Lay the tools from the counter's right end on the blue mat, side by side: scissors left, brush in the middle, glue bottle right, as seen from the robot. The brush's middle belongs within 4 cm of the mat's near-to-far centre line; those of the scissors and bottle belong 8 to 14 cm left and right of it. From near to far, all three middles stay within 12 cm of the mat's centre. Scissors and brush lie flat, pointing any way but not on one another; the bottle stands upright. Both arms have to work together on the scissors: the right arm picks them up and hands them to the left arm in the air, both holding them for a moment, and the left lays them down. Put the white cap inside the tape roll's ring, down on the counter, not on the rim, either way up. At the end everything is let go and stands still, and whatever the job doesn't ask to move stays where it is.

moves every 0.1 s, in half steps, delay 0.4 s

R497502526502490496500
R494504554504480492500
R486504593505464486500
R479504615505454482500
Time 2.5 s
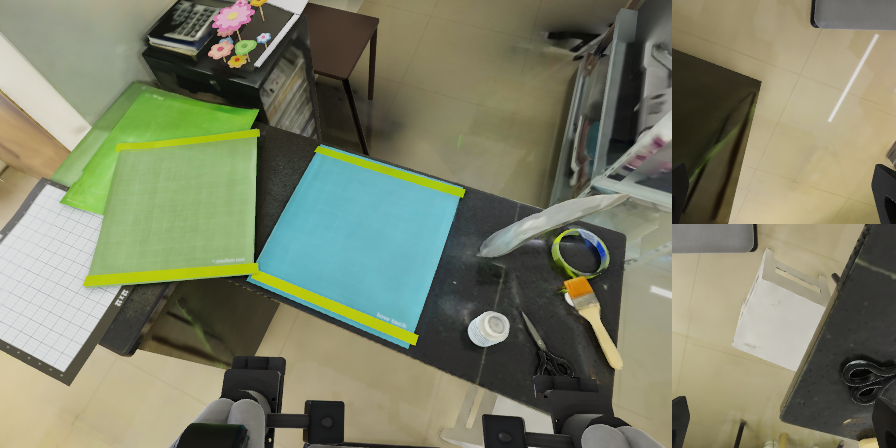C564 R562644238502600500506500600089e613556184 L469642243499600500497500400089e413554191

R476504629505450478500
R474504631507448478500
R475516609505456484500
R480526585505466488500
R486544545502482492500
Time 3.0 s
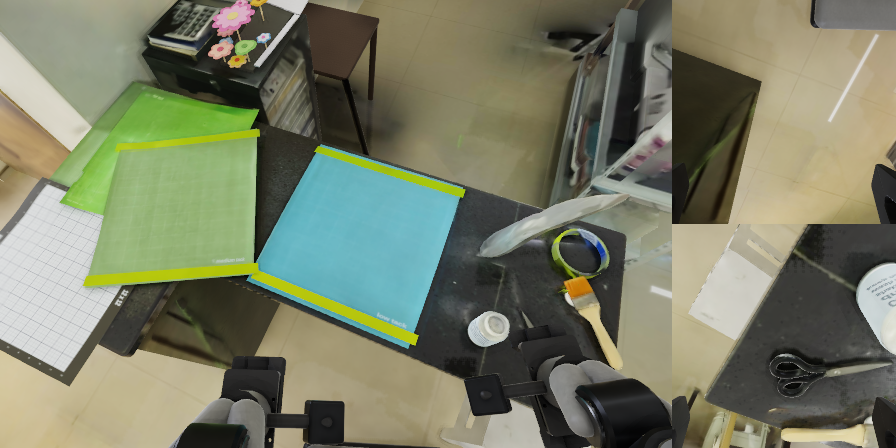C564 R563646257513599503482499598089e608559194 L469642243499600500497500400089e413554191

R487556515500492498500
R488538501
R494516500
R494500504
R496498506
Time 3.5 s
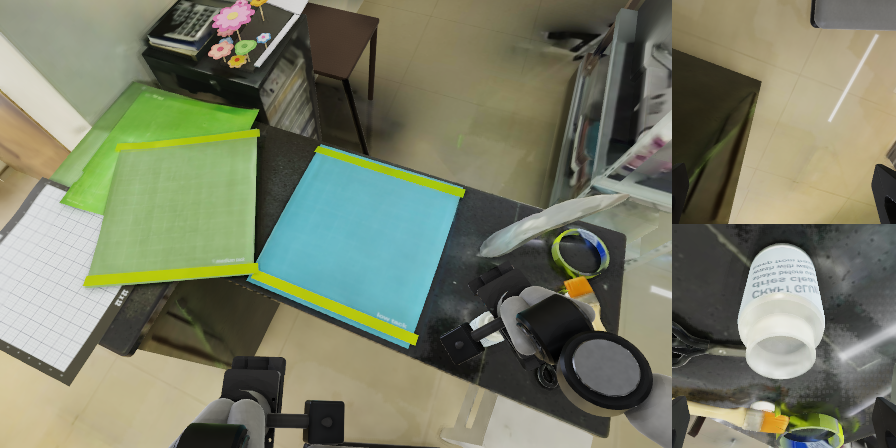C564 R560650278524596512456500590089e599564207 L469642243499600500497500400089e413554191

R496498506
R496498506
R496498504
hold
hold
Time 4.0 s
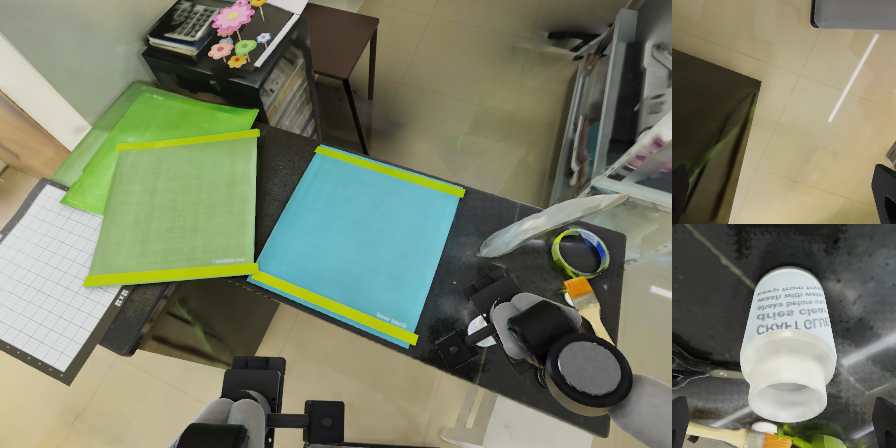C564 R560656277524597510455502589089e598568208 L469642243499600500497500400089e413554191

hold
R496518498
R494536496
R496552494
R498560490
R500546490
R500532492
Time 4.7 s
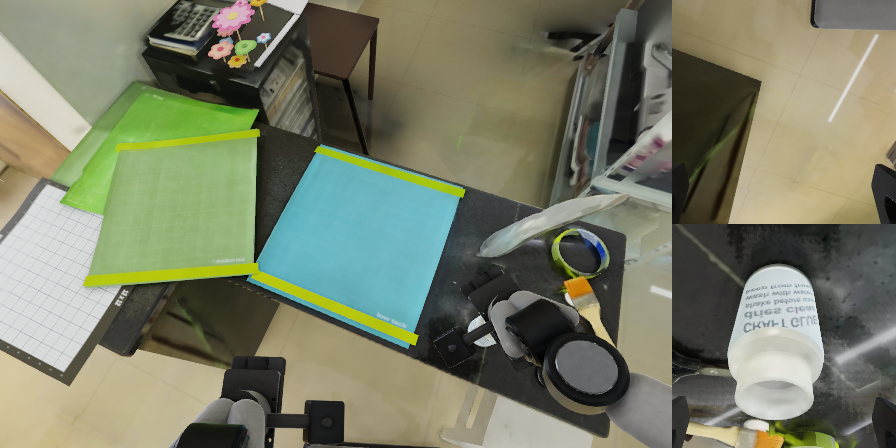C564 R559657279523596512454500589089e597569208 L469642243499600500497500400089e413554191

R500516496500502500460
R502508498500502500460
R502504496500500500460
R502504496498500500460
R502504496498502500460
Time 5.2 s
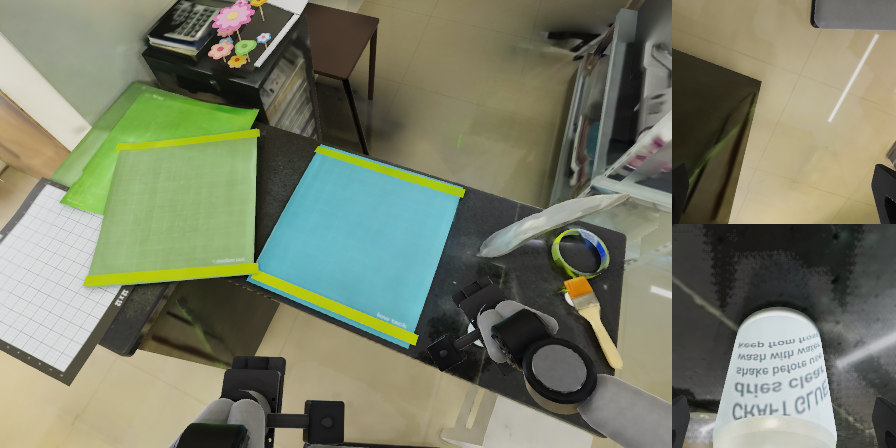C564 R558666278523597512454500589082e596574209 L469642243499600500497500400089e413554191

R504504496498502500460
R502506496498502500460
R502490496
R502476496
R500464498
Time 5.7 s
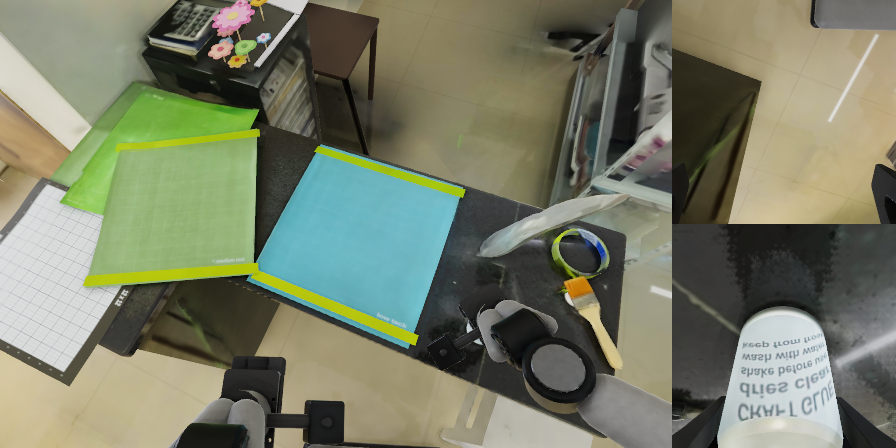C564 R558666278523597512454500589050e596574209 L469642243499600500497500400089e413554191

R500456502
R502468504
R500484502
R500494500
R500494500
R500494500
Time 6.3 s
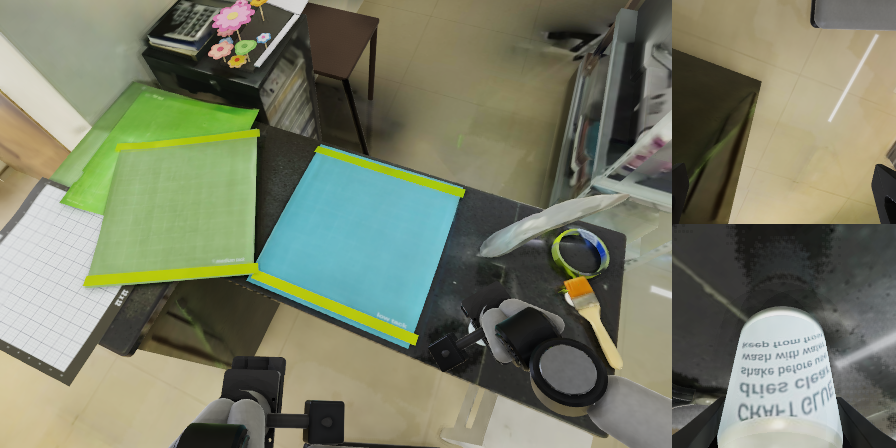C564 R558662277523597512454500589050e596572209 L469642243499600500497500400089e413554191

R500494500
R500494500
R500494502
R500496502
hold
hold
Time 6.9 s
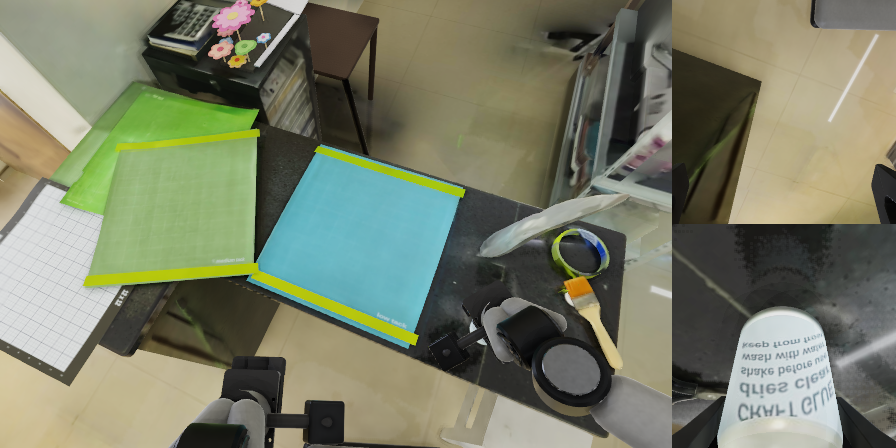C564 R558661277523597511454500589050e597571209 L469642243499600500497500400089e413554191

hold
R479498513500492500490
R457498524500486500490
R420498546502474500490
R394496557502466500490
R381494563502462500490
R377494564502460500490
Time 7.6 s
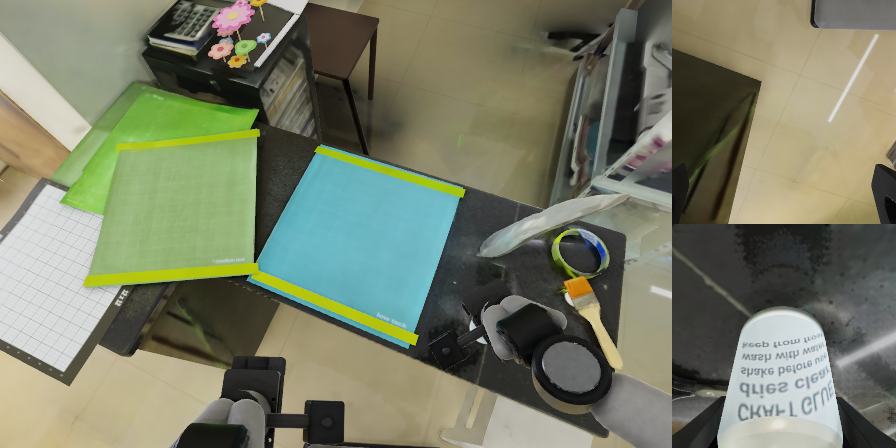C564 R558661278523597511454501589050e596571209 L469642243499600500497500400089e413554191

R383496559502464500490
R390500553500466500490
R423522532500476500490
R455542514500486500490
R480546497498492500514
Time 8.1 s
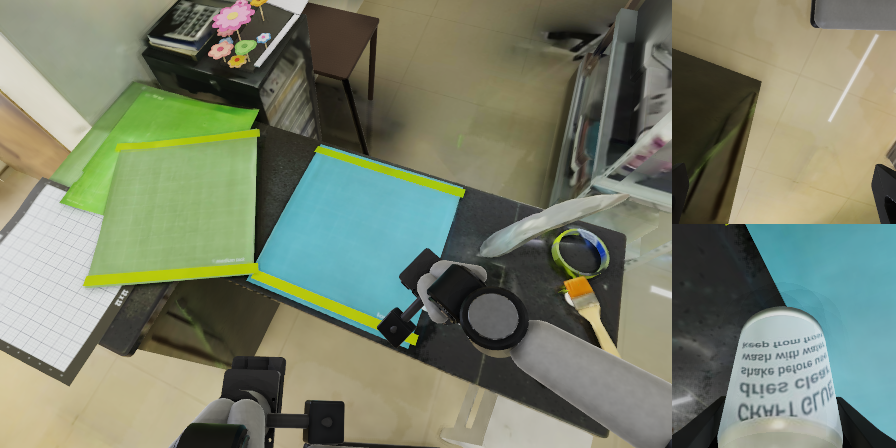C564 R533659293519597518431500572050e580576220 L469642243499600500497500400089e413554191

R494532496
R494514500502498502496
R494510502502498502489
R496508500502498500519
R496506500500498500525
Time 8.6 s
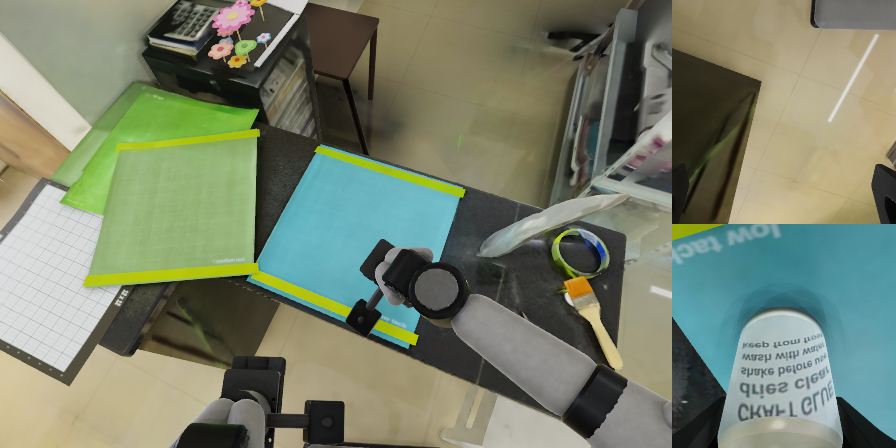C564 R521665299517597519422502562055e566580224 L469642243499600500497500400089e413554191

R496508498500496500516
R496508498
R496508498
R498506498
hold
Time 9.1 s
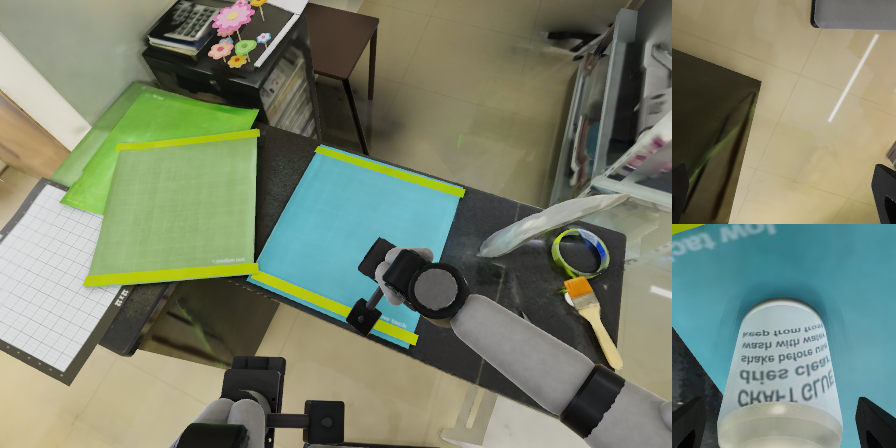C564 R520665299517597520422501562074e566581224 L469642243499600500497500400089e413554191

hold
hold
hold
hold
R500474500
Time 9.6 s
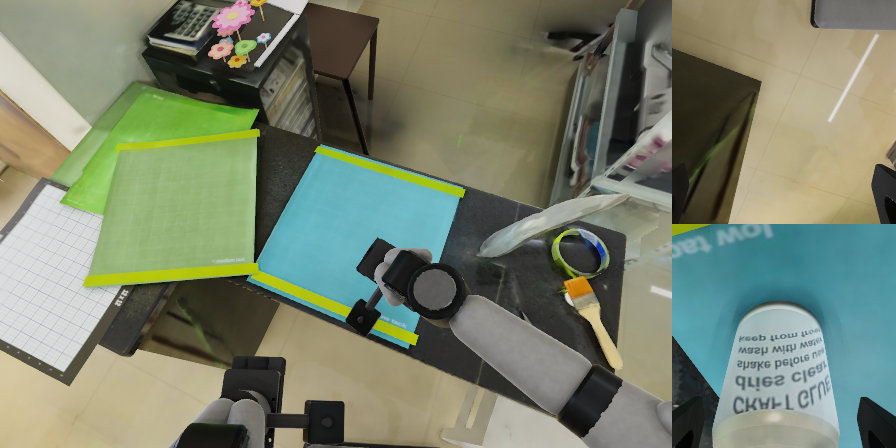C564 R520666299516597520421500562074e566580224 L469642243499600500497500400089e413554191

R500446500
R518416495502496500500
R546400494504492498500
R597444482506482496472
R631490470506472496472
R648522459506468496483
R650520463508468496500
R639508466510466498500
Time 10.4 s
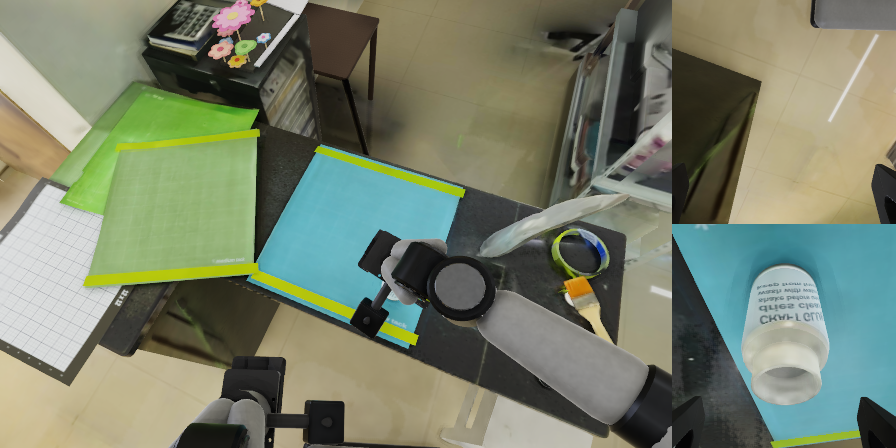C564 R522651298514596524416498555069e575573222 L469642243499600500497500400089e413554191

R637504468510468498500
R636510464508468498500
R634510464508468498500
R634510462508466498500
R634512462508466498500
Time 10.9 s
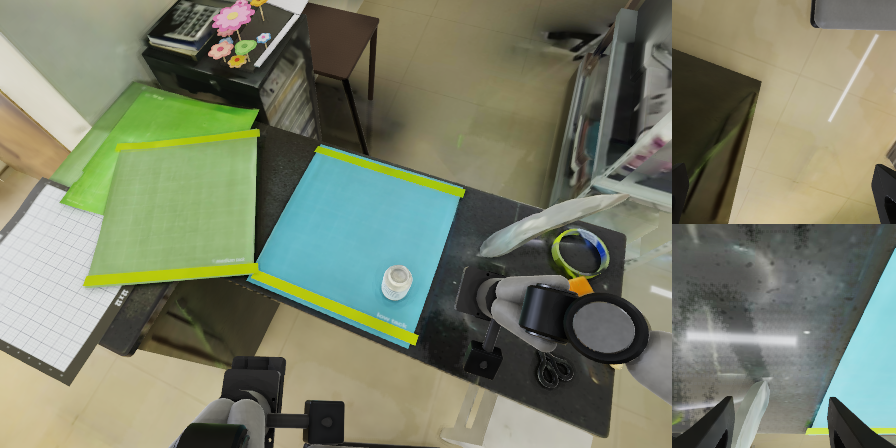C564 R555655288506594533404497526045e596564209 L469642243499600500497500400089e413554191

R640514460508468496500
R636518456508468496500
R622526460508470498500
R613530467508472498500
R569544477504484500500
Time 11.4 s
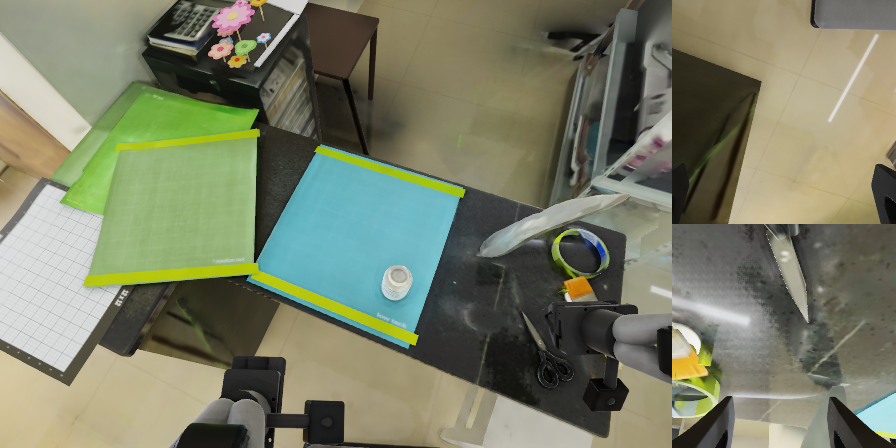C564 R586657280495591541400498493045e606559197 L469642243499600500497500400089e413554191

R534552488
R502532500
R488508509
R494494508
R496492510
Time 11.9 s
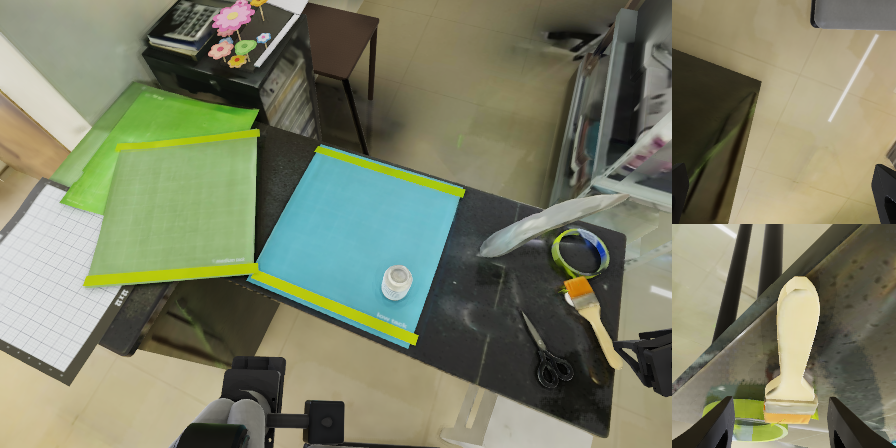C564 R613666271489590543404501472045e609562192 L469642243499600500497500400089e413554191

R498492510
R498492510
R498494506
R498496504
hold
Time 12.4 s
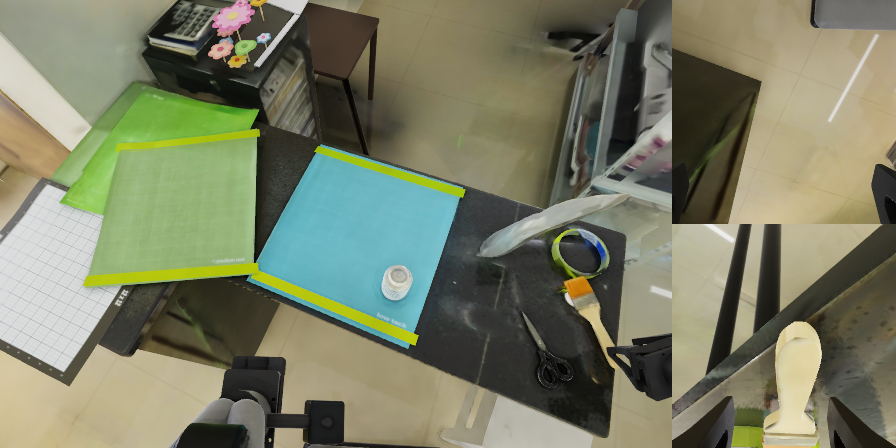C564 R612670270488590542404500472045e609565193 L469642243499600500497500400089e413554191

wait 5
R494518496500502500500
R488536493500506500500
R490538490
R491536488
R498520496
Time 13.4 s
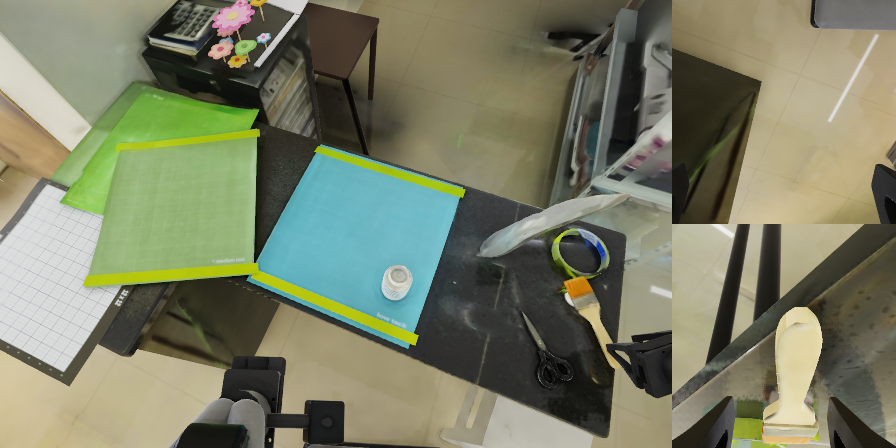C564 R612669271487589543404500471045e609565194 L469642243499600500497500400089e413554191

R504514500
R504508500500502498460
R504508496498502498460
R502506496498502500468
R502506496498500500475
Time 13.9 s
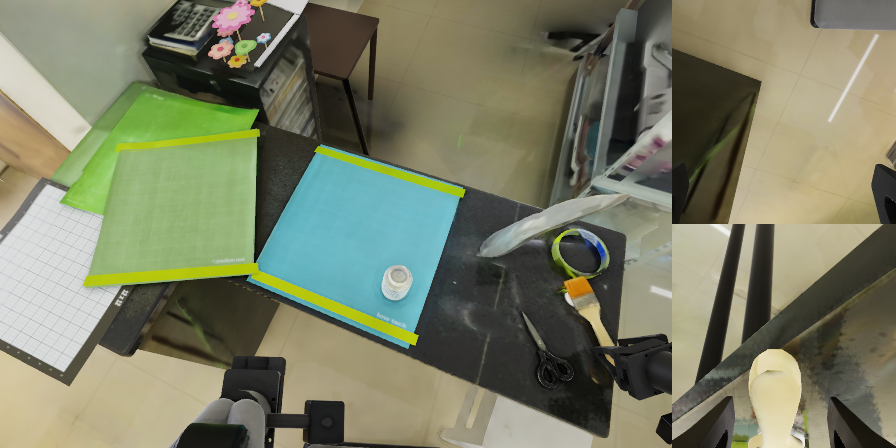C564 R610674270487589544404500473045e608568194 L469642243499600500497500400089e413554191

R502506496498500500475
R502506494498502500475
R502488494
R500468496
R502456496
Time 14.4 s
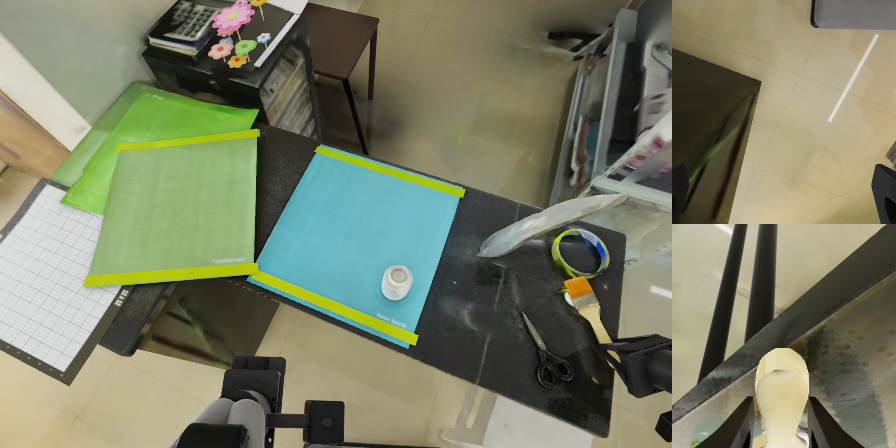C564 R610675271488589544404500473026e608568194 L469642243499600500497500400089e413554191

R510446504
R508466502
R506488498
R504500496
R502502494
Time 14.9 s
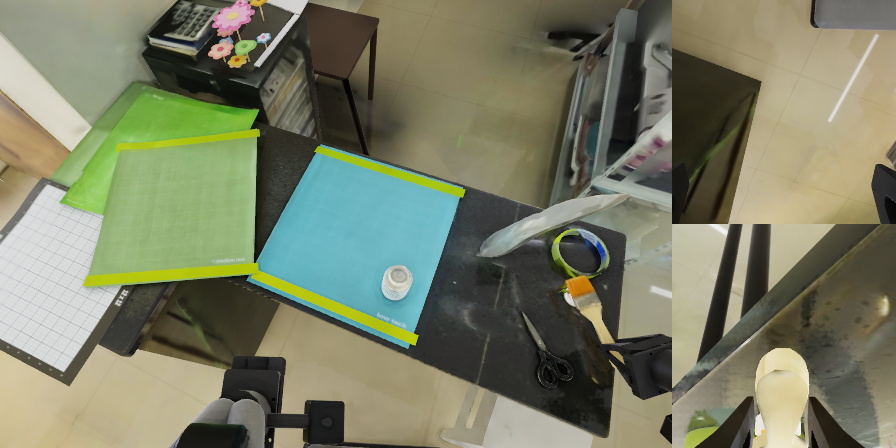C564 R609670270487589543404499473026e609565193 L469642243499600500497500400089e413554191

R502502494
R502500496
hold
hold
hold
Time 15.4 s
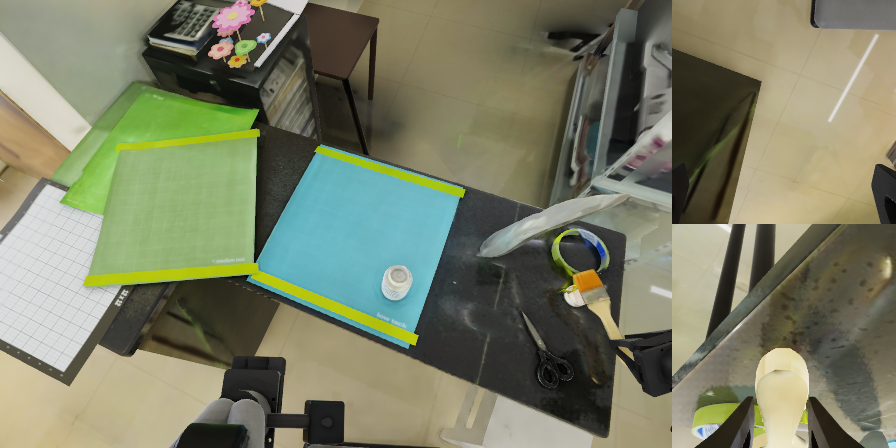C564 R609666271487589544404500473026e609562192 L469642243499600500497500400089e413554191

hold
R476494501500504500490
R450488500500508500490
R408478502498510500490
R388466509500514500490
R374462514500514500490
R376464514500514500490
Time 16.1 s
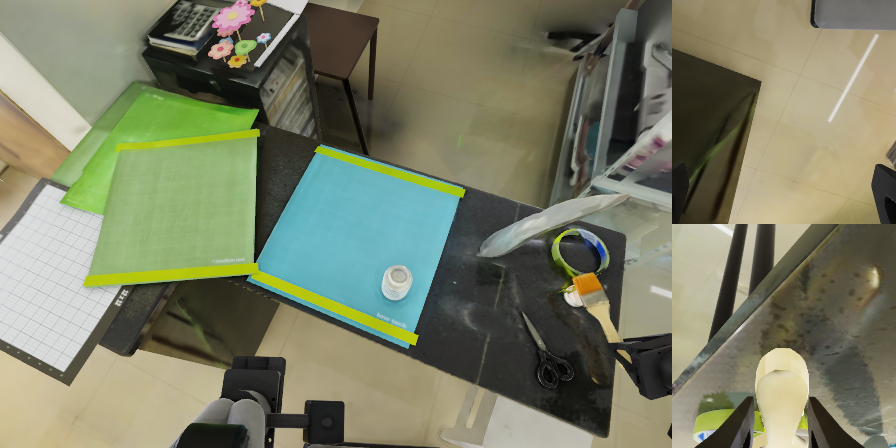C564 R607667270489590543403500476026e609561192 L469642243499600500497500400089e413554191

R375466520498514500490
R365466526498516502490
R368464538498518500490
R368460548500518502490
R368460558502516502490
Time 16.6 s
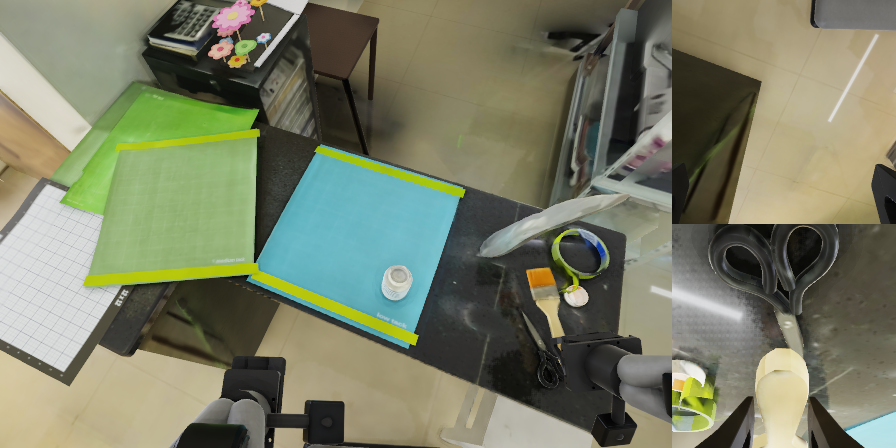C564 R583661271495590543401500489026e609557192 L469642243499600500497500400089e413554191

R370466558500516502490
R368474556500516502490
R370478552500518502490
R362488540498518502490
R359494534498518502490
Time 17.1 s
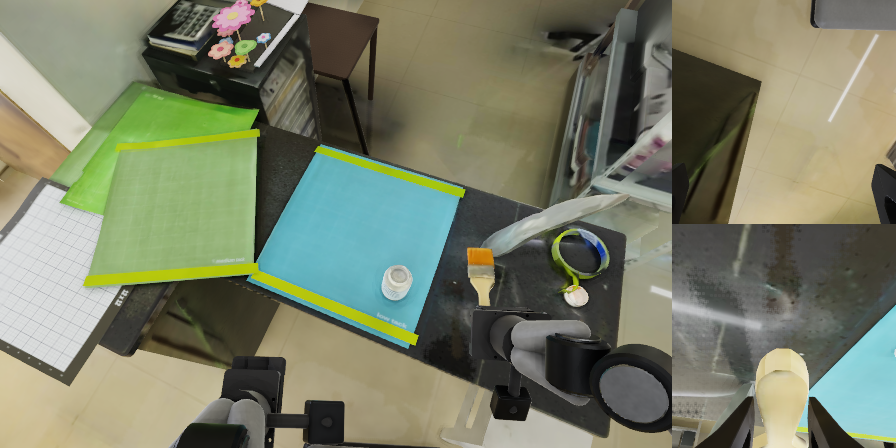C564 R549653279503592539400500507026e599561205 L469642243499600500497500400089e413554191

R357500531498516504490
R357504529498518504490
R377526522498516504490
R391546515498510504490
R427570513
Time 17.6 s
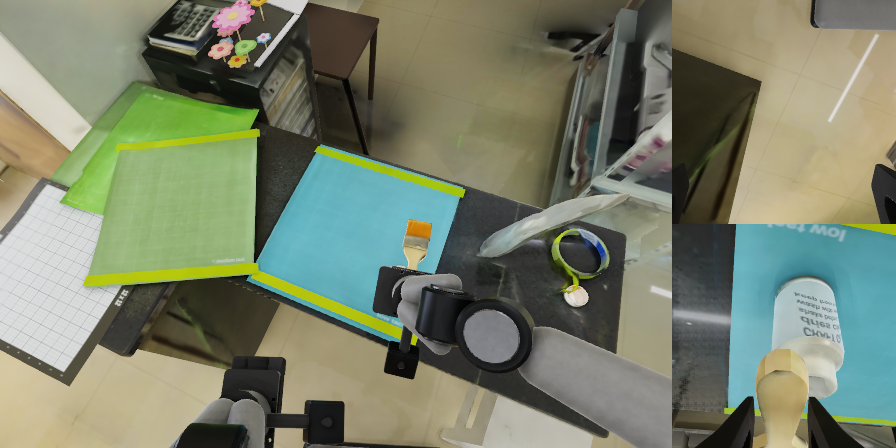C564 R519649291510592537403501523026e580570219 L469642243499600500497500400089e413554191

R450582510
R464582508
R470580505
R470552503502498502509
R476530499
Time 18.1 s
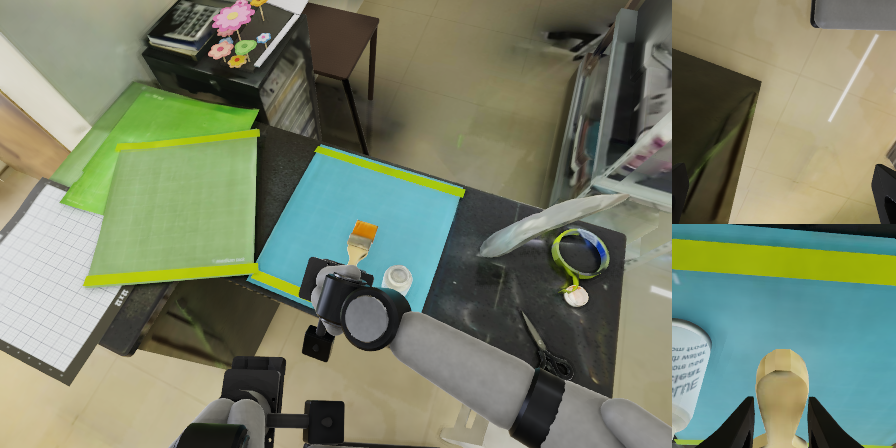C564 R495660295513593534406501533026e556580226 L469642243499600500497500400089e413554191

R484510501
R490504504
R498502506502500502517
R496502504500500502517
R496500504500500502511
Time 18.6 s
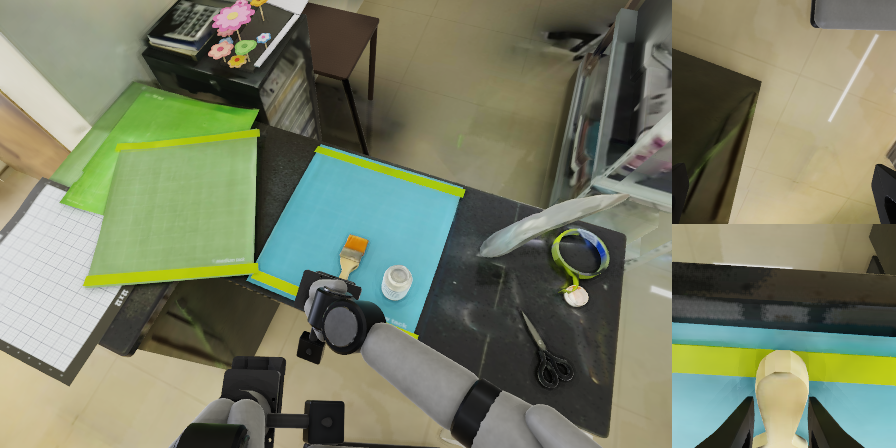C564 R491675296513593534406502533026e545587224 L469642243499600500497500400089e413554191

R498500504
R496498504
R496498504
R498498502
hold
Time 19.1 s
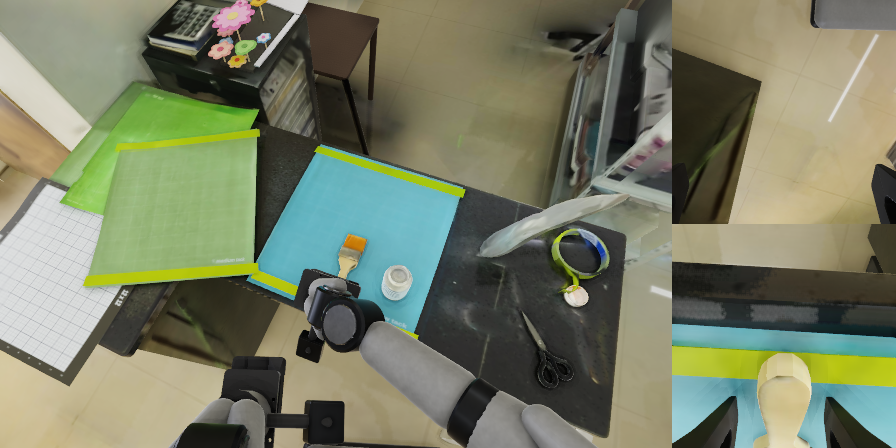C564 R491675296513593534406501534042e544587224 L469642243499600500497500400089e413554191

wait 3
R500472500
R500446500
R532434489500520508500
R567440477501540516500
R602470459497556524540
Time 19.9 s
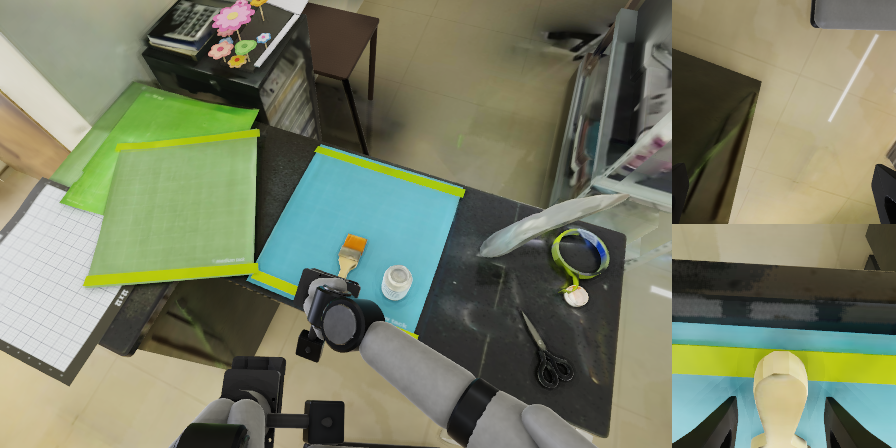C564 R490675296512593534406500533042e546587224 L469642243499600500497500400089e413554191

R620490453495566528540
R620500445495568530528
R611500441495566532508
R606500443496564534500
R608500449496566534500
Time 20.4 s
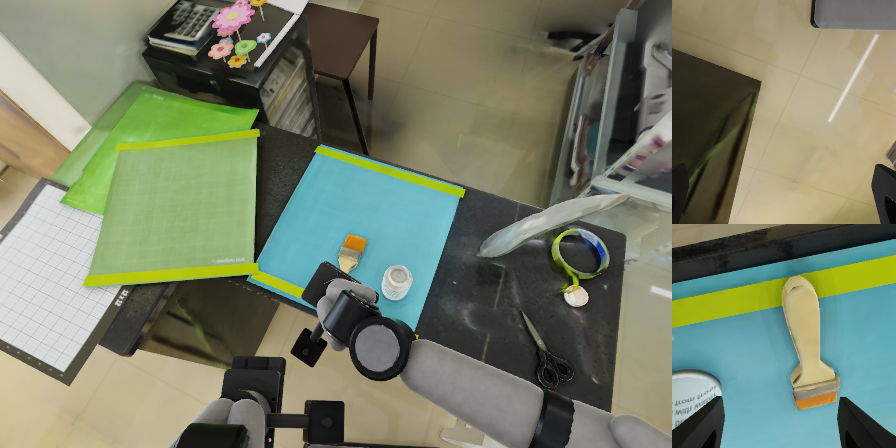C564 R498660291504594534419483557065e566585222 L469642243499600500497500400089e413554191

R610500455495566532500
R608506451494566534500
R608510453494566534500
R610516453493564532500
R608522453494564534500
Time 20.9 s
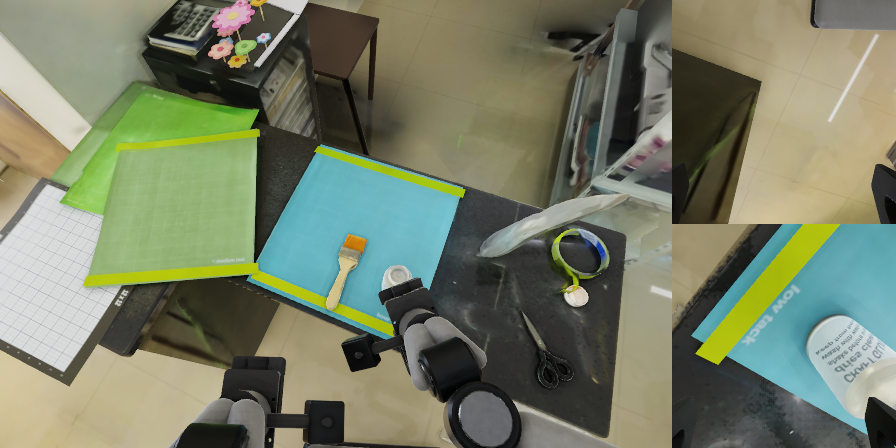C564 R523657278494594533471467590082e592590208 L469642243499600500497500400089e413554191

R606526453494564534500
R604532453492564534500
R598536452490562537500
R596534456492562538500e479572399
R592536458492562540500e460572408
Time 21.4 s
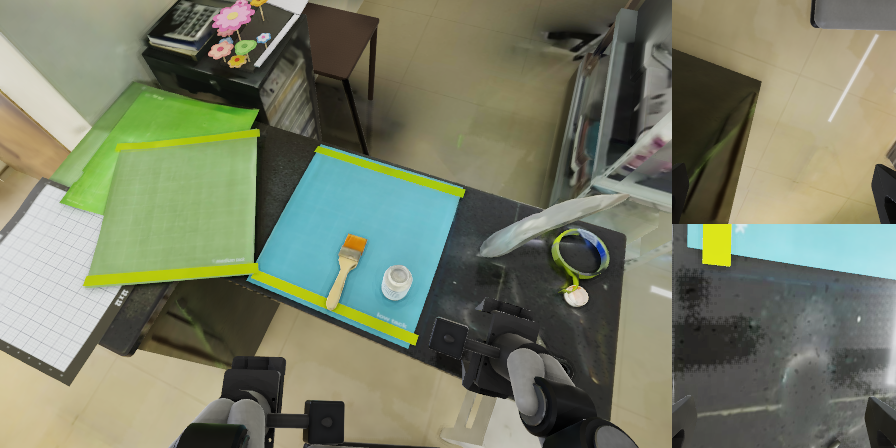C564 R550655272484590541536467587082e606600186 L469642243499600500497500400089e413554191

R579538466494558536500
R565542473496556536500
R533554480497532524500
R520558489499514512500
R502534496
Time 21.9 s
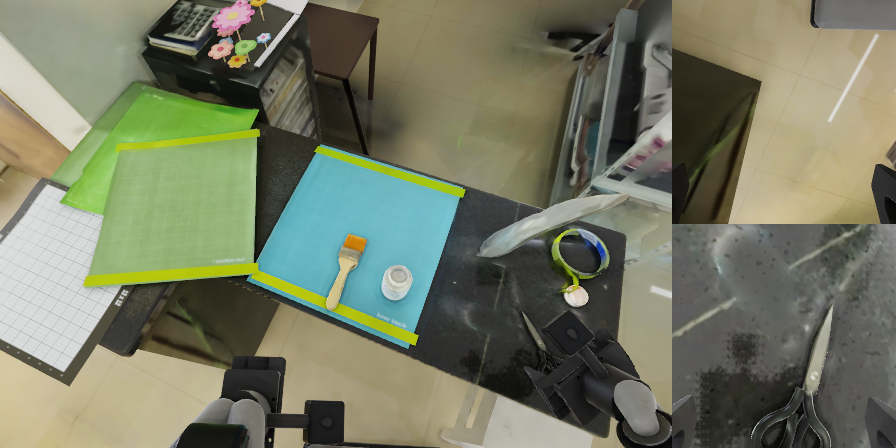C564 R578659265483585549584487553082e603617163 L469642243499600500497500400089e413554191

R500512498
hold
Re508494504
Re508494504
R496498502
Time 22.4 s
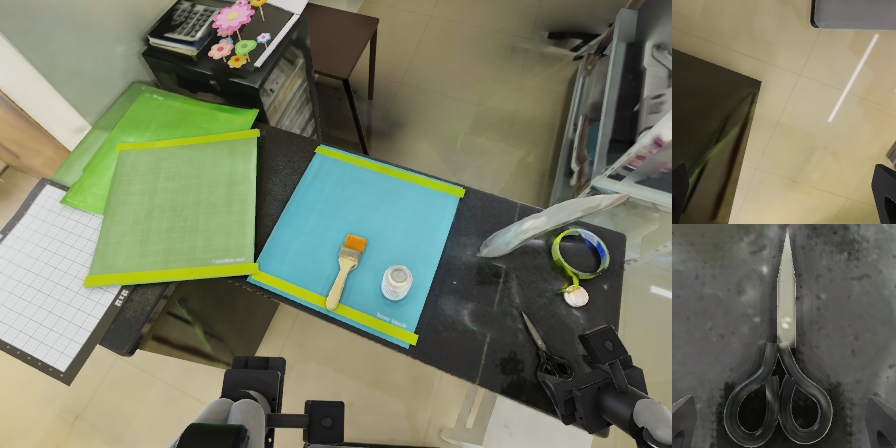C564 R585669261481584551594501534082e594626156 L469642243499600500497500400089e413554191

hold
hold
hold
hold
hold
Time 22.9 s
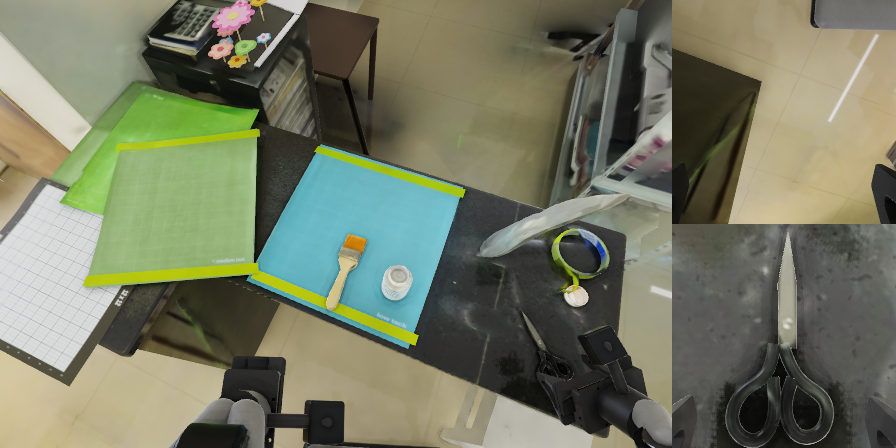C564 R585669262481584551594500534082e594626155 L469642243499600500497500400089e413554191

hold
hold
R502520496500502498500
R504538494500506498500
R504538494
R504528494
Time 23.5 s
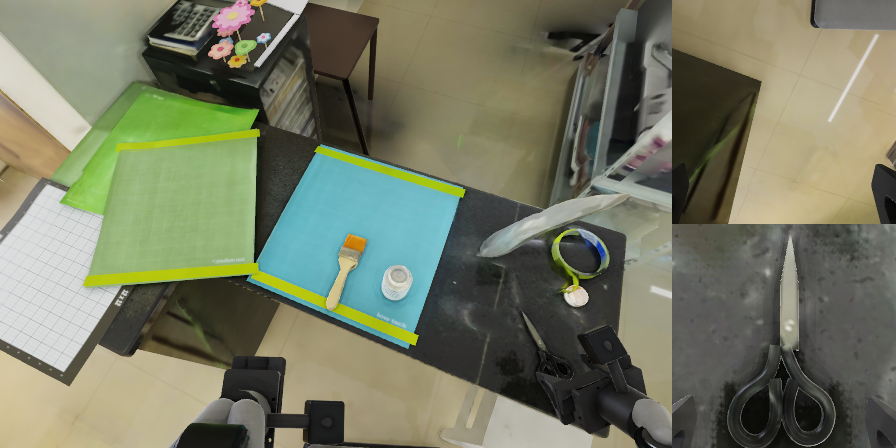C564 R585669262481584551594501534082e594626156 L469642243499600500497500400089e413554191

R502514498
R502510500
R502508500500500500460
R504504498500500500460
R502502498500500500460
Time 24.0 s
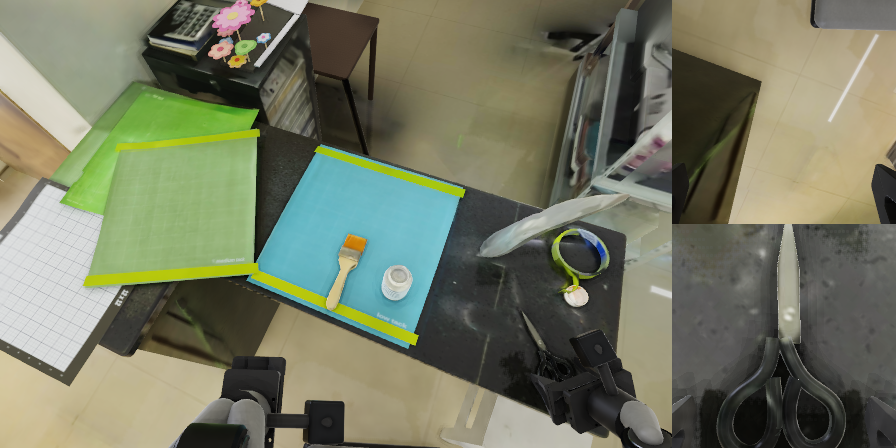C564 R585675261482584551594500533082e593627155 L469642243499600500497500400089e413554191

R502502498500502500460
R502500498500502500460
R502502498498500500460e504496500
R502484498
R502464498
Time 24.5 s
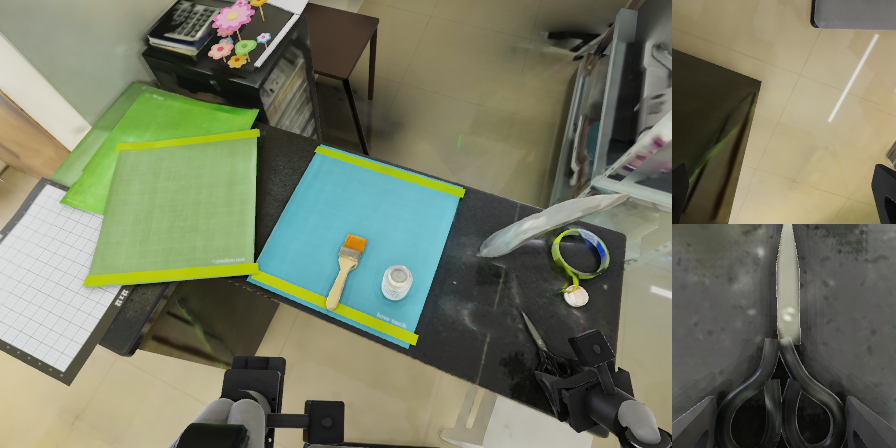C564 R585676261482584552594500533061e593627155 L469642243499600500497500400089e413554191

R500452500
R496448504
R494468502
R496486502
R496498498
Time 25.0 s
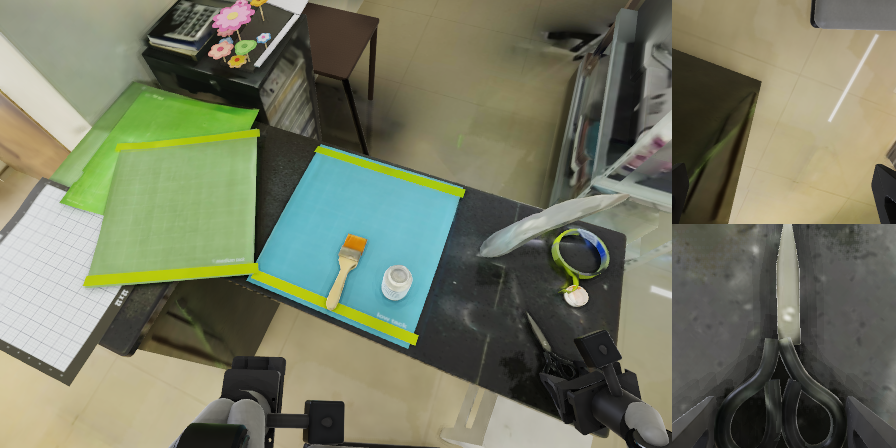C564 R586673261483584551595500532061e593626155 L469642243499600500497500400089e413554191

R496498500
R496496500
R496498500
hold
hold
hold
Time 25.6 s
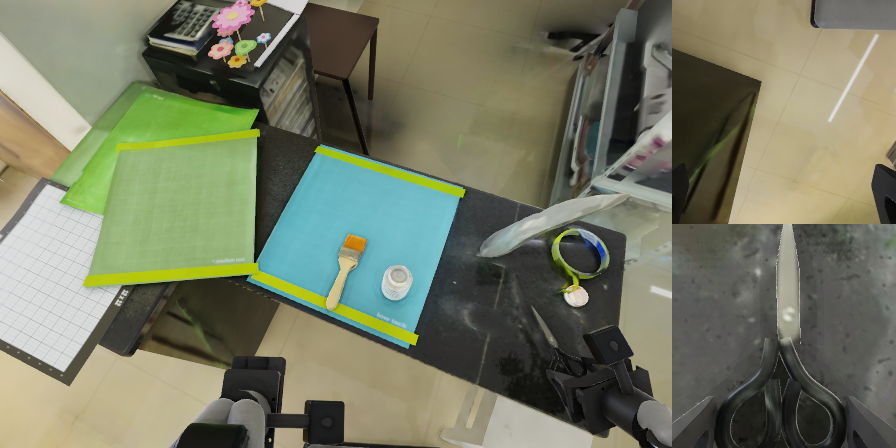C564 R586667261483584552595500532061e594625156 L469642243499600500497500400089e413554191

R488476499504486502490 L523496517500502490460
R474454499508470504490 L546492534499506482460
R449434514514450503490 L581488560499510468468
R425430523516436507490 L603488567496514458489
R404436540516432507490 L616486575496514454500e525544555
R394446557518434505490 L617488571496514454500e533552557
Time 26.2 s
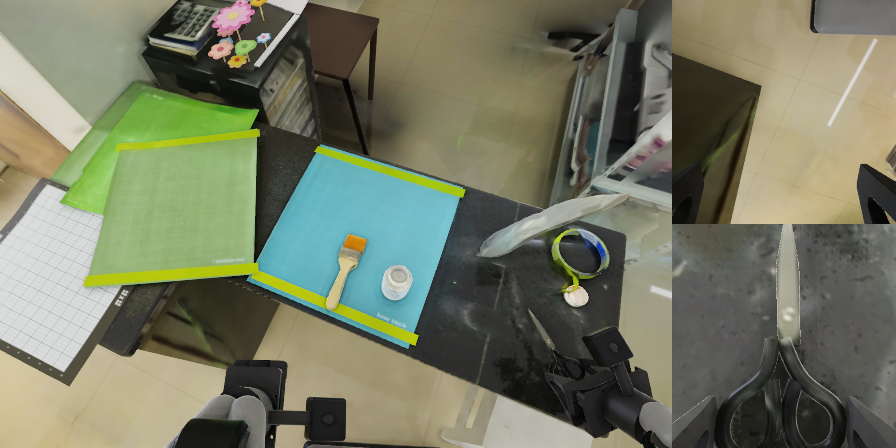C564 R584665261478583551593502538061e597623156 L471641246503600500496500400065e414555193

R395456565518436507490 L620482579498516454500
R407456574520438505490e513448606 L620476583500516454500
R425460565518450503490e498464592 L617486571494516454500
R445462557516462501490 L619488567494516454500
R469474533510480502490 L601486553496512462500
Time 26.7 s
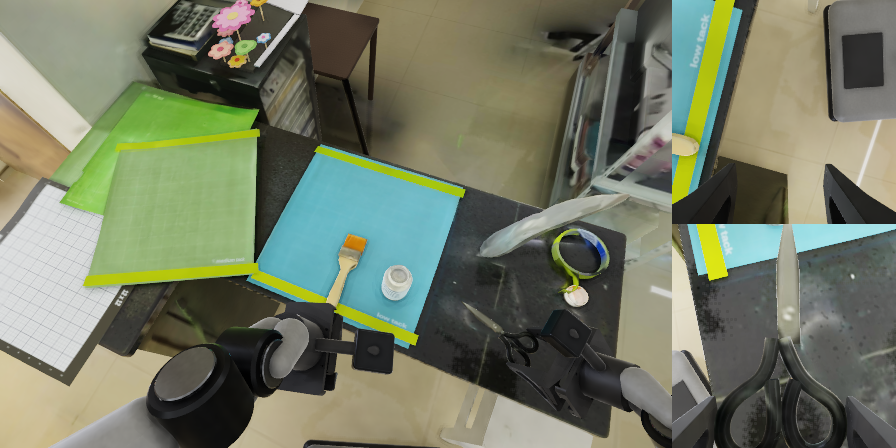C564 R560651268444573539558501581061e607611165 L495637265537593497486503401042e419566204

R487490513504494502490 L582488538497510470500
L545494516497508484500
L514498505
hold
hold
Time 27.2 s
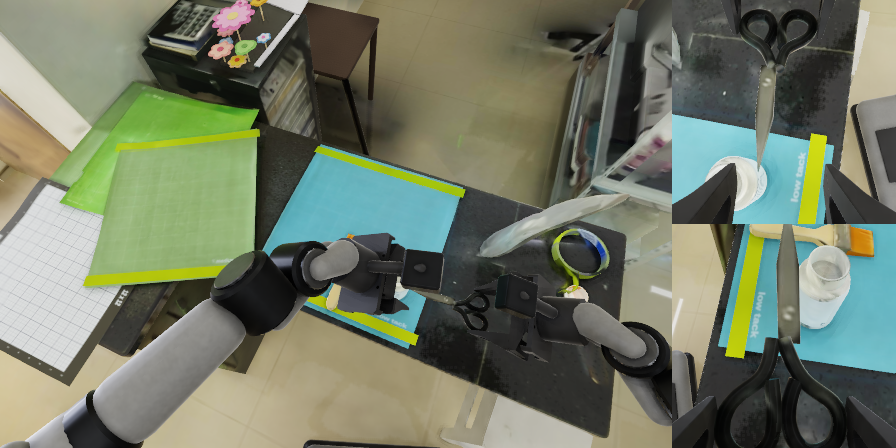C564 R545644280431568525528494596061e607605182 L521632283566574491477508403042e432582216

hold
L514520497
L526540495498502502500
L538552492
L545554488
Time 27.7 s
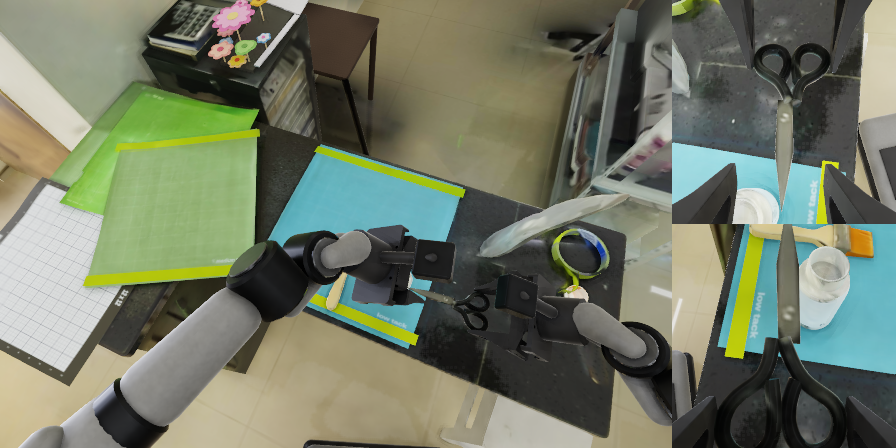C564 R545644280431568525528493596061e607605182 L525632285570571488475508403042e436585218

L536538492
L524526495
L510510502
L504506502
L502506500500500500460
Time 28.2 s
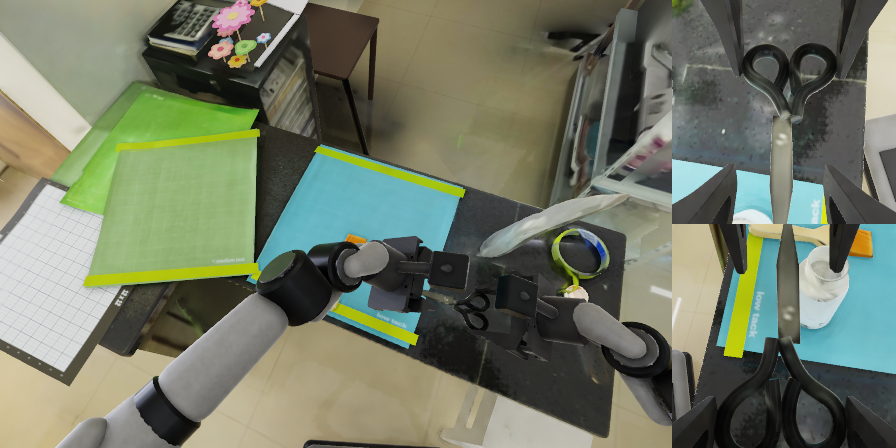C564 R545644280431568525528493596061e607605182 L531640283569571487474507404042e441589220

L502506500500500500460
L502504500500500500473
L502502500502500500490
L502502500502500500490
L500502500500500500490
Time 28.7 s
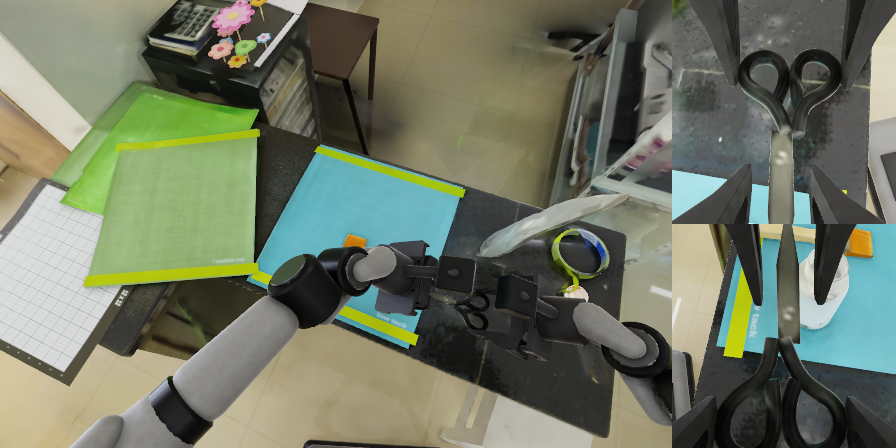C564 R545644280431568525528493596061e607605182 L533642283569571487474507404028e442591220

hold
hold
hold
hold
hold
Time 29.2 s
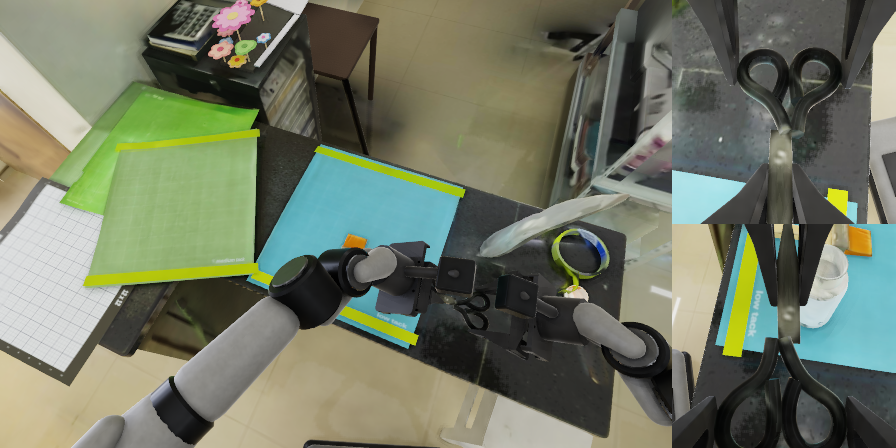C564 R545644280431568525528493596061e607605182 L533643283569571487474508404011e442591220

hold
R500502500500500500520
R500500500500500500520
R498500500500500500519
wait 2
L500496502
hold
R524486495
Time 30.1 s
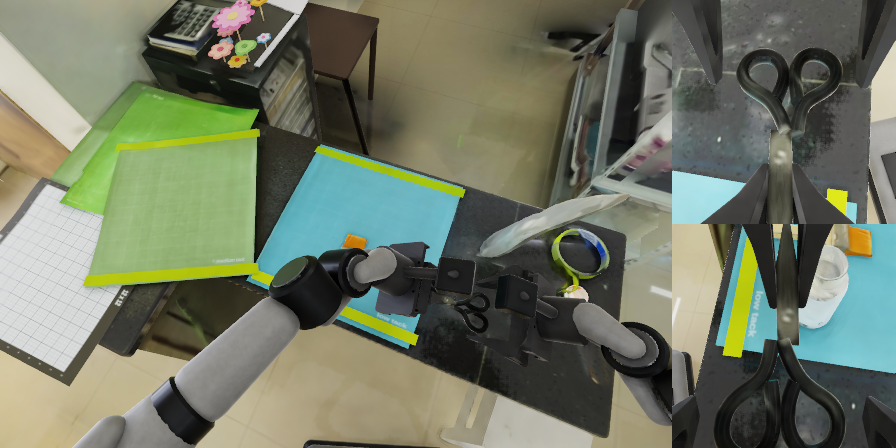C564 R545644280431568525528493596080e607605182 L533643283569571487474507404011e442591220

R546470490
R586494506496526496500 L476498509
R607530519488550495500 L453498516500496500490
R621564525484564495500 L416500538500470496490
R623566528484562495500 L390504553500444492490
R624562534486560495500 L380514555498430492490
R618556537488556497500 L380522551496430492490
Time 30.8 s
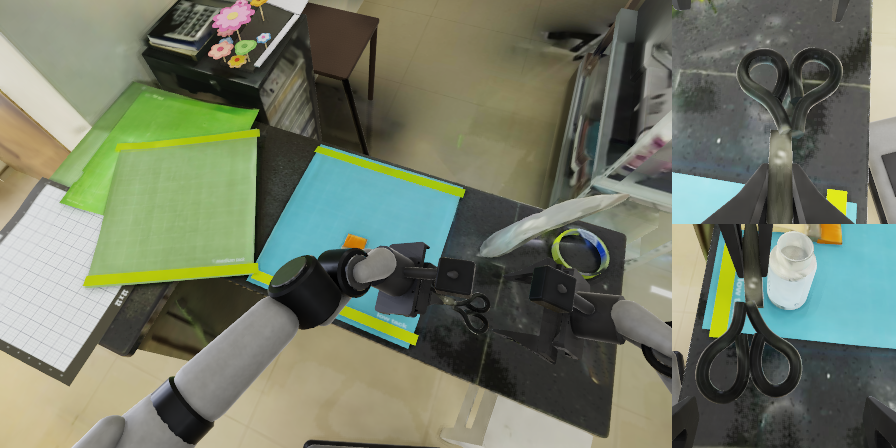C564 R557641282435569533539493592080e609603179 L532643284569571487474508404011e441591219

R614558537490558496500 L382526551498430490490
R612560539490560496500 L382532551498430490490
R579554528492550496475 L384546547496432490490
R553544518494540496475 L388552547498432490490
R521520511498520498485 L392558547498434490490
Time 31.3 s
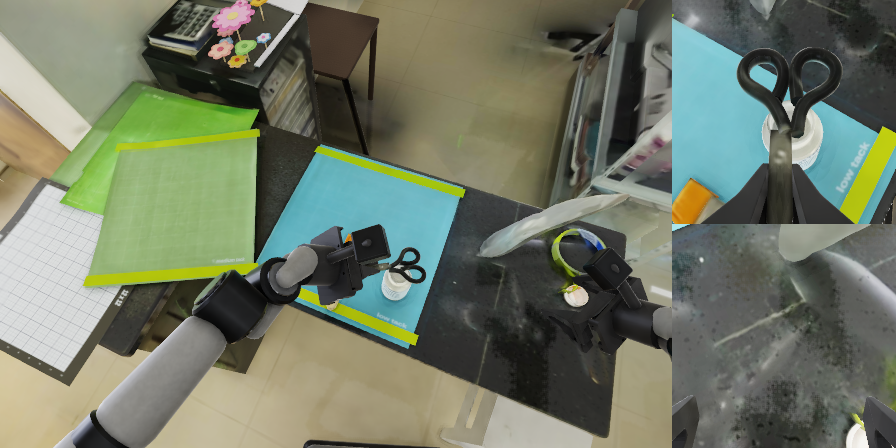C564 R588657289462577551580500560080e606609178 L506644298572566523523508403011e429592210

R510504506498508498500 L394568543496434490490
R506496502 L427572529496450492490
R508498502 L459572518498466492490
R506502500 L484568509500484494490
R508502498 L494566504500494498490
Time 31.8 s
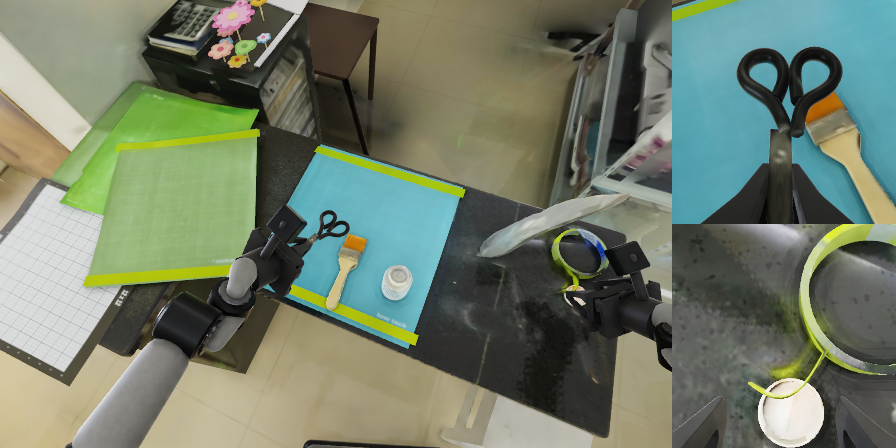C564 R602668294480581556595502531053e599615184 L477654312551560561574505433011e426600203

R504500500 L500546502500498500508
L506528500
L504512500
L502506500
L500504500500502500520
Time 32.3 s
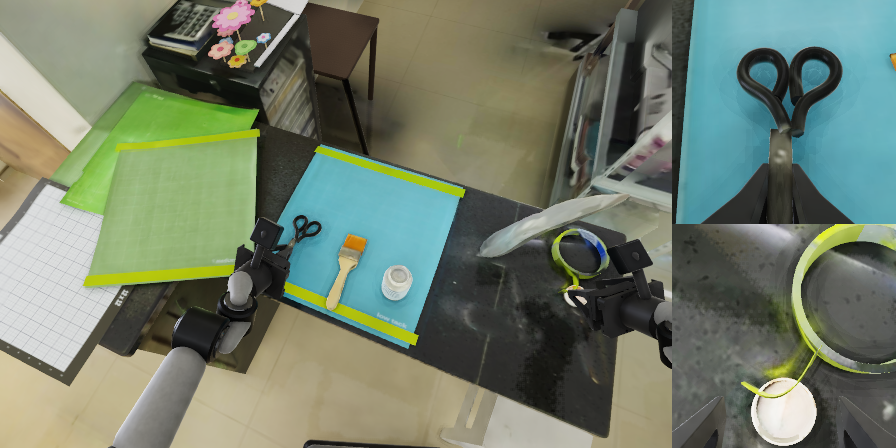C564 R602668294482581556595501530053e599614185 L468671316539560570587501451011e433609203

L500502500500502500520
L500500502500500500513
hold
hold
hold
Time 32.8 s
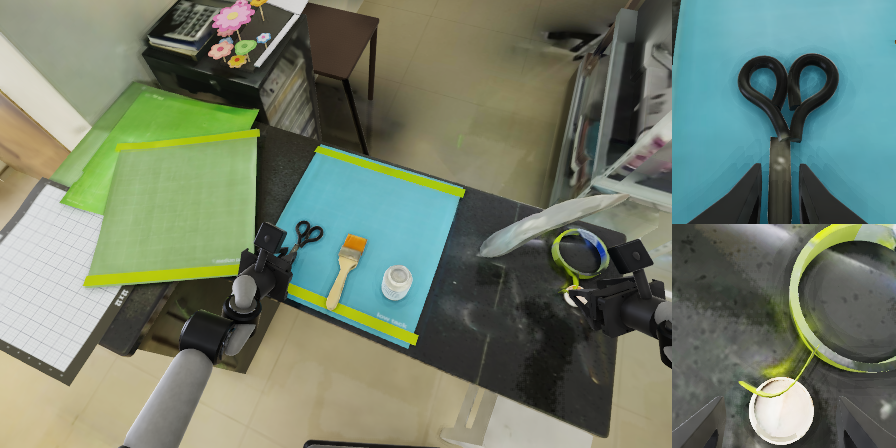C564 R603667294482581556595500530053e599614185 L469674316539560570587500451024e435611203

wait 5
R500508498500486500500 L500480498
R500516498500470500500 L500462498
R502526496500470500500 L489434484
R506528498502478500500 L475424469
R496524500502488502500 L462424456
R496520498 L459440444
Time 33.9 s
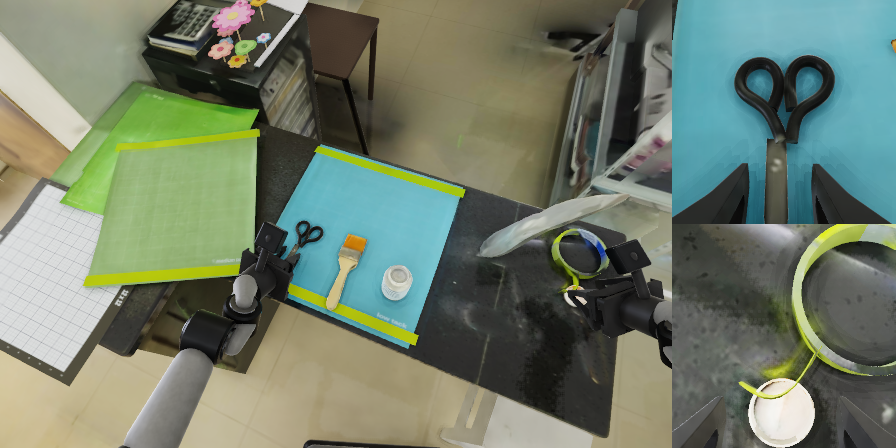C564 R602669294479581555593500535053e599613185 L470672315540560569587500450030e433610202

R494510500 L468460447
R492508502 L474470459
R492504502500496502460 L485488477
R494502500500498500460 L495502486
R492496502502498502460 L498508494
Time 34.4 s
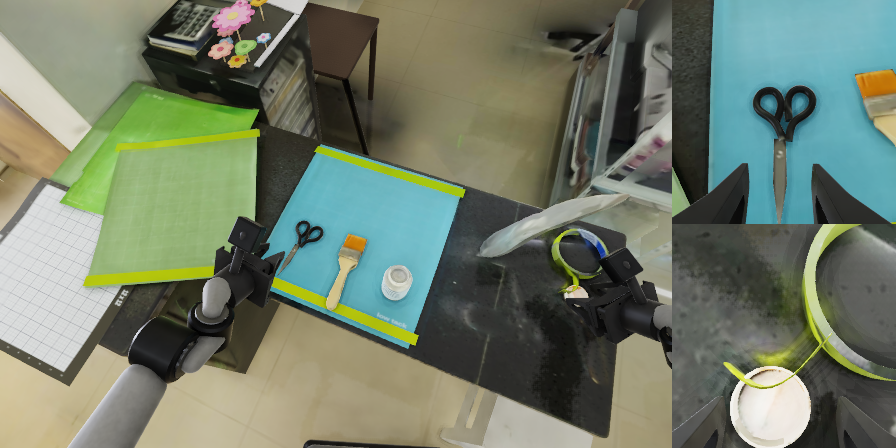C564 R604675293473581552589500546053e601611185 L465653308540558570587501450030e421602195

R492498500500498502464 L500508494
R492498502500498502464 L502506496
R494498502500498500464 L500506496
R494480500 L502504496
R496462500 L502504496
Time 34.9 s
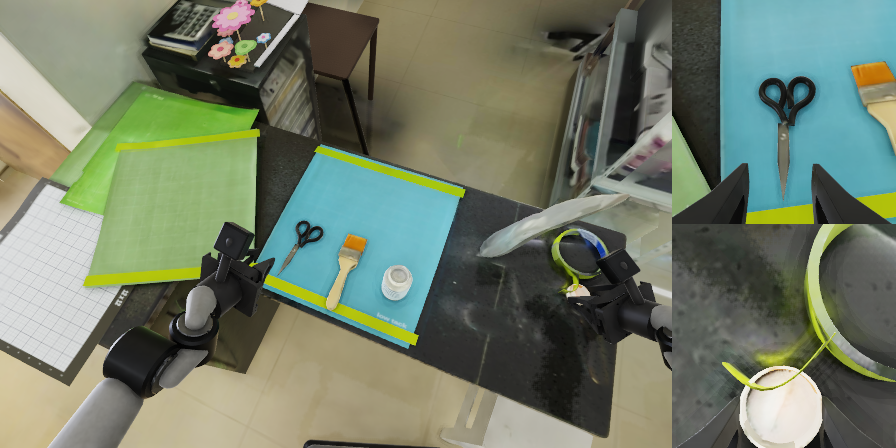C564 R604676293473581552589500546036e601611186 L462649304540559570587501450030e417598192

R500454500
R508456498
R506472498
R504488498
R502500496
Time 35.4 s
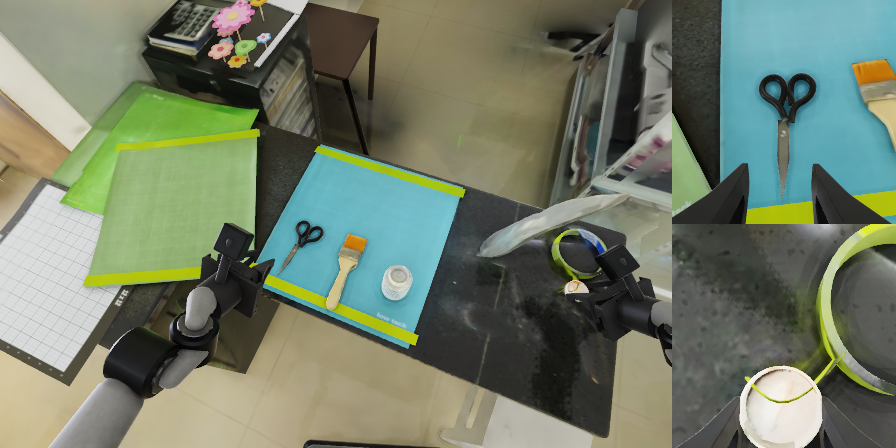C564 R602671294472581552588499548036e602610186 L462650304539560570587501451030e417599192

hold
hold
R509498518502514502490
R516498537506526504490
R521502567510544504490
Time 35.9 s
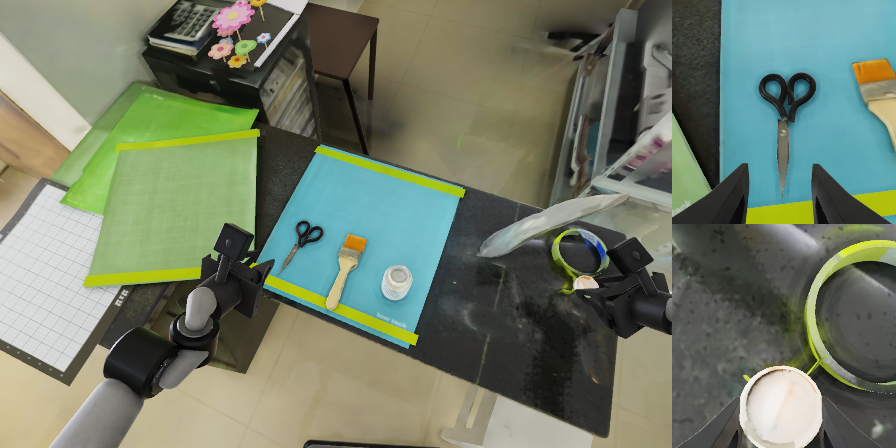C564 R603666295473581552588499548036e603609186 L462650304539560570587501451030e417599192

R522498585512554503490
R516498583512550503490
R509498572512542503490
R506514544506524502490
R497526522502508502490
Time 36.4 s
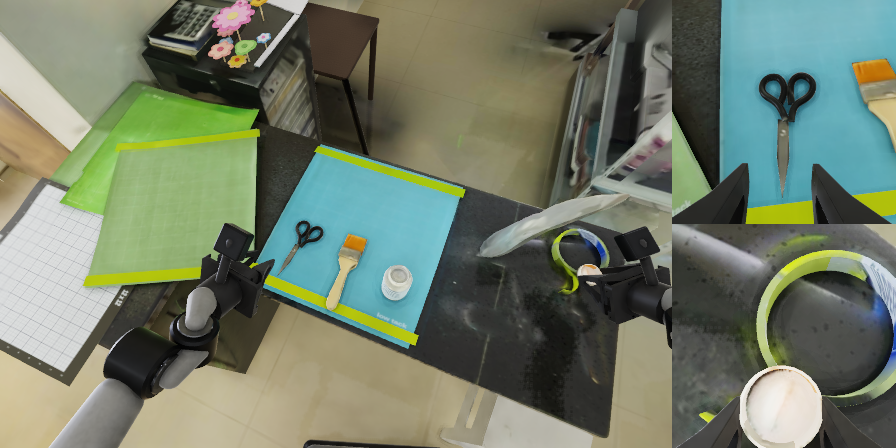C564 R607667302484578560596499527036e597611191 L462650304539560570587501451030e417599192

R500524506500502500509
R502520502
R498510504
R500506502
R500502502502500498514
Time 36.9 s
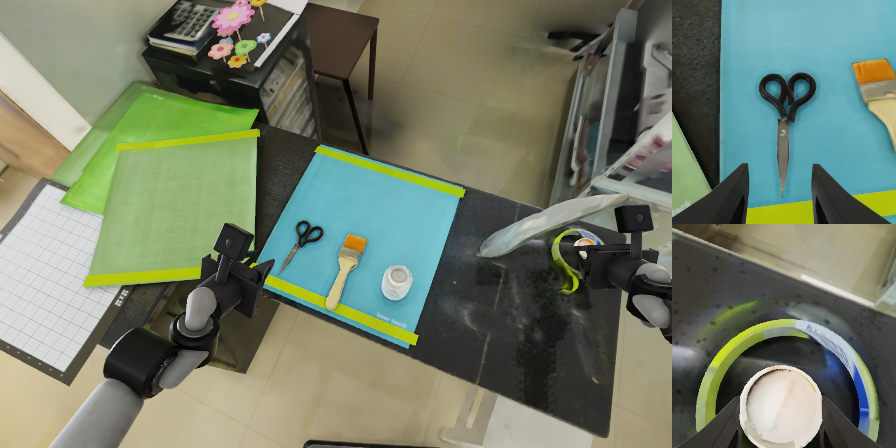C564 R610670314498575566600501503036e585612203 L462650304539560570587501451030e417599192

R500502502502500498512
R500502502500500498508
R502502502
hold
hold
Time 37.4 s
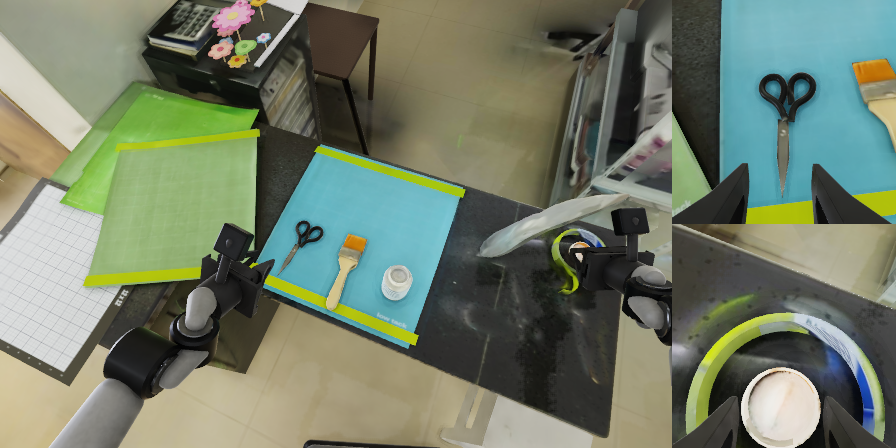C564 R610672314498575566600501503041e585612204 L462650304539560570587501451030e417599192

hold
hold
hold
hold
R500492500
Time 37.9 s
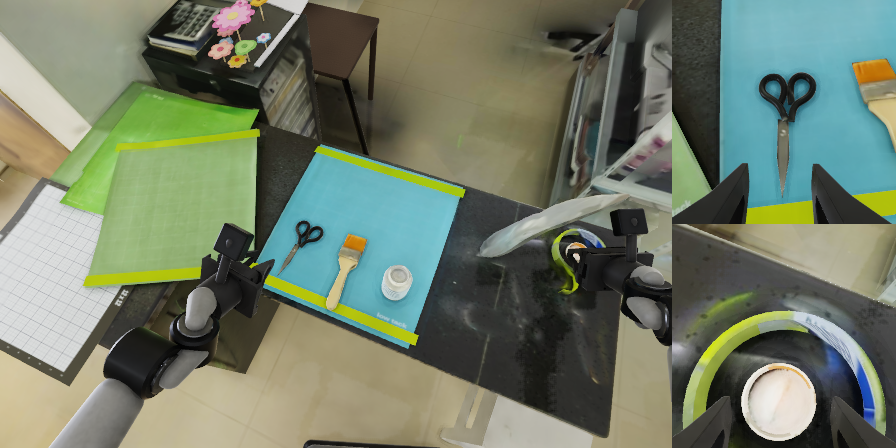C564 R610672314498575566600500503048e585612204 L462650304539560570587501451030e417599192

R500486500
R500474498
R500468494
R503466480
R504472464
R509480432
R508484410
R508494412
R505502424
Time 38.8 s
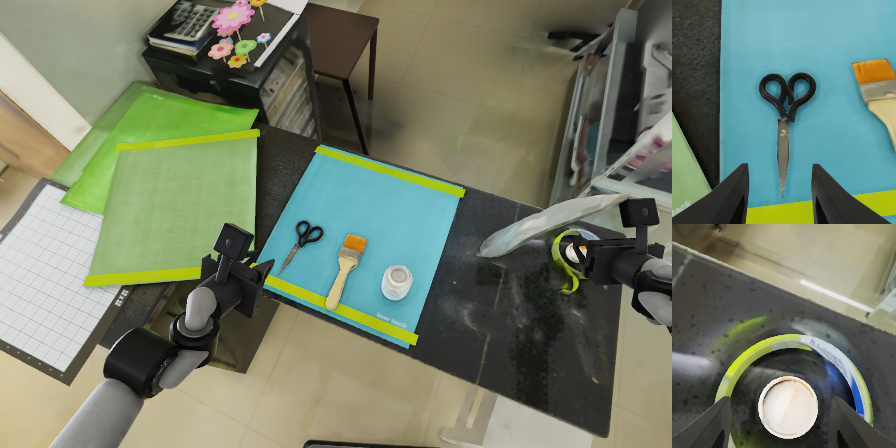C564 R609663314497573568600500504048e586614200 L462650304539560570587501451030e417599192

R500502456
R499502482
R500504494
R500502496
hold
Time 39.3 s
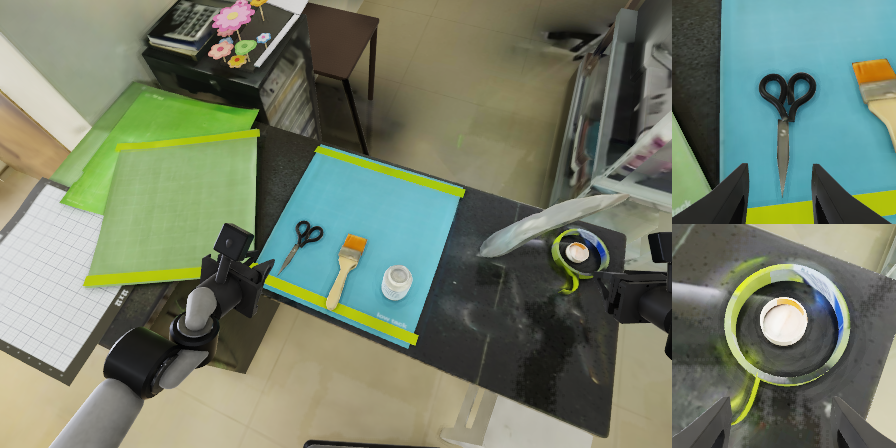C564 R610659297498574567600500503048e591621185 L462650304539560570587501451030e417599192

R500502496
hold
hold
hold
hold
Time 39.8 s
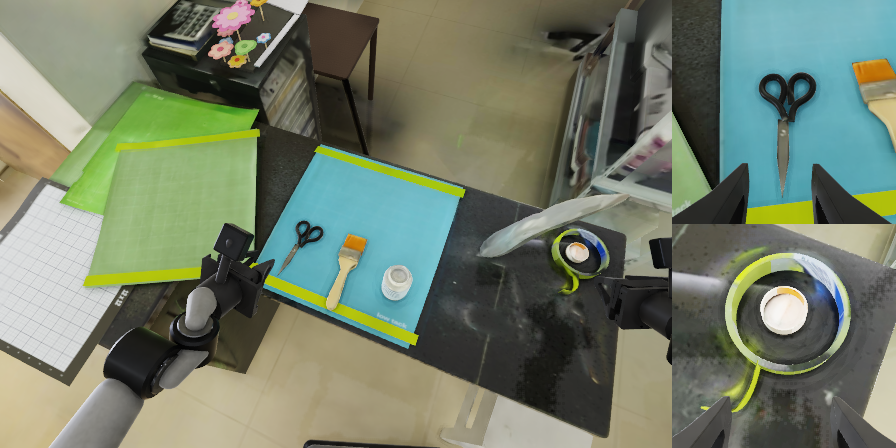C564 R610659296498574567600500503048e591622184 L462650304539560570587501451030e417599192

hold
hold
hold
hold
hold
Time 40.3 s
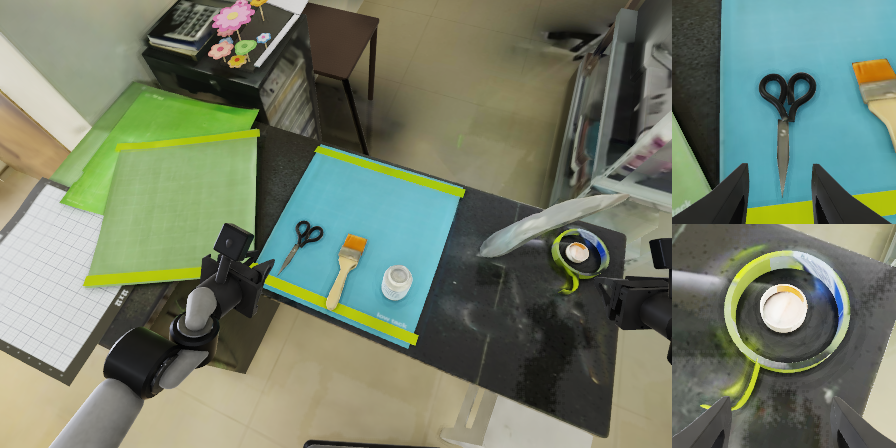C564 R610659296498574567600500503048e591622184 L462650304539560570587501451030e417599192

hold
hold
hold
hold
hold
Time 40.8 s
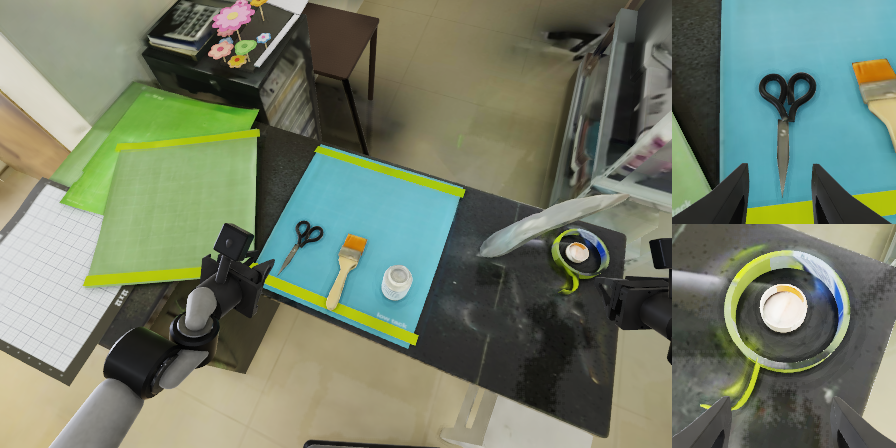C564 R610659296498575567600500503048e591622184 L462650304539560570587501451030e417599192

done
